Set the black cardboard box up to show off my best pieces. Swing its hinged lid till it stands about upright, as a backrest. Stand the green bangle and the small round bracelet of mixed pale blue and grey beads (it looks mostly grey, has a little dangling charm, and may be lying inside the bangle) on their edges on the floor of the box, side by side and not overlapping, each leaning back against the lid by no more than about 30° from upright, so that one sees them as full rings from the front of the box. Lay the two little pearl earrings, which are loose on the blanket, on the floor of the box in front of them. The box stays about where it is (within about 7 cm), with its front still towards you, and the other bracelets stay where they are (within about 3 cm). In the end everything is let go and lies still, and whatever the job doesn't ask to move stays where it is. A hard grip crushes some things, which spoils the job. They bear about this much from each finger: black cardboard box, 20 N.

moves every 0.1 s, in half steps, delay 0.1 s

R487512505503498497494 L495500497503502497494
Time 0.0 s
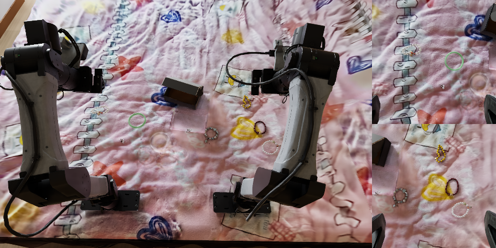C561 R563637358501588548600501497098 L426638360502588548600499498098

R475524510507496494494 L490500494505506497494
R443554519518492490482 L479500486514514491481
R417572524528492486484 L473494479521524485483
R400592522534494486475 L479488478529534481473
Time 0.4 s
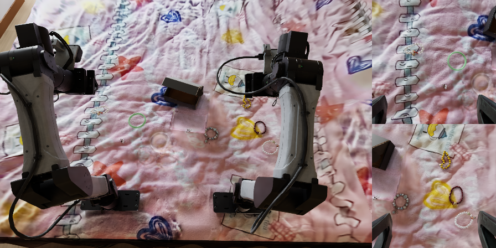C561 R556644363500584554600497504081 L421639359503587549600497499081

R401602524535498490482 L493486485535544480481
R407610525536502494474 L524486505538550479473
R410610528536504498482 L546484521540552479481
R410610528538504504474 L575482545542552478472
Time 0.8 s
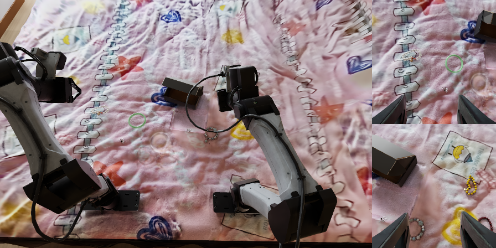C561 R534662369496569573598490514047 L416639357518579558598488486044

R410610528539502508482 L593482561542548478481
R410616528534502513476 L611496568538546477476
R410628526528500516484 L623506565531542475485
R426622529520500514483 L621532557526538472489
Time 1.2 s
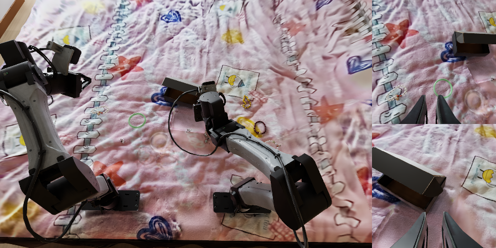C561 R515678377486545588598495518013 L428640369538563567590489459007

R445618531511500512490 L616554550522536471500
R473586526503504505500 L611584541518536469500
R488558521 L606602536514538470500
R497520513 L604620534510540471500
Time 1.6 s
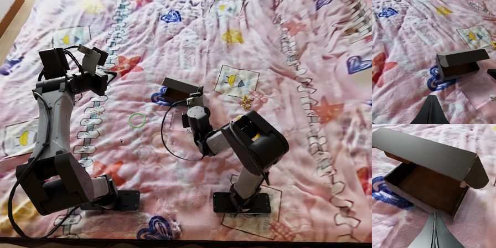C561 R506697382483537591598498519000 L444649382556546569579494439000

R496498511503502505500 L600634533508542474500
R496486511505502505500 L599636531507542476500
R494488510505502505500 L598636527507542478500
R494488510505502505500 L598634527508544480500
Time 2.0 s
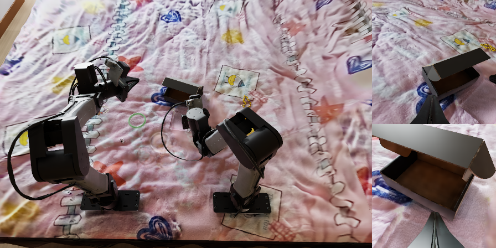C561 R505699382483538591598498519000 L459670393573530561565499424000

R496490509503502505500 L596636526506544480500
R498492509 L590618519501536485500
R495490507 L584592520497528488500
R497494505 L566542520502518491500
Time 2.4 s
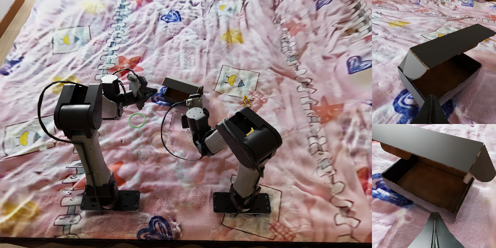C561 R505698383483537591598499519000 L473694399585522548549500413000

L547522516501510494500
L526506508499506496500
L515500505
L509496504
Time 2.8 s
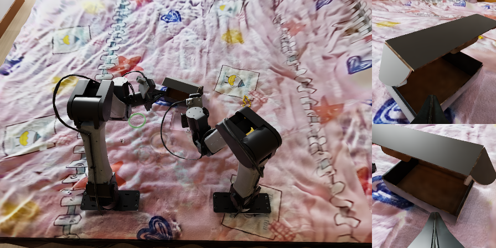C561 R505698383483537591598500519000 L479699401588519543544500410000

L509496504
L509496504
L509496504
L507498503
L504500501
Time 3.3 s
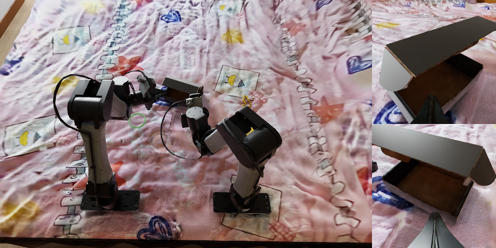C561 R505698384483536592598500518000 L480698401588519543544500410000

hold
hold
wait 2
L504502499
L506502499
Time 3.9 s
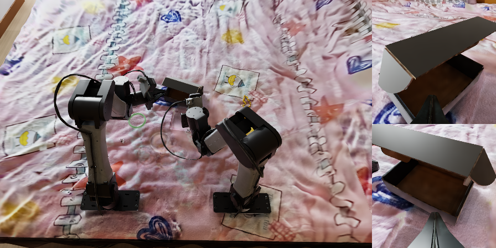C561 R505698384483536592598500518000 L480698401588519543544500410000

L508506500
L511508502
L511510504
L511510504
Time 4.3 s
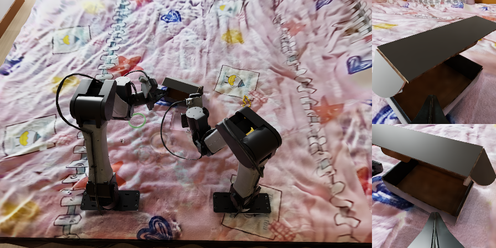C561 R505698384483536592598500518000 L482699401589518542542500409000

L510510508
L510510508
L510512508498498500500
L510512508
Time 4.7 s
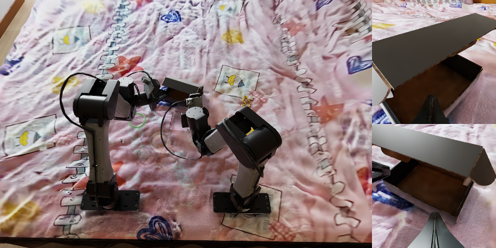C561 R505698384483536592598500518000 L485700401590518541541500409000

L508512508
L508512508
L506514509
L502512508
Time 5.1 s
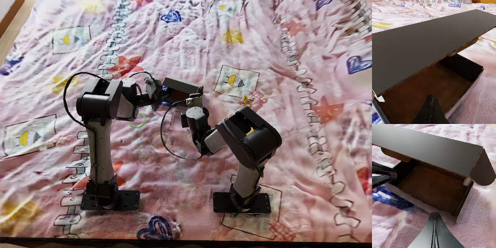C561 R505698384483536592598500518000 L487702402590518540541499409000

L499514506
L497516505
L497518505
L497520505
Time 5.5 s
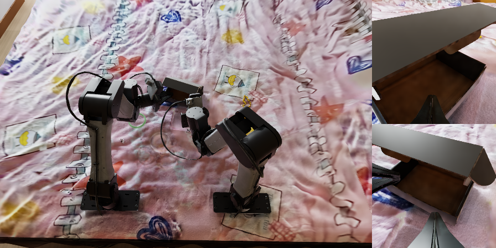C561 R505698384483536592598500518000 L487704402590518540541499409000

L497520505
L497520505
L497520503
L497522503497496503500
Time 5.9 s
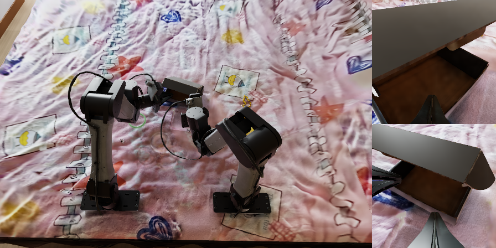C561 R505698384483536592598500518000 L487705403590517540541501409000

L500500500500500500500
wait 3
R500502508 L500504500
R497504515 L500504500
R493508532500502498500 L500504500
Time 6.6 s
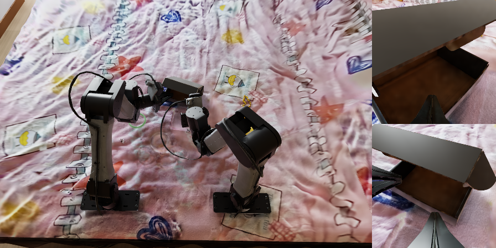C561 R504698384483536592598500518000 L487705403590516540540501408000

R494512548 L500504500
R498508558500504498500 L500504500
R500506557500504498500 L500504500
R502480545498508498500 L500504500
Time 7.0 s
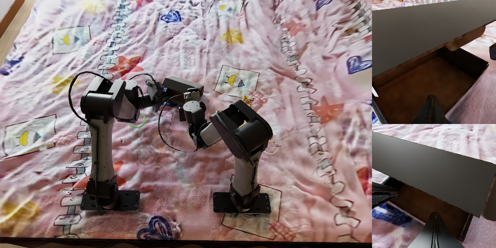C561 R503698392485535593599500515000 L487705403590516540540501408000

R508458535496512499500 L500504500
R516436535500516500500 L500504500
R524408546507522505500 L500504500
R531404559510524506500 L498504500
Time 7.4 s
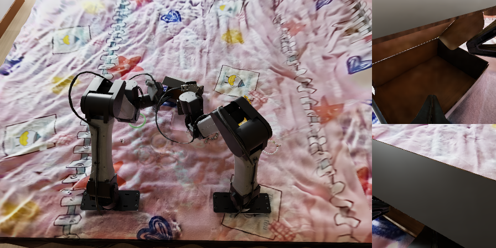C561 R503696398491540591599497511000 L487705403590516540540501408000

R537414564510526506500
R539430563508524507500
R538444561505524505500
R534468554503520503500
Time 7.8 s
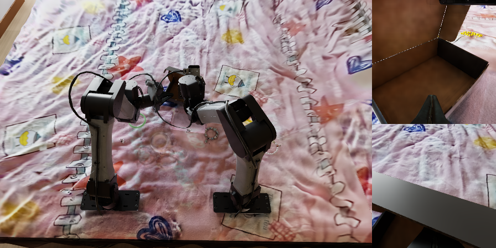C561 R506684409501537593600498500000 L487705403590516540540501408000

R531488546500518502500
R527504529498512500500
R523506520498510500500
R517506511496508501500
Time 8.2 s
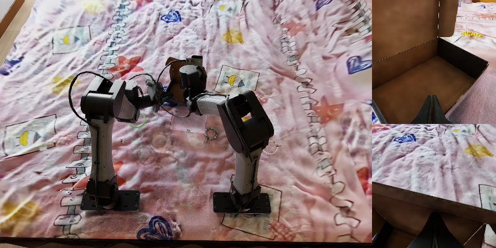C561 R509680416507535594600500493000 L488705403590516540540501408000

R514506507496506501500
R513506503
R513506503
R513506503
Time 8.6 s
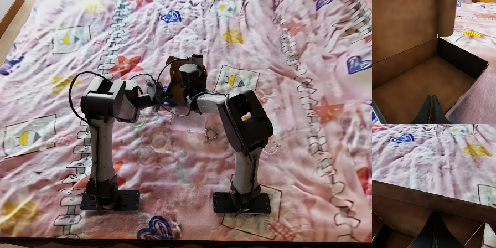C561 R509680416508535593600500492000 L488705403590516540540501408000

R513506501
R511506502
R506504501
R501502475
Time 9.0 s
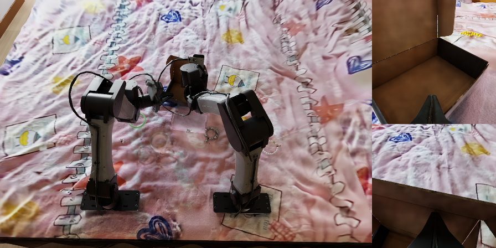C561 R511681417509536593600500491000 L488705403590516540540501408000

R497500451
R497502451
R492490444
R486478446506498501500
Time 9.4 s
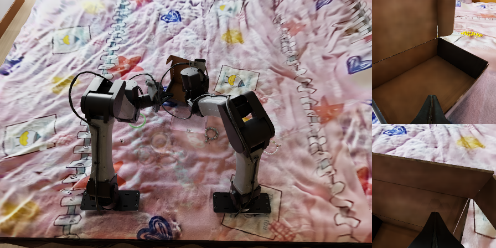C561 R512684413511539592599498488000 L488705403590516540540501408000

R485478444507496503500
R489478451505498503500
R490482457
R491482461
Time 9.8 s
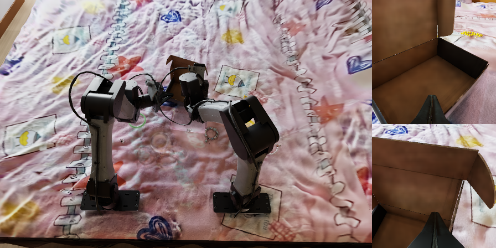C561 R511683407511537592599499488000 L488705403590516540540501408000

R491488461
R492490463
R492492463
R492492463
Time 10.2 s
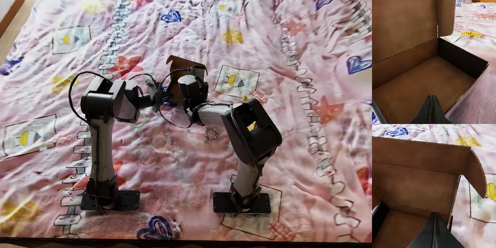C561 R511682404512537592599499488000 L488705403590516540540501408000

R493492469
R492490475
R493492479
R493492479
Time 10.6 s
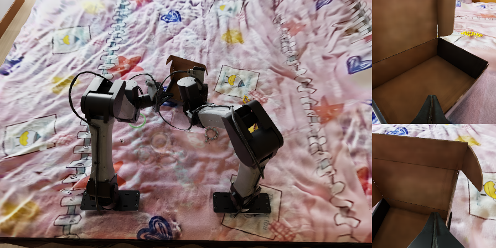C561 R511682402512537592599499487000 L488705403590516540540501408000

R493492479
R493492479
R493492485
R496496493
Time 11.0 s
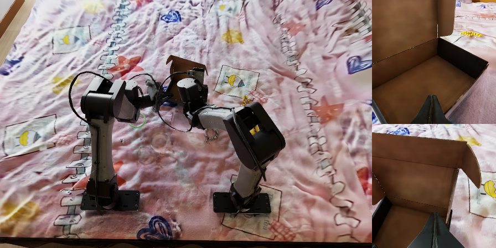C561 R510681400511536593599500489000 L488705403590516540540501408000

hold
hold
hold
hold
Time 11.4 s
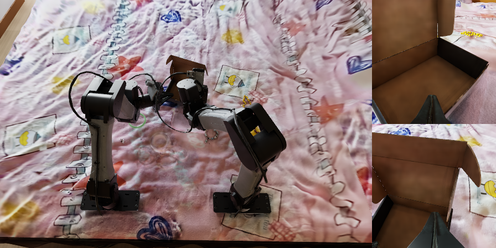C561 R510681400510536593599500489000 L488705403590516540540501408000

hold
R499504494497498503514 L499494494
R499508488491498506506 L496486491
R496518474477496515500 L491466479
R490524463464496524500 L484448467496498501500
R481520461459500536509 L470446457477486499500
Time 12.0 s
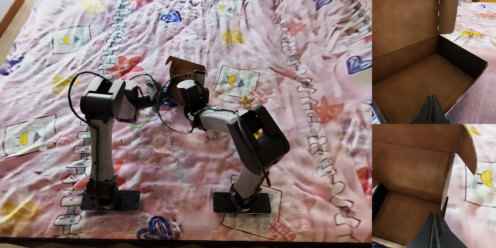C561 R512685395511547588599497489003 L487706401590518539540498409000

R472508467459504546509 L460440460465474498500
R469500472460512552510 L449438464454462496500
R469502470456518553506 L444444469450456495500
R469506470454524551509 L442452470450452495514
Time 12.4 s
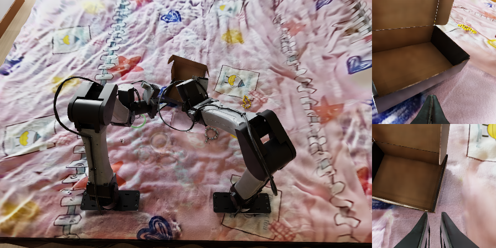C561 R511692384507572569599505485015 L482705391585532543551473418000

R471508472451530548506 L440456470448450495507
R473516471446538545508 L440458468450448497500
R475530469444542541506 L438458471452446496500
R476538466440548536508 L438462471452444498505
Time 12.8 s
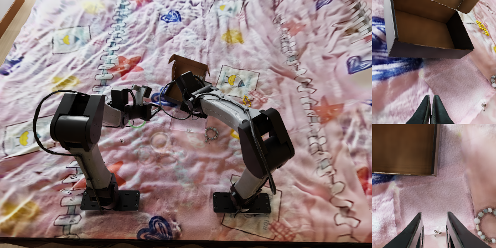C561 R510693376502590544593514467026 L474704383573550547569449448005

R478538464438550532506 L438466469453444500505
R475544473447548528506 L438466469457442501506
R477552480454546524500 L438466471460442503500
R481552490469532517500 L439466473460440505505
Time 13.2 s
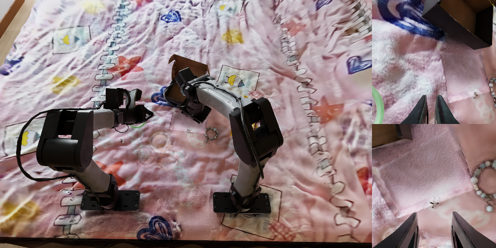C561 R509699368499599514582509443035 L465704374558568544579440489011

R486548501482520512500 L438464479462440506500
R490532508492512508500 L438456489469440509506
R495524507495508505500 L437454492472440510500
R499522504493506504500 L436458488472438514505
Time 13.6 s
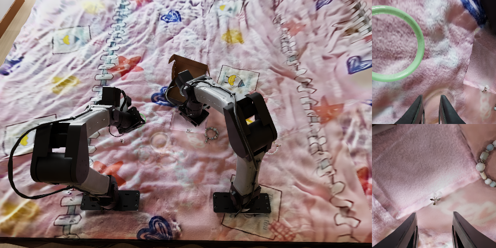C561 R507704366495600507576508435035 L456705364542585533580448530017

R501522504493504504500 L435460486475438516500
R501522504495504503500 L435462484476438520505
R501522504495504503500 L435464484476438522500
R502518502494502501500 L435466484479440523505
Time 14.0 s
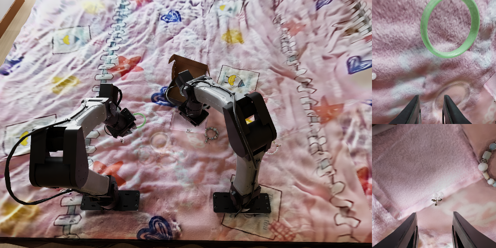C561 R507705367494600506575508434035 L448704356526595518571469563023

R502510500 L434470482479440525500
R500504502 L441488484483448524510
L448504489487454523509
L465516498495468515505
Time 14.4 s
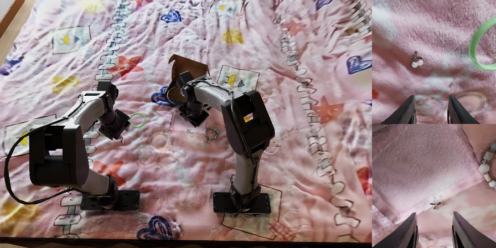C561 R507707367494600504574507433035 L440703350511599505555490583033

L477520505502480510500
L485512505505488505500
L489506498503492503500
R498498502 L491498498505494503500
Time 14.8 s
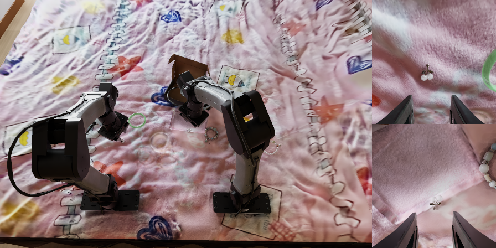C561 R507707367494600504574507433035 L437706350505600503548495588036

R498498502 L494496499505496503500
R498498502 L494496499506496501500
L494496499506496501500
L496494501506496501500
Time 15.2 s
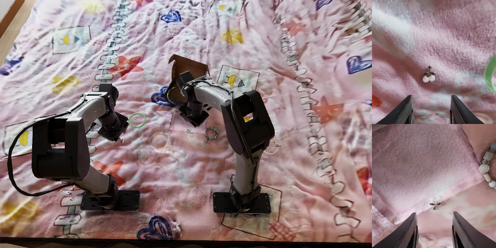C561 R507707367494600504574507433035 L437707350505600502547496588036

L498490502506498501500
R498498502 L499490504
L498494502
R498498502
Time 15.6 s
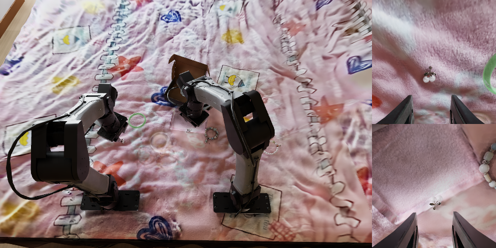C561 R507707367494600504574507433035 L436706350504600505546494589036

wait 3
R497508497498506498500
R494518493497514497500
R492528492495518495500
R492530490495522495500
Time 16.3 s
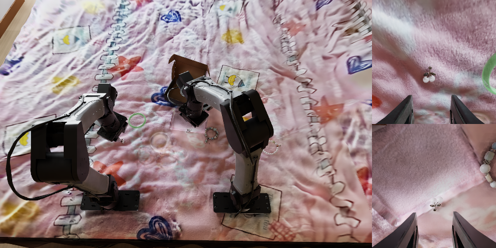C561 R507708367494600503572506431035 L436706350504600505546494589036

R492534490497518495500
R494532493501512496500
R500530492501506496500
R507528484497504495500
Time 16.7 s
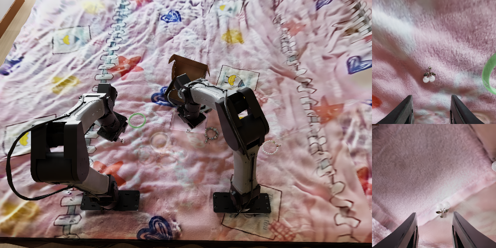C561 R505712368494600503567506426035 L436706350504600505546494589036

R508530480494502493500
R506530482497502495500
R506530482497502495500
R508528480497502495500
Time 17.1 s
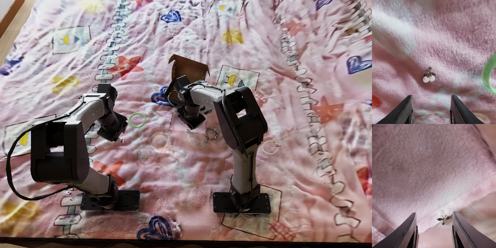C561 R505714368495600503566506425035 L436706350504600505546494589036

R508528480497502495500
R506524480497502495500
R506520482496502493500
R506516482496500493500
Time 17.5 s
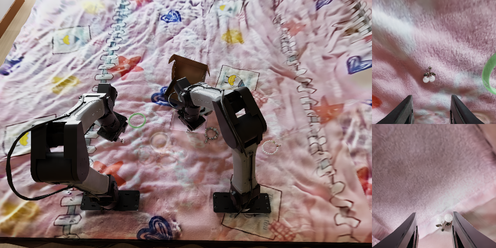C561 R505716368495600503566506425035 L436706350504600505546494589036

R506514482497500495500
R505512485
R505510485
R505510487
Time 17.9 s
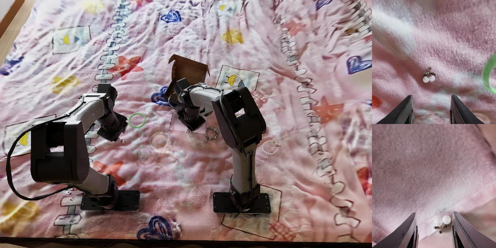C561 R505717367496600502566505425035 L436706350504600505546494589036

R504506491
R504506491
R504506491
R504506491498502498495
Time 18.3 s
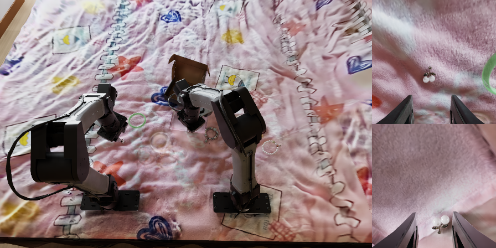C561 R505717367497600503566504425035 L436706350504600505546494589036

R504506491498502498495
R504506491498502498494
R503506493498500500494
R501506494498500500494
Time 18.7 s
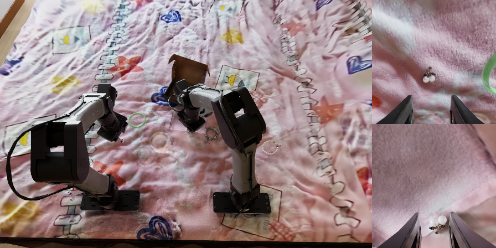C561 R506717366497600502566503425029 L436706350504600505546494589036

R499506496498500500494
R499506496498500500494
R499506496498500500494
R497504497498500500494
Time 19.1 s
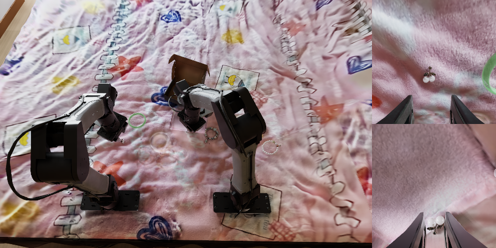C561 R506718366498600502566503425020 L436706350504600505546494589036

R497504497498500502494
R498504498498500502494
R496504499498500502495
R496504499498500502495
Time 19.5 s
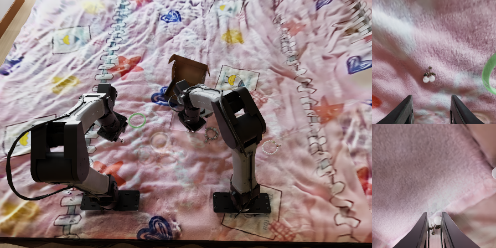C561 R506718366498600502566502425014 L436706350504600505546494589036

R496504499500500502495
R496504499500500502507
R498504498
R498504498
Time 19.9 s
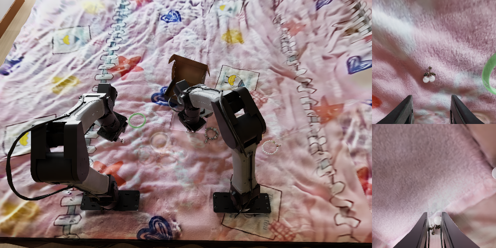C561 R506718366498600502566502425014 L436706350504600505546494589036

R498504498
R498504498
R496504499
R498504498
R498504498
R498494498
R498484498
R495464505502490500500
R494444511504478499500
R490434531510452498500
R485428552518430498500
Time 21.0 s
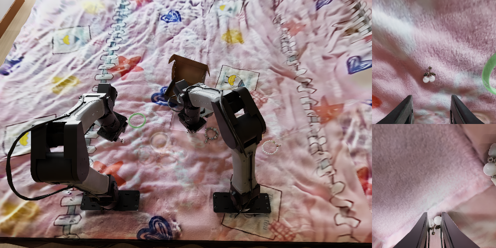C561 R507716365500600499570500428014 L436706350504600505546494589036

R486428558521416493500
R490432557520410487500
R492436557517406486500
R494442557516404482500
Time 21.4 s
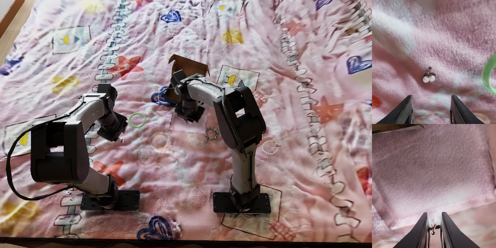C561 R504708372501600506591502458014 L436706350504600505546494589036

R496450554514404480500
R498452554513404477500
R496454556513404477500
R495456559513404475500
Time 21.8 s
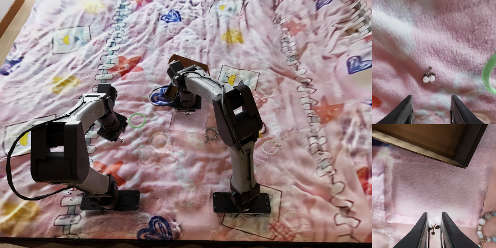C561 R503702379504599513600495502014 L436706350504600505546494589036

R495462559510404473500
R497466560510406471500
R497470560508406470500
R497474562508406470500
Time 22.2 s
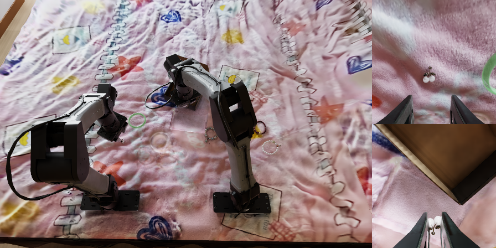C561 R502700387508598520588484545014 L436706350504600505546494589036

R496476564505408468500
R498476564505408466500
R503490561506422470500
R509504557505436474500
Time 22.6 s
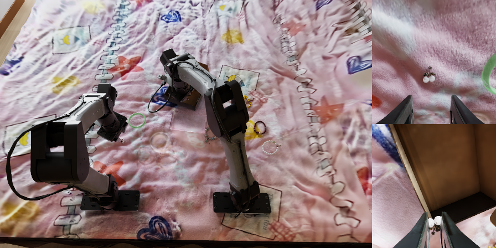C561 R500699395512596525557472577014 L436706350504600505546494589036

R510510547502458483500
R513510540504476491500
R515496531505488497500
R516484525506496499500
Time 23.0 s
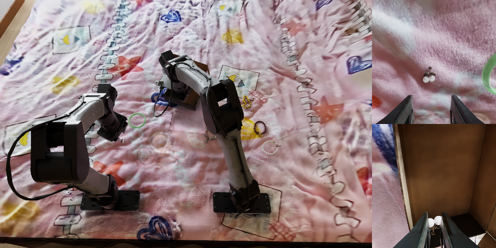C561 R499704400513595528537469588014 L436706350504600505546494589036

R516484517
R514484515
R512484516
R512484516
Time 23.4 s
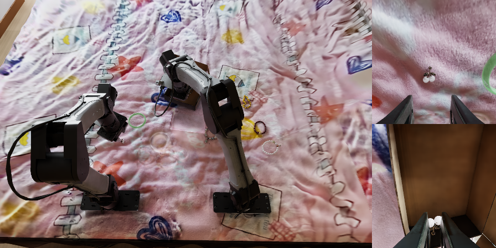C561 R500704401514595528535469588014 L436706350504600505546494589036

R509484514
R507486511
R503492503
R500496500
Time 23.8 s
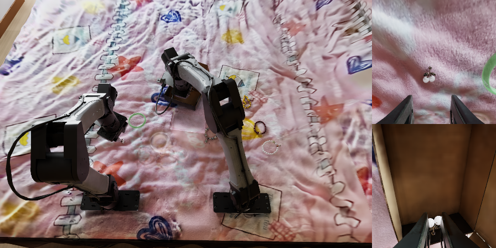C561 R501703403514594530536467587014 L436706350504600505546494589036

hold
hold
hold
hold
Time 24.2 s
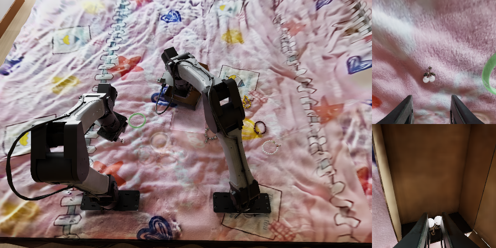C561 R501703403514594530535467588014 L436706350504600505546494589036

R501518504498500502500
R504534507497500505500
R504540509497502505500
R505550503495502505500
R502552498493500506500
R500552492491500506500
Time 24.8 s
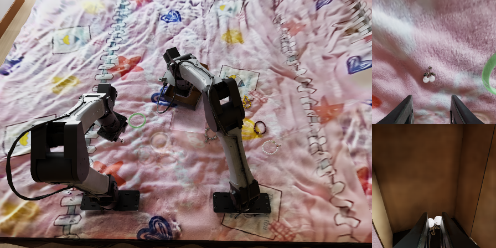C561 R502705406513594532537466586014 L436706350504600505546494589036

R500548490491498504500
R499540488491498504500
R499538488493498504500
R499540488493500504500
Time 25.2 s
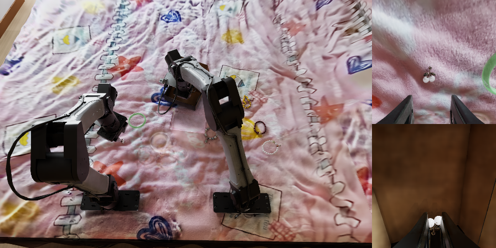C561 R503709407512594531537467587014 L436706350504600505546494589036

R499542488493500504500
R499544488493500504500
R499538486492500502500
R499532486492500502500
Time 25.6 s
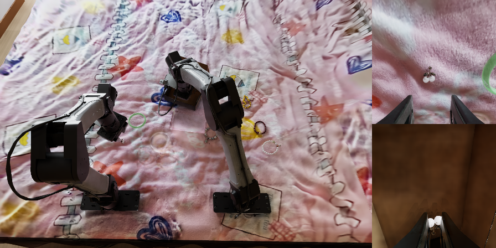C561 R503711407511594531538467587014 L436706350504600505546494589036

R499526486492500502500
R499524486495498503500
R499522486495500503500
R499522486495500503500
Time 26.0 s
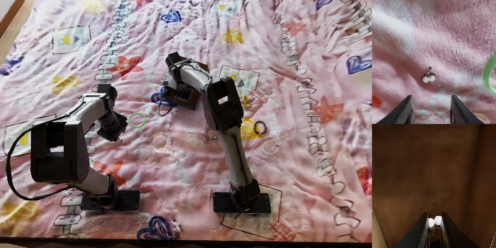C561 R503713407512595530538468587014 L436706350504600505546494589036

R498514490
R499508494
R499506496
R500502500
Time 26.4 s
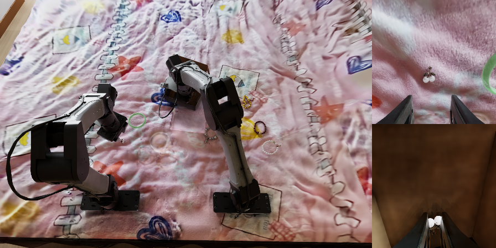C561 R503715405511595528538470588014 L436706350504600505546494589036

hold
hold
R500498502500500500514
R498498500500500500509
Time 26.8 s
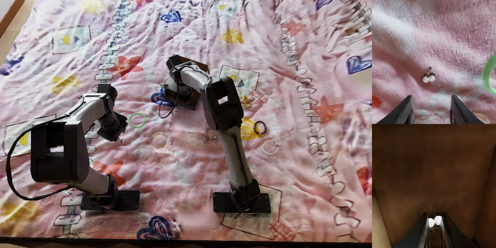C561 R503715405510595528538470588017 L436706350504600505546494589036

hold
hold
hold
hold
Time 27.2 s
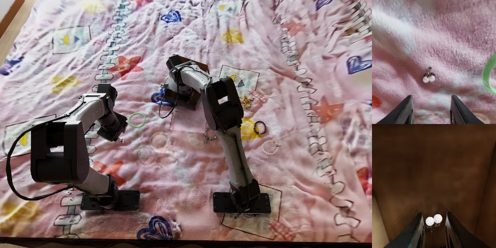C561 R503715405510595528538470588023 L436706350504600505546494589036

hold
R498488498
R497478495
R494454491
R492432490
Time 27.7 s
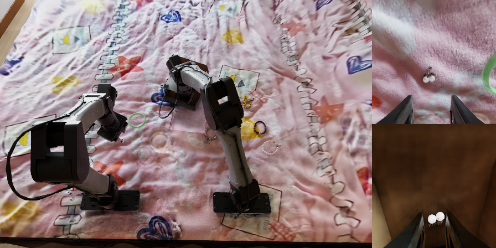C561 R503716404511596526538472588023 L436706350504600505546494589036

R483400489507498503500
R481376490511498504500
R478386501516498507500
R475414508518498508500
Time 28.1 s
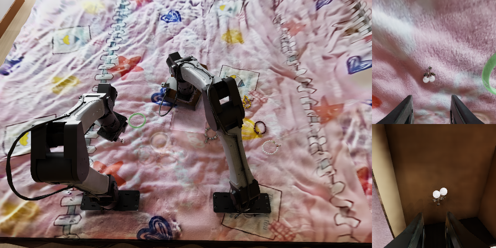C561 R504708400513597522538475589023 L436706350504600505546494589036

R482446504511498506500
R488462501507498503500
R488464501509498502500
R486464503509498502500
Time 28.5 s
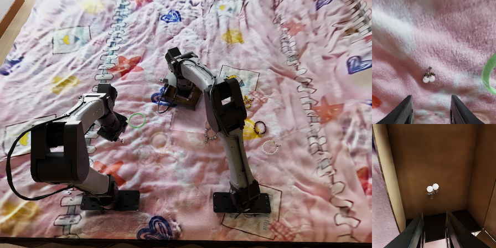C561 R503704401512596524539473588023 L436706350504600505546494589036

R488466501509498502500
R492470502507498503500
R497480503
R501492504
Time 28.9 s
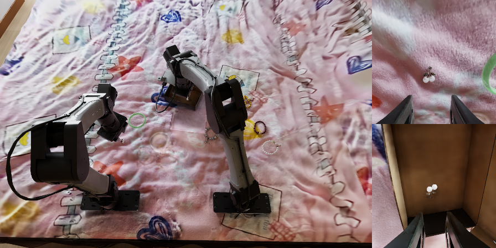C561 R502700401510596527538471588023 L436706350504600505546494589036

hold
R502504500
R502504500
R502504500
R502504500
R502504500
R502506500
R502506500
R502504500
R502504500
R502506500
R502504500
R502504500
R502504500
R502504500
R514504489498498498500 L502520498498504500500
R526504478497496495500 L501538496498510500500
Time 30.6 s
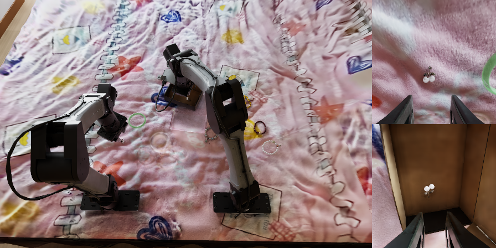C561 R501699401510595528538470587023 L436706351504600506546493589036

R556504447492490490500 L502550489494510501500
R581490429493484489500 L502558481490508500500
R606478413493480487500 L500550484490504500500
R619476410493478485500 L500542484492504500500
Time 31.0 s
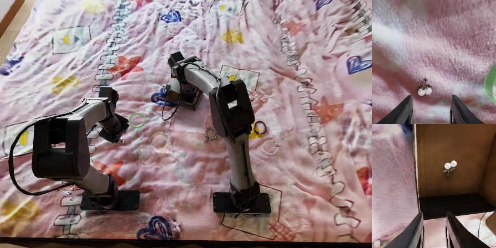C561 R510701391514597522532474591023 L436711352504600508548491587036

R622486403490476482500 L501534485492504502500
R622494401487474480500 L501530485492504502500
R623498399485472481500 L501524485492502502500
R623496399485472481500 L501518485492502502500
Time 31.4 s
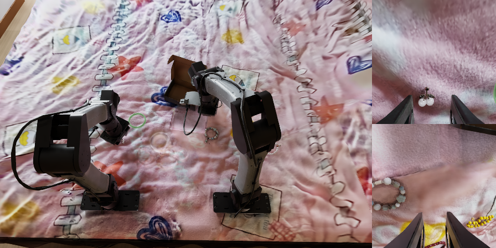C561 R529699373520596517520479596023 L436715351504600507548492587036

R616496405487472480500 L499516488492502502500
R609498408487472480500 L499516488494502501500
R585502430488478484500 L499516488494502501500
R562504447491482488500 L500512490
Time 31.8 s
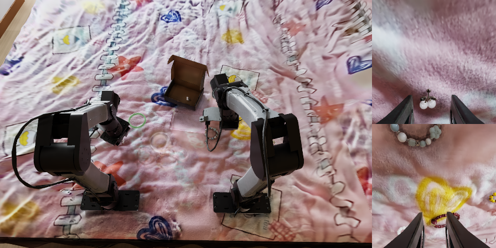C561 R548697358527595514507484598023 L436716351504600506548493587036

R534506470492488493500 L499506494
R518508482495492497500
R510508488
R510508488
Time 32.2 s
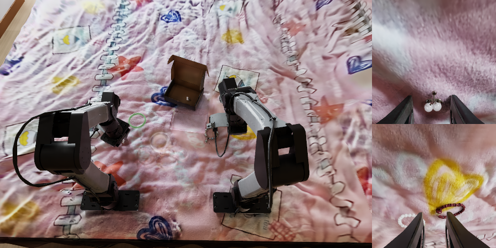C561 R553697354530595513500486599023 L436717350504600505549494587036

R508506490
R508506490
R505504493
R503504497
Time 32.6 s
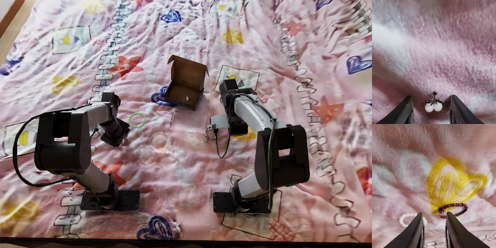C561 R553697353530595512499487599023 L436717350504600504549494587036

hold
hold
L500502500
L500506500
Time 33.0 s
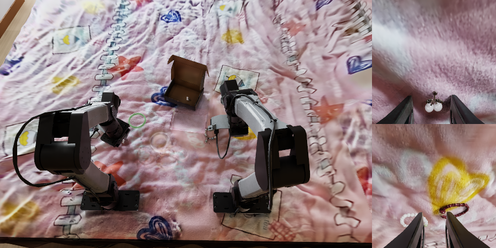C561 R554698353530595512500487599023 L436717350504600505549494587036

L502504500
L502504498
L500504498498500498495
L500504498498500498495
L502504500500500498494
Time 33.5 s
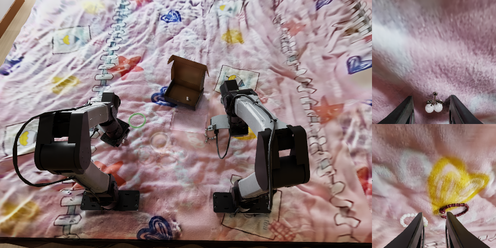C561 R554698353530595512500487599023 L436717350503600504549495587033

L504504501500500498494
L505504503500500498494
L505504503500500498494
L502504502500500498494
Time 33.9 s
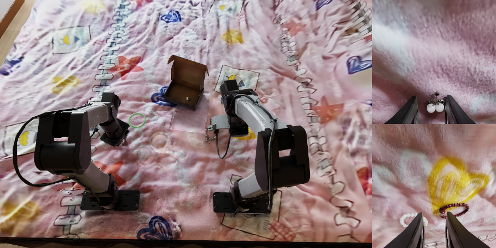C561 R554698353530595512500487599023 L436717349503600504549495587026

L502504502500500498494
L502504502500500498494
L502504502500500498494
L502506500500500498494
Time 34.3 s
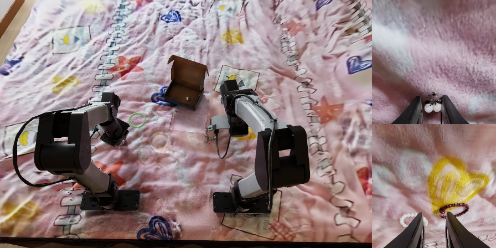C561 R554698353530595512500487599023 L436717350503600504549495587019

L502506500500500498494
L504506499498500498494
L504506499498500498495
L502506500498500498495
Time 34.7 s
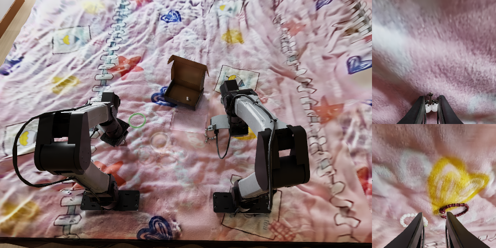C561 R554698353530595512500487599023 L436717350503600505549494587014

L502506500498500498495
L502506500498500498495
L502506500498500498507
L502506500
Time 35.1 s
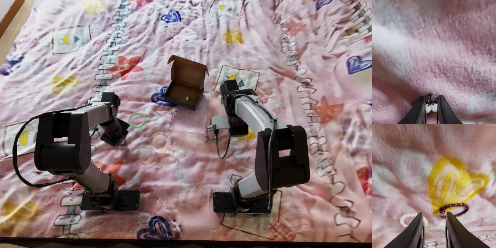C561 R554698353530595512500487599023 L436717350503600505549494587013

L502506500
L502506500
L502506500
L502506500
L502506500
L504506499
L504496499
L502488500
L515468513502498498500
L527450529
L564440576515496495500
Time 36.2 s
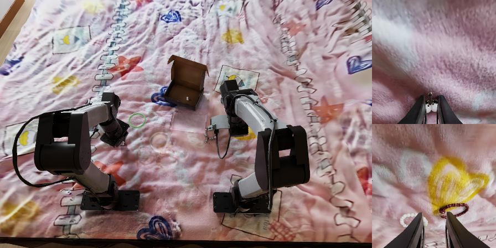C561 R554698353530595512500487599023 L437716349503600502550497587013

L593440615525490492500
L614450624525486490500
L617458622520482489500
L617456622520480489500
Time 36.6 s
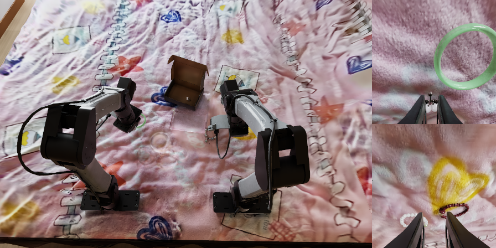C561 R554698353530595512500487599023 L451708364506599511551488585013

L615454622522478489500
L615454622522478489500
L615454622522480489500
L615454622522480489500
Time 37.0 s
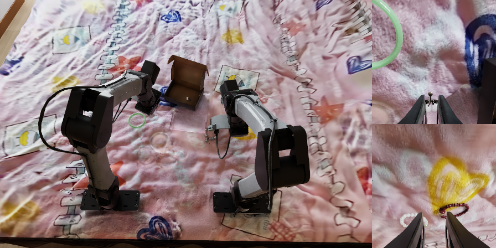C561 R554698353530595512500487599023 L470703384510597522546476585013

L616454618521480491500
L593478598515484493500
L571500581513486493500
L536516551505488497500
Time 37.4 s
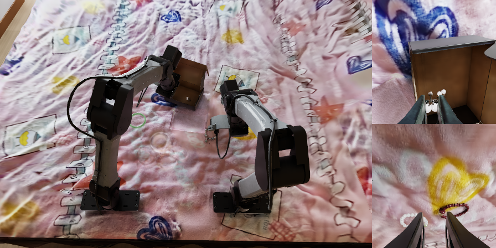C561 R554698353530595512500487599023 L488700402512594532541466585013

L520516535503490497500
L515502523505494497500
L514490517507496496500
L513484513505496497500
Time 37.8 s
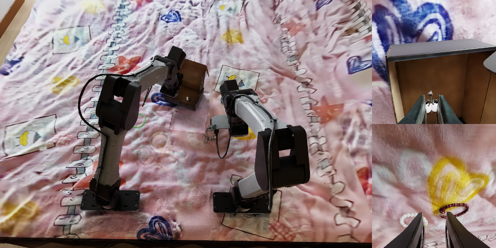C561 R554698353530595512500487599023 L490704406511594532538466586013

L512486510503496497500
L512486510503496497500
L512486510
L510490506
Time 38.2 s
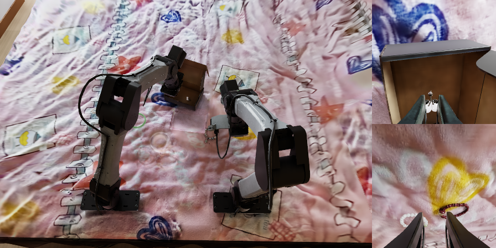C561 R554698353530595512500487599023 L491703407511593534537465586013

L505496503
hold
hold
hold
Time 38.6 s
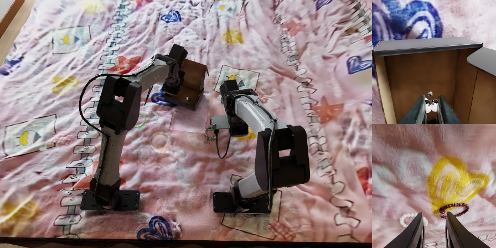C561 R554698353530595512500487599023 L492702408511593535536464586013

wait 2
L507520503500502498500
L511536504499502496500
L511538504
L509542496
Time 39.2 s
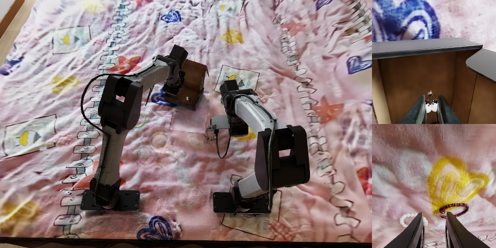C561 R554698353530595512500487599023 L492704409512593536536463586013

L508540492495502495500
L508540490495502495500
L507542486493502495500
L505536485493502497500
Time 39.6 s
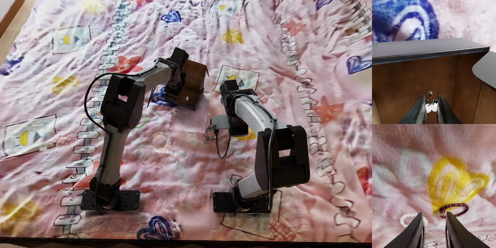C561 R554698353530595512500487599023 L494708411513592537535461585013

L503534485493502497500
L503532485493502497500
L503536485493502497500
L500538484493502497500
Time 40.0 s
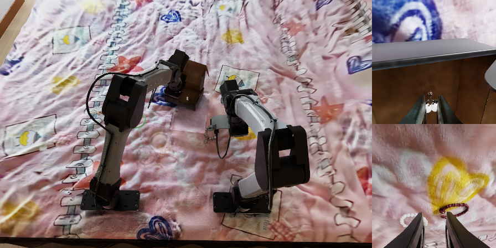C561 R554698353530595512500487599023 L494711411513592537535461585013

L500532484493502497500
L500526484493502497500
L501520485495502497500
L500520484495502497500
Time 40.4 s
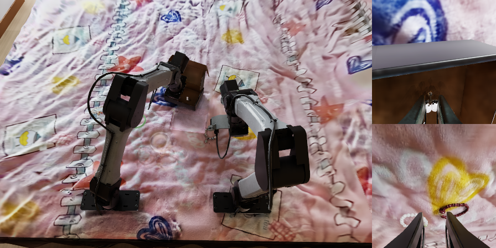C561 R554698353530595512500487599023 L494713411513592536535461585013

L500520484494502499500
L500516484494502499500
L501510487
L500510490
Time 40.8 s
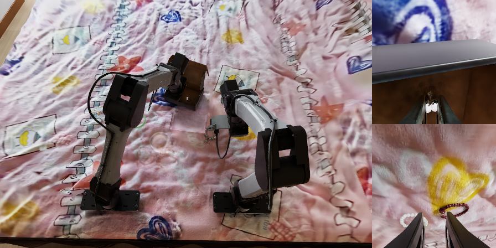C561 R554698353530595512500487599023 L494714410514593535535462586013

L501504494
hold
hold
L500498500500500500514
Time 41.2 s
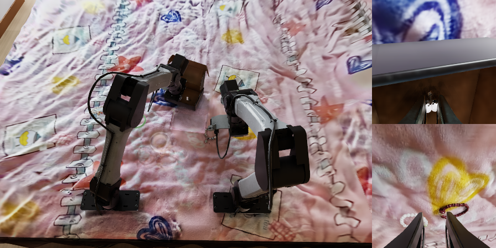C561 R554698353530595512500487599023 L494715409514593534536463586013

L500498500500500500510
hold
hold
hold
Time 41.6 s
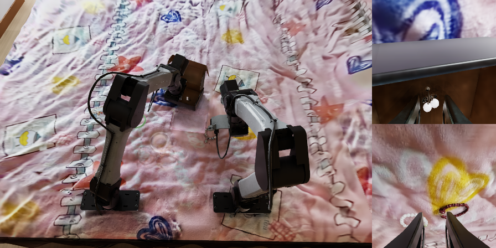C561 R554698353530595512500487599023 L494715409514593534536463586024

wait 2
L500490498
L497478495
L495456489
L493434485
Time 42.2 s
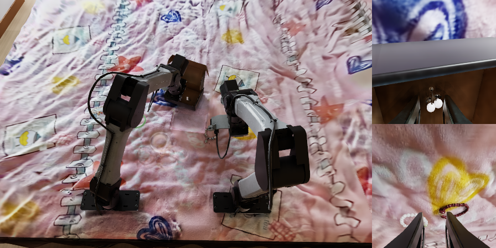C561 R554698353530595512500487599023 L494716408514594532536465586023

L491402479505500497500
L494376483511500493500
L498394492513500493500
L502428502511500493500
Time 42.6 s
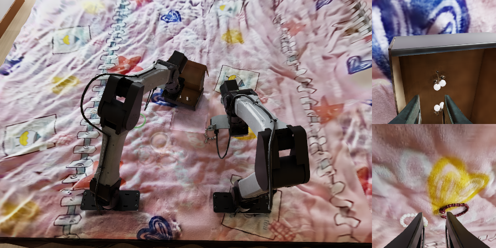C561 R554698353530595512500487599023 L492707403513595530536467587023

L502462502507500496500
L502474502
L502474502
L500474502
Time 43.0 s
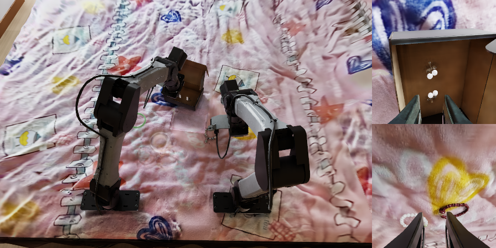C561 R554698353530595512500487599023 L492703403513594532536466587023

L501474504
L501474506
L501482504
L501492504
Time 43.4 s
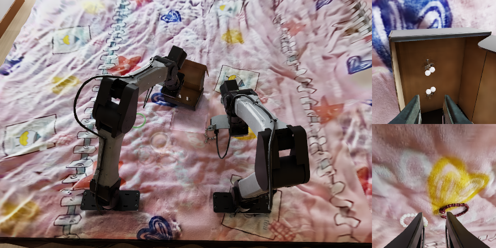C561 R554698353530595512500487599023 L492700403514593533536464586023

hold
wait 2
L487498495497500505500
L473494488496502509500
L434484470491504523506
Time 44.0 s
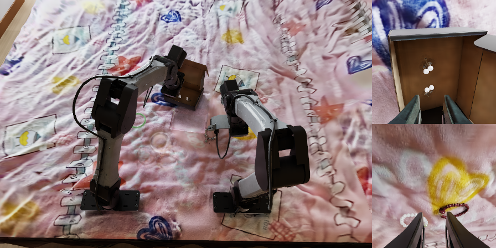C561 R554698353530595512500487599023 L492700403514593533536464586023

L400472457489504533506
L372478449489508543506
L356490450488508550500
L348520444485510554500
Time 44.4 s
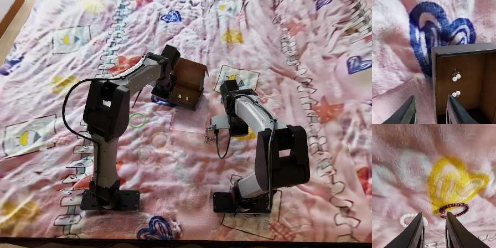C561 R554698353530595512500487599023 L479696394501597525541477588030

L348544442482512555500
L372560450484512549500
L398564465486512540500
L437552483492510526500
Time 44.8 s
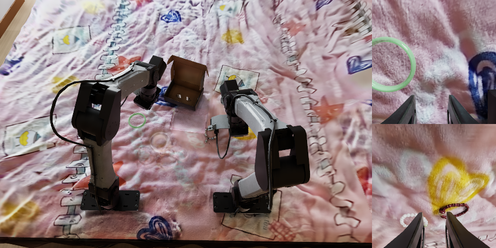C561 R554698353530595512500487599023 L459703384480597517547495588031

L459540493496506517500
L475526497497504513500
L478520495494504511500
L478516495494502510500
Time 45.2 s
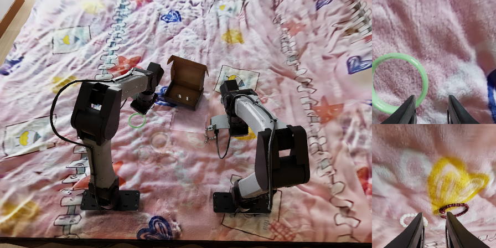C561 R554698353530595512500487599023 L455707383475595517550497587031

L480516494494502510500
L482518494494502510500
L483516496494502510500
L485516495493502508500
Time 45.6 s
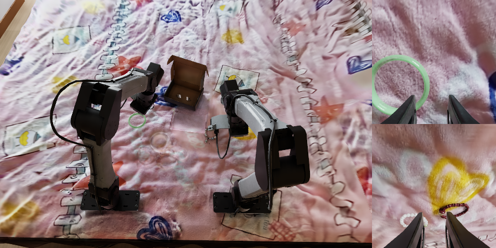C561 R554698353530595512500487599023 L454707383474595517550498586031

L487516497495502505500
L491514496
L497510497
L500504500
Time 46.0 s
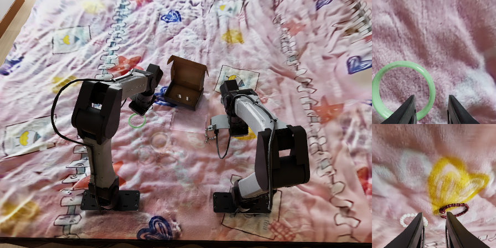C561 R554698353530595512500487599023 L452709382471594516551501586031

hold
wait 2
L504514499
L503524497500498498500
L503526493
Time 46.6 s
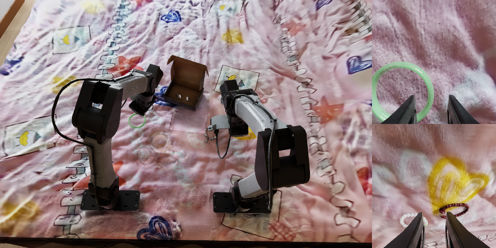C561 R554698353530595512500487599023 L452710383471594516551501586031

L503522493
L503518497
L503518497
L503514495
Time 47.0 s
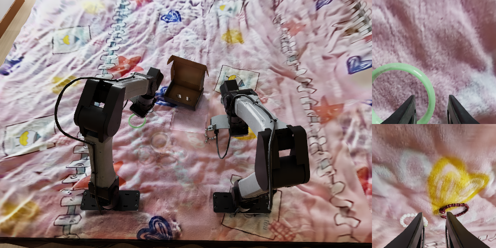C561 R554698353530595512500487599023 L452713383471594516551501586031

L503512495
L505512497
L503514497
L505514497
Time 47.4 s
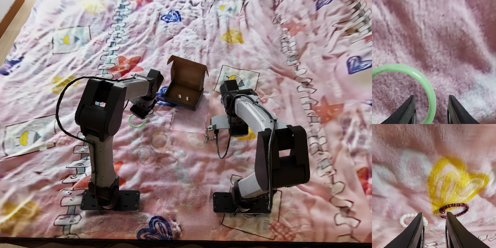C561 R554698353530595512500487599023 L452716382471594516551502586031

L505508497
L503504497
L503502497
L505502497
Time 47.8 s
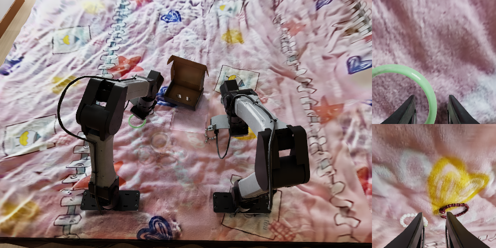C561 R554698353530595512500487599023 L452717382471594515551502586031

L506500499
L506500499
hold
L502500500501498496469
L502500500501500496469
L504500499500500498490
L503500497500500498492
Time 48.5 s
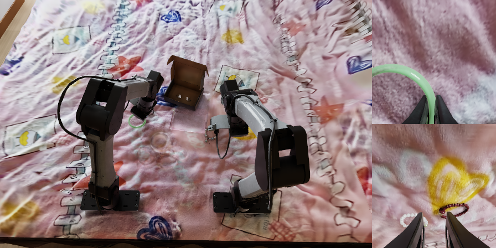C561 R554698353530595512500487599023 L452717382471595516551501586009

L502500498500500498492
L502500498500500498492
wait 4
L500488498
L500478498
L504452501
L508424507
L529402539534500495492
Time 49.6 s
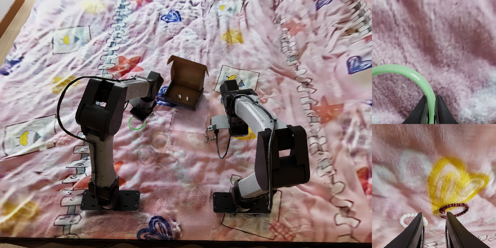C561 R554698353530595512500487599023 L452716379471595510551507586009

L551384573567500487492
L567382573580500484492
L565394553577496487492
L560410548575492485492
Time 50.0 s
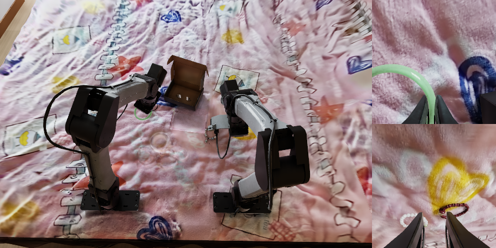C561 R554698353530595512500487599023 L462703388482590539551474582009

L558414549574490482492
L560418550571486478492
L563422552570486474492
L567432553569486468492
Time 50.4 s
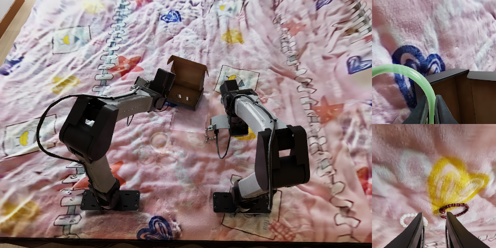C561 R554698353530595512500487599023 L476692397495568573542435564009

L567448551564486465492
L566478549555486463492
L566504547549486462492
L547534547530488477492
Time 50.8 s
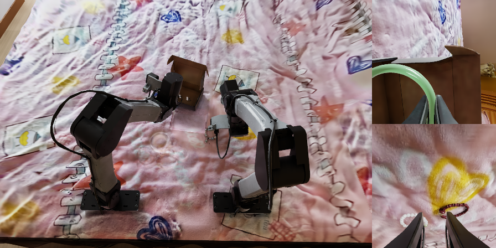C561 R554698353530595512500487599023 L491681408506532595518406530009

L533552548510490492492
L519536547506490499492
L516504544509492496492
L507486531510492498492
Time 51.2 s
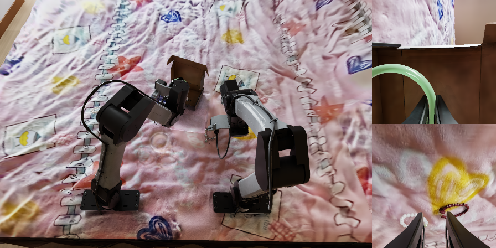C561 R554698353530595512500487599023 L496693413507527596512404526009

L503480524508492498492
L502478520508492498492
L500476520508492498492
L500480518508492498492
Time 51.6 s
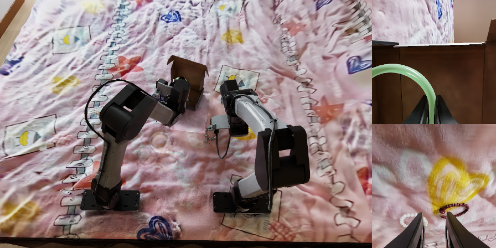C561 R554698353530595512500487599023 L497693414507526596511404525009

L500480516508492498492
L499484513506494499492
L498490509
L499494504
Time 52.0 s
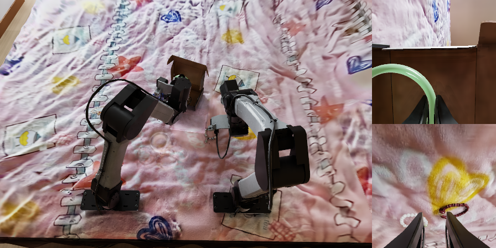C561 R554698353530595512500487599023 L497691416504524597510403523009

hold
hold
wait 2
L500514508498504498492
L497526515495506497492
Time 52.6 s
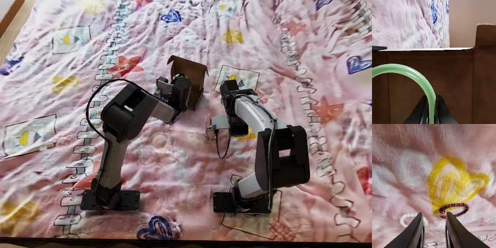C561 R554698353530595512500487599023 L497690417503523597509403523009

L502532516495508495492
L500528516495508495492
L501520514496510493492
L505514513496510493492
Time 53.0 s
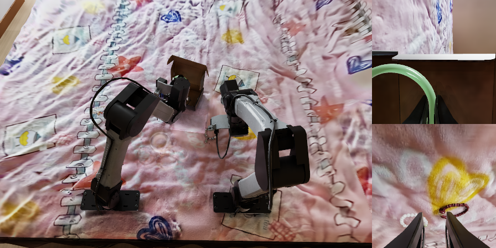C561 R554698353530595512500487599023 L496695419504525597510404525009

L505514511497508495492
L506510507499508494492
L504512507499506496492
L500514510497504497492
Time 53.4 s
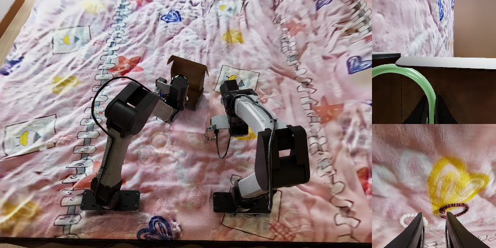C561 R554698353530595512500487599023 L496697420507525596508403525009

L500514510
L501508506
L502506502
L502506502
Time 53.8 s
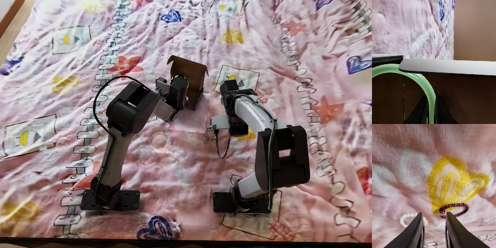C561 R554698353530595512500487599023 L496698422507525596508403525009

L502506502
L502504502
L500504500
hold
L500502500500502500514
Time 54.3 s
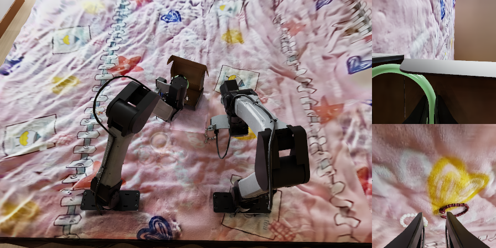C561 R554698353530595512500487599023 L496698422509526596507404525009

L500502498500502500514
L500502498500500500511
hold
hold
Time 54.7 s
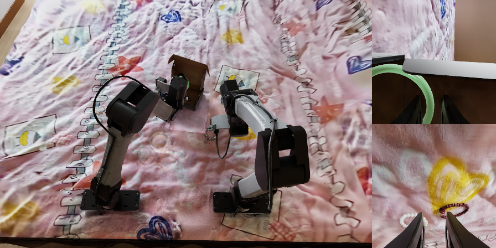C561 R554698353530595512500487599023 L496698422509526596507404525021

hold
L499500496
L498500492
L498496484500500502512
L496494474498500502512
L494488462498500502506
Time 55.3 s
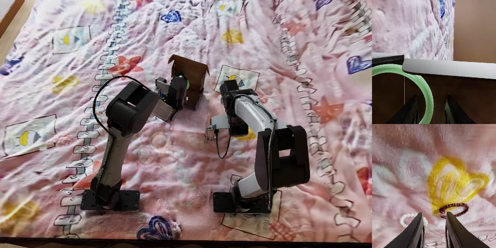C561 R554698353530595512500487599023 L496699421509526596507404526030

L494468456
L498446445
L500438436505498497500
L498446455507498496500
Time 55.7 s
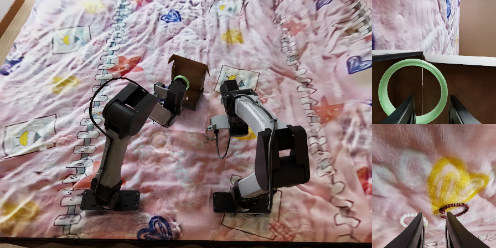C561 R554698353530595512500487599023 L495700414510529595509405528033

L497456476507496496500
L495470489505496497500
L496474491
L498474490
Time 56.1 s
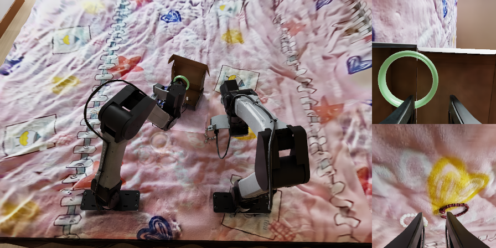C561 R554698353530595512500487599023 L495697411510528596508404527033

L498472490
L501474494
L501482496
L500494498
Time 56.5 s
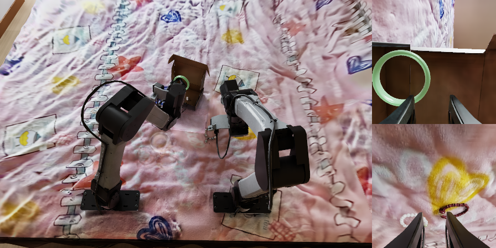C561 R554698353530595512500487599023 L495694410509526596507404525033

hold
hold
hold
L492496492496502509500
L482492485493504516500
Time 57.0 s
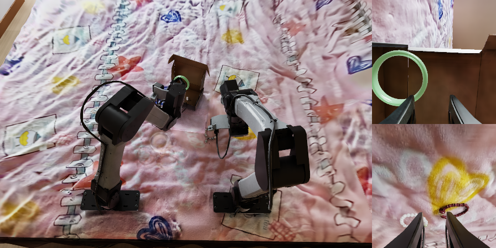C561 R554698353530595512500487599023 L494693410509526596507404526033

L459476470489508535500
L438464460487512552500
R465514500 L426452451483518563500
R433530501 L415448451480522568500
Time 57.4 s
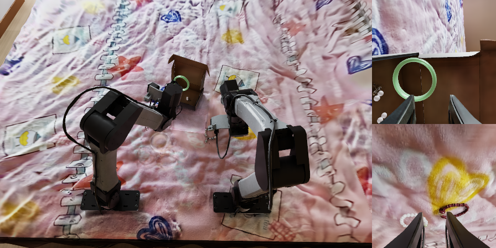C561 R554698353530595512500487599023 L487690403506537593525409534033

R408544500 L415450449479528570500
R403550499500506498500 L419454448476532569500
R403548499502510498500 L421458448474536567500
R403544505504512499500 L423458447473538563500
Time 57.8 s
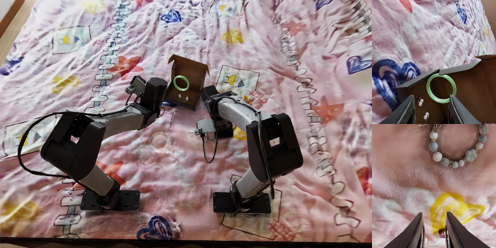C561 R540704352530595511495490599023 L471682392499552585557430543033

R435524512506512501500 L423454449472542559500
R464506514508512500500 L426446455473544555500
R484496512506508501500 L435436463475546546500
R488496511506504501500 L440434468477548542500
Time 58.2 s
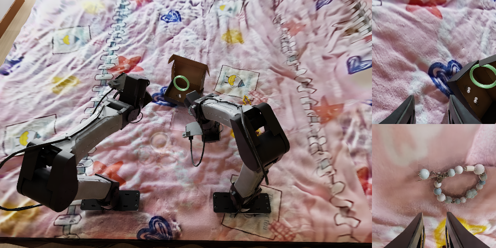C561 R531709352531595510499489599023 L455677379493568573581461544033

R490498508 L459446480482542531500
R490498508 L476458493489536523500
R492498508 L495474503495526513500
R495500507 L502482508499518506500
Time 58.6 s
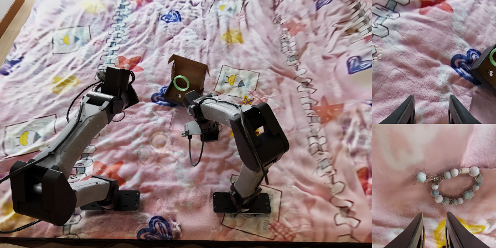C561 R530709353530595511500488599023 L446670374493575566592480533033

R499500504 L505486511500512502500
L503486512502508500500
L503486512
L501486512
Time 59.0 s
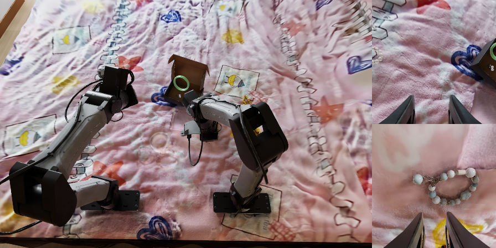C561 R530709353531594512500487599023 L447670373494576565594482529033

L502488510
L501494506
L501502504
L500504502
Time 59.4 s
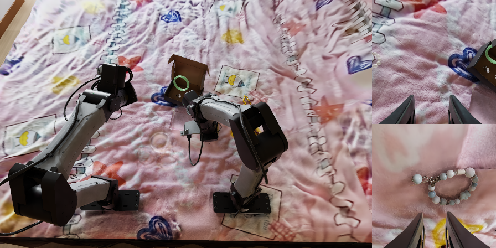C561 R530709353531594512500487599023 L447668375496574567594481527033

L500506502
L500504502
hold
hold
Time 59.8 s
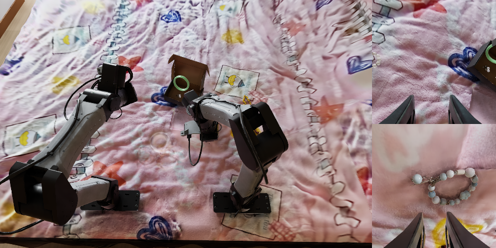C561 R530709353531594512500487599023 L447668375496575566594481527033

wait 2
R498512500494500499500
R494522501489502498500
R496524499487502499500
R497524497492502500500
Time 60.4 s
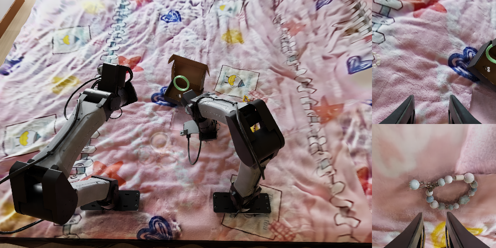C561 R529711354532594510500489599023 L447668375496575566594481527033

R497520497
R499516496
R500516492
R502516491
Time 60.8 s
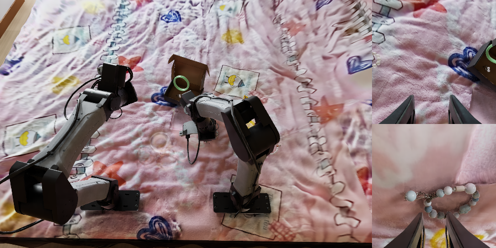C561 R528713355532594509500490600023 L447668375496575566595481527033

R502518489494502501500
R503518487494502501500
R505518485494502501500
R505516485494502501500
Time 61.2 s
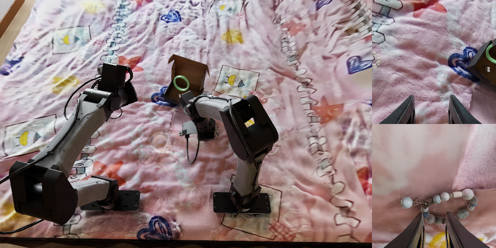C561 R528714356532594510500490599023 L447668375496575566595481527033

R506518482492502500500
R508518480492502500500
R506516480492502502500
R506512482494502501500
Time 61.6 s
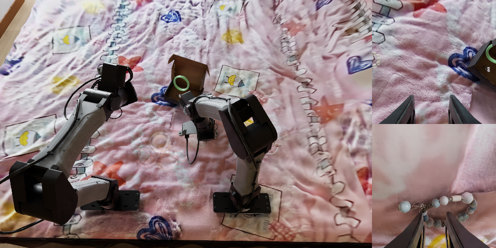C561 R528715356532594510500490599023 L447668375496575566595481527033

R506512480494502501500
R508512480494502499500
R508512480492502500500
R508510482494502499500
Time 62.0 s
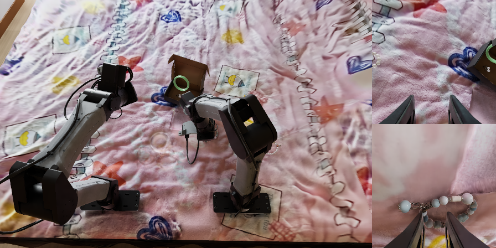C561 R528715356532594510500489599023 L447668375496575566595481527033

R506508482494502499500
R504504491
hold
hold
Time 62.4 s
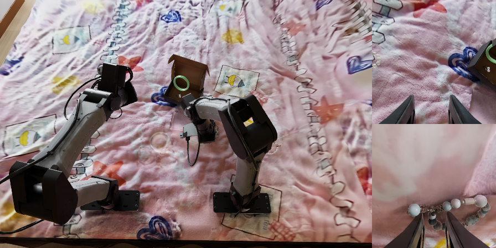C561 R529717354533594508500492600023 L447668375496575566594481527033

R498500500500500502477
R498500500500500502477
R500500500500500500493
R500498500500500500494
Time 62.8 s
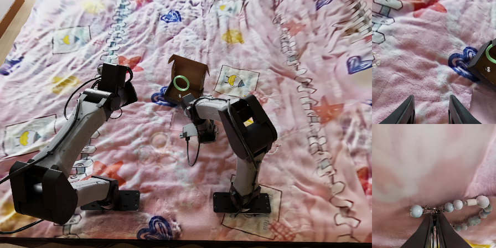C561 R528717354532595507500492600007 L447668375496575566594481527033

R500498502500500500494
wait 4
R500488502
R500478500
R498454502
R496430509
R485426532525518509494
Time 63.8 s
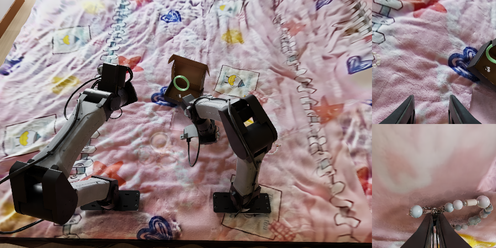C561 R530715351534594503500497600007 L447668375496575566594481527033

R475434546542538515494
R476450550549556518494
R475458553551566519494
R474460559554570523494
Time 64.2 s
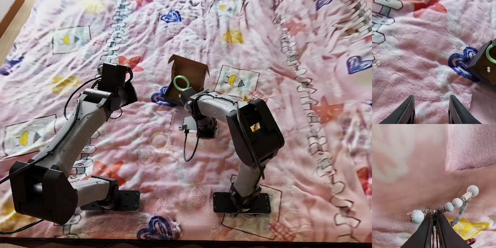C561 R527708356530595511518483597007 L447668375496575566594481527033

R475456561556572522494
R475454561555572527494
R475452561556572529494
R477450561556572531494
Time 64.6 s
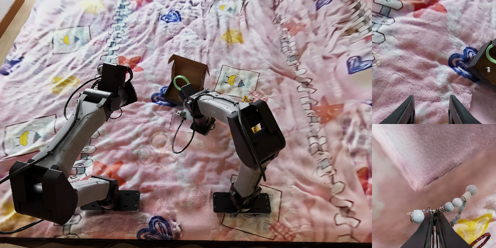C561 R523706363525594523552467579007 L447668375496575566594481527033

R477450561554572533494
R478450558553572535494
R480450556551572538494
R480448556550572540494
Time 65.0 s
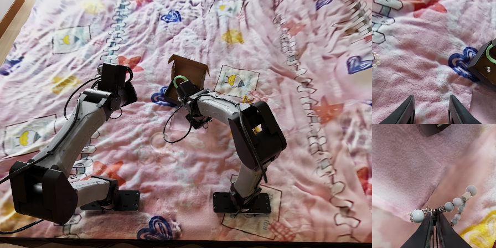C561 R519704371521590537580462547007 L447668375496575566594481527033

R482448555550572542494
R482448555549572544494
R481450553547570547494
R483452553546570551494
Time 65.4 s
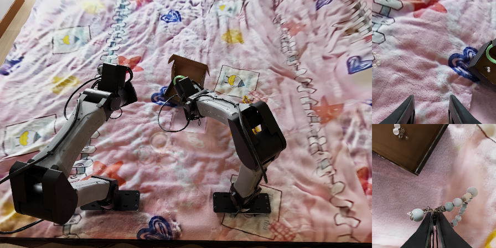C561 R515700379517585550596475510007 L447668375496575566594481527033

R483452551544568552494
R484458549543566554494
R484460549541566554494
R486466546537564557494
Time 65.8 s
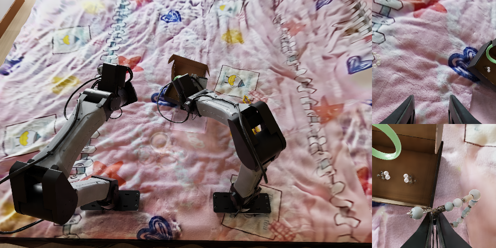C561 R511695387512577563597505476007 L447668375496575566594481527033

R487474544535562558494
R486474546536562560494
R487476544534560562494
R487476544533558564494
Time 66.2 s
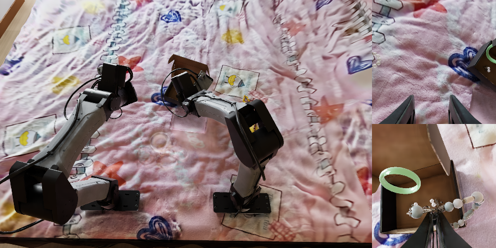C561 R508691395509568573579539454007 L447668375496575566594481527033

R487472544533556566494
R489476543532554569494
R488480546532554569494
R499504549523540550494
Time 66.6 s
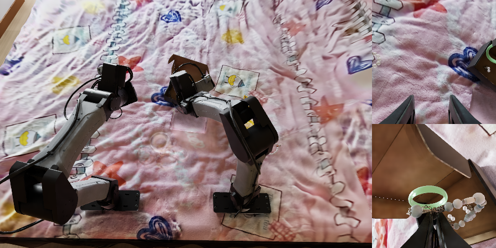C561 R505688402507558581547570446007 L447668375496575566594481527033

R509526551515528531494
R516528544509518514494
R521520538506512507494
R515498530507508505494
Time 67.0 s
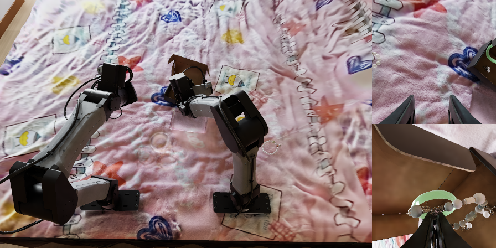C561 R504695407508554584528579446007 L447668375496575566594481527033

R509484523507506503494
R504480520507504503494
R504480518507504503494
R506482517506504501494
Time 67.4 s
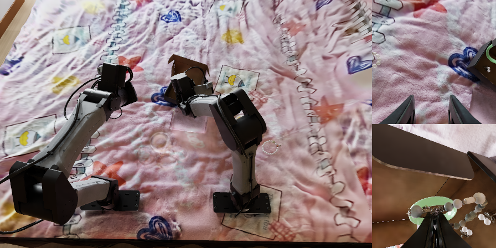C561 R505696409508554584527580446007 L447668375496575566594481527033

R506484517506504501494
R505486513504504501494
R506492507
R505496503
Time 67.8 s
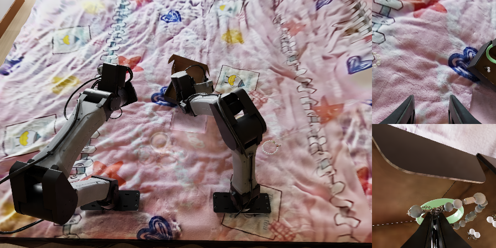C561 R505694410508553585525581447007 L447668375496575566594481527033

R504500501
R504500501
R504500501
hold
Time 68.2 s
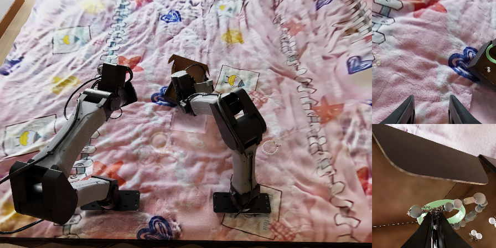C561 R506694411509552585525581447007 L447668375496575566594481527033

hold
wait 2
R502504500
R502506502
R507514505498504498494
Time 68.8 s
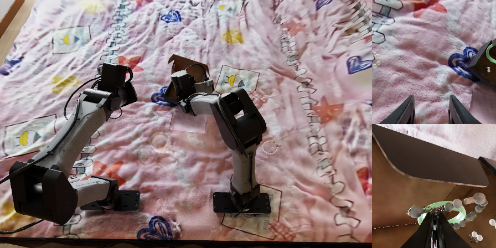C561 R506694411509552585525581447007 L447668375496575566594481527033

R510518508496506499494
R513520512496508501494
R515522511496508501494
R512514508496506501494
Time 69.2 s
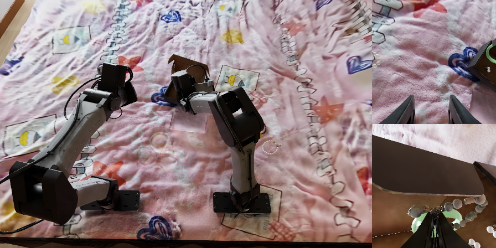C561 R508697413512554584524580445007 L447668375496575566594481527033

R510516506496504501494
R508512507498504500494
R508514507496504501494
R507514505
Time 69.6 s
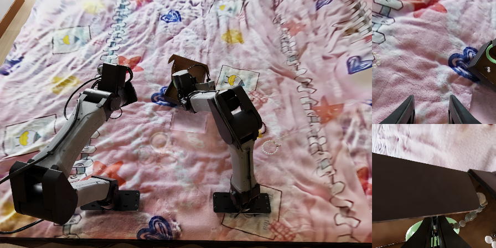C561 R509699414514555582522579443007 L447668375496575566594481527033

R507512505
R505512505
R503512503
R501508504
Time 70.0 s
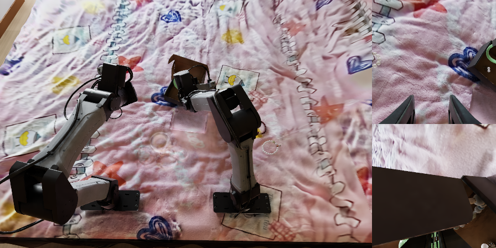C561 R511701414516556581522578441007 L447668375496575566594481527033

R499504504
R498504502
R496502501
R496502501
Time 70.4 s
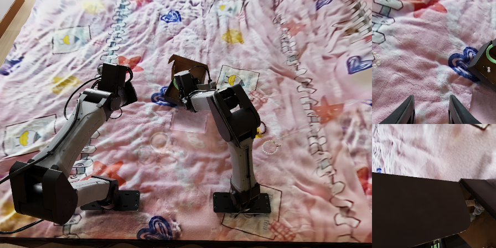C561 R511702415516556581521578441007 L447668375496575566594481527033

R496502501
R496502501
R496502499
R498502498
R498502498
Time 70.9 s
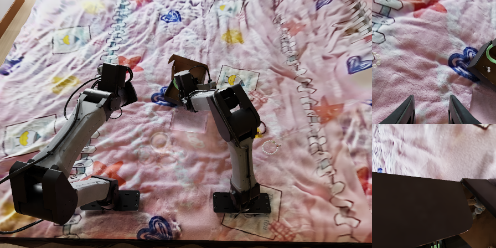C561 R511702415516556581521579442007 L447668375496575566594481527033

hold
hold
hold
hold
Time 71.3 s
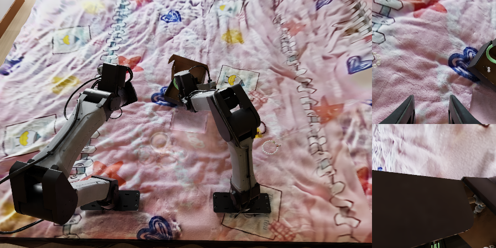C561 R511702415515556581521579442007 L447668375496575566594481527033

hold
hold
R502502498500500498516
R502502498500500498516
R502502498500500498512
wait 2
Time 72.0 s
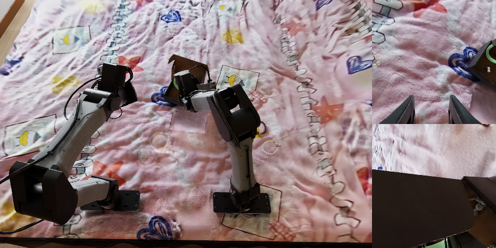C561 R511702415515556581521579442021 L447668375496575566594481527033

hold
R501500496
R499498494
R497492488500500500511
R494484483502500500511
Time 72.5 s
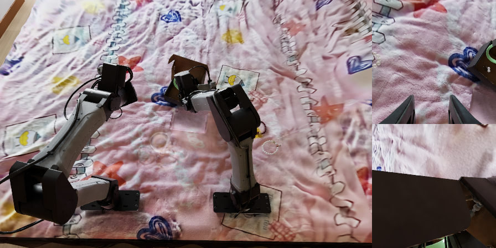C561 R511702415515557581521578441024 L447668375496575566594481527033

R490470472502500502506
R486452466
R478430458507502503500
R474422455509502504500
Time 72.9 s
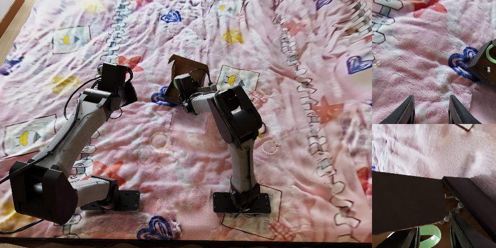C561 R512703410516559579523576439033 L447668375496575566594481527033

R480438467507504505500
R490456482507504505500
R496472493505504505500
R494476493505502505500
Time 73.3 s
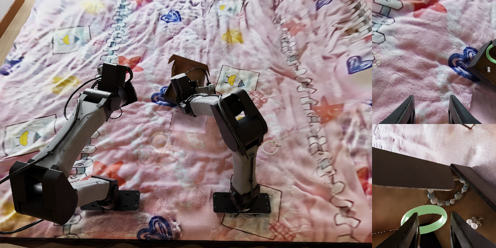C561 R509697406516558580523577440033 L447668375496575566594481527033

R495474495505502505500
R493474495505502503500
R493474495505502503500
R493482497
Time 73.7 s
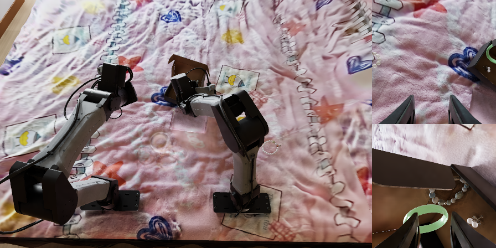C561 R509696406516557581522578441033 L447668375496575566594481527033

R496490501
R498496502
hold
R498498502
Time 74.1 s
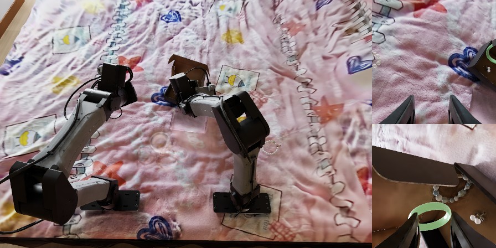C561 R509694405516556581521578442033 L447668375496575566594481527033

R498496502
R498496502
R498498502
R498496502
R498496502
R498498502
R498498502
R498498502
R498498502
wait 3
R490492482488486484500
R482484463476472466500
R473472451470458456508
R464460451469452452508
R464464451468448450508
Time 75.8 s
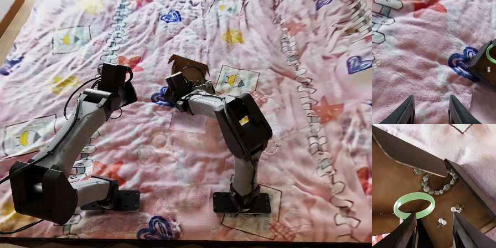C561 R507693398518565574541563434038 L447668375496575566594481527033

R464470451466448450505
R477482468478462466500
R483490487490476484500
R493498495496488493500
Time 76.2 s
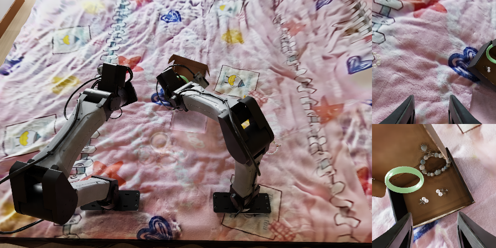C561 R503688392518572567567541438045 L447668375496575566594481527033

R497502495495494497500
R497502497496496499500
R495502497
R496502499
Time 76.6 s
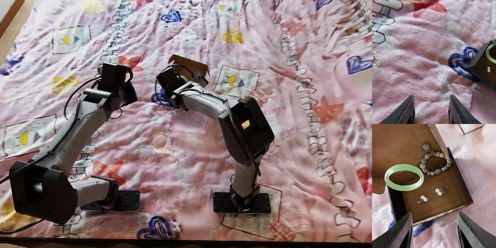C561 R503688391518573566570538439045 L447668375496575566594481527033

hold
hold
hold
hold
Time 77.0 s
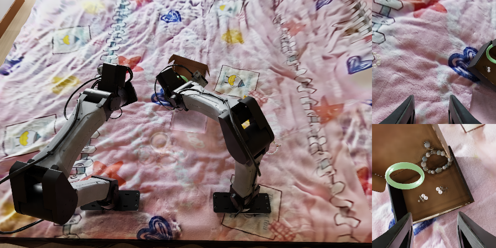C561 R502688391517573566570538440045 L447668375496575566594481527033

hold
hold
hold
hold
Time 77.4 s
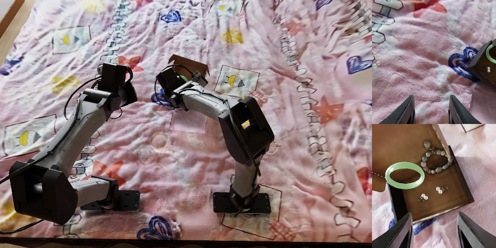C561 R502688391517573566570538440045 L447668375496575566594481527033

hold
hold
hold
hold
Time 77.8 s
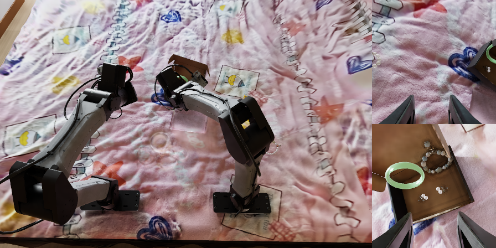C561 R502688391517573566570538440045 L447668375496575566594481527033

hold
hold
hold
hold
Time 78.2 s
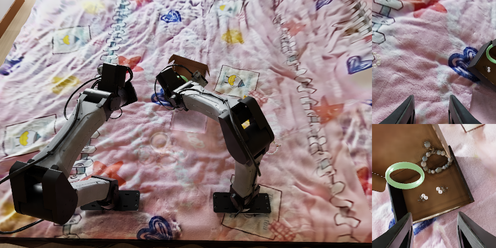C561 R502688391517573566570538440045 L447668375496575566594481527033

done
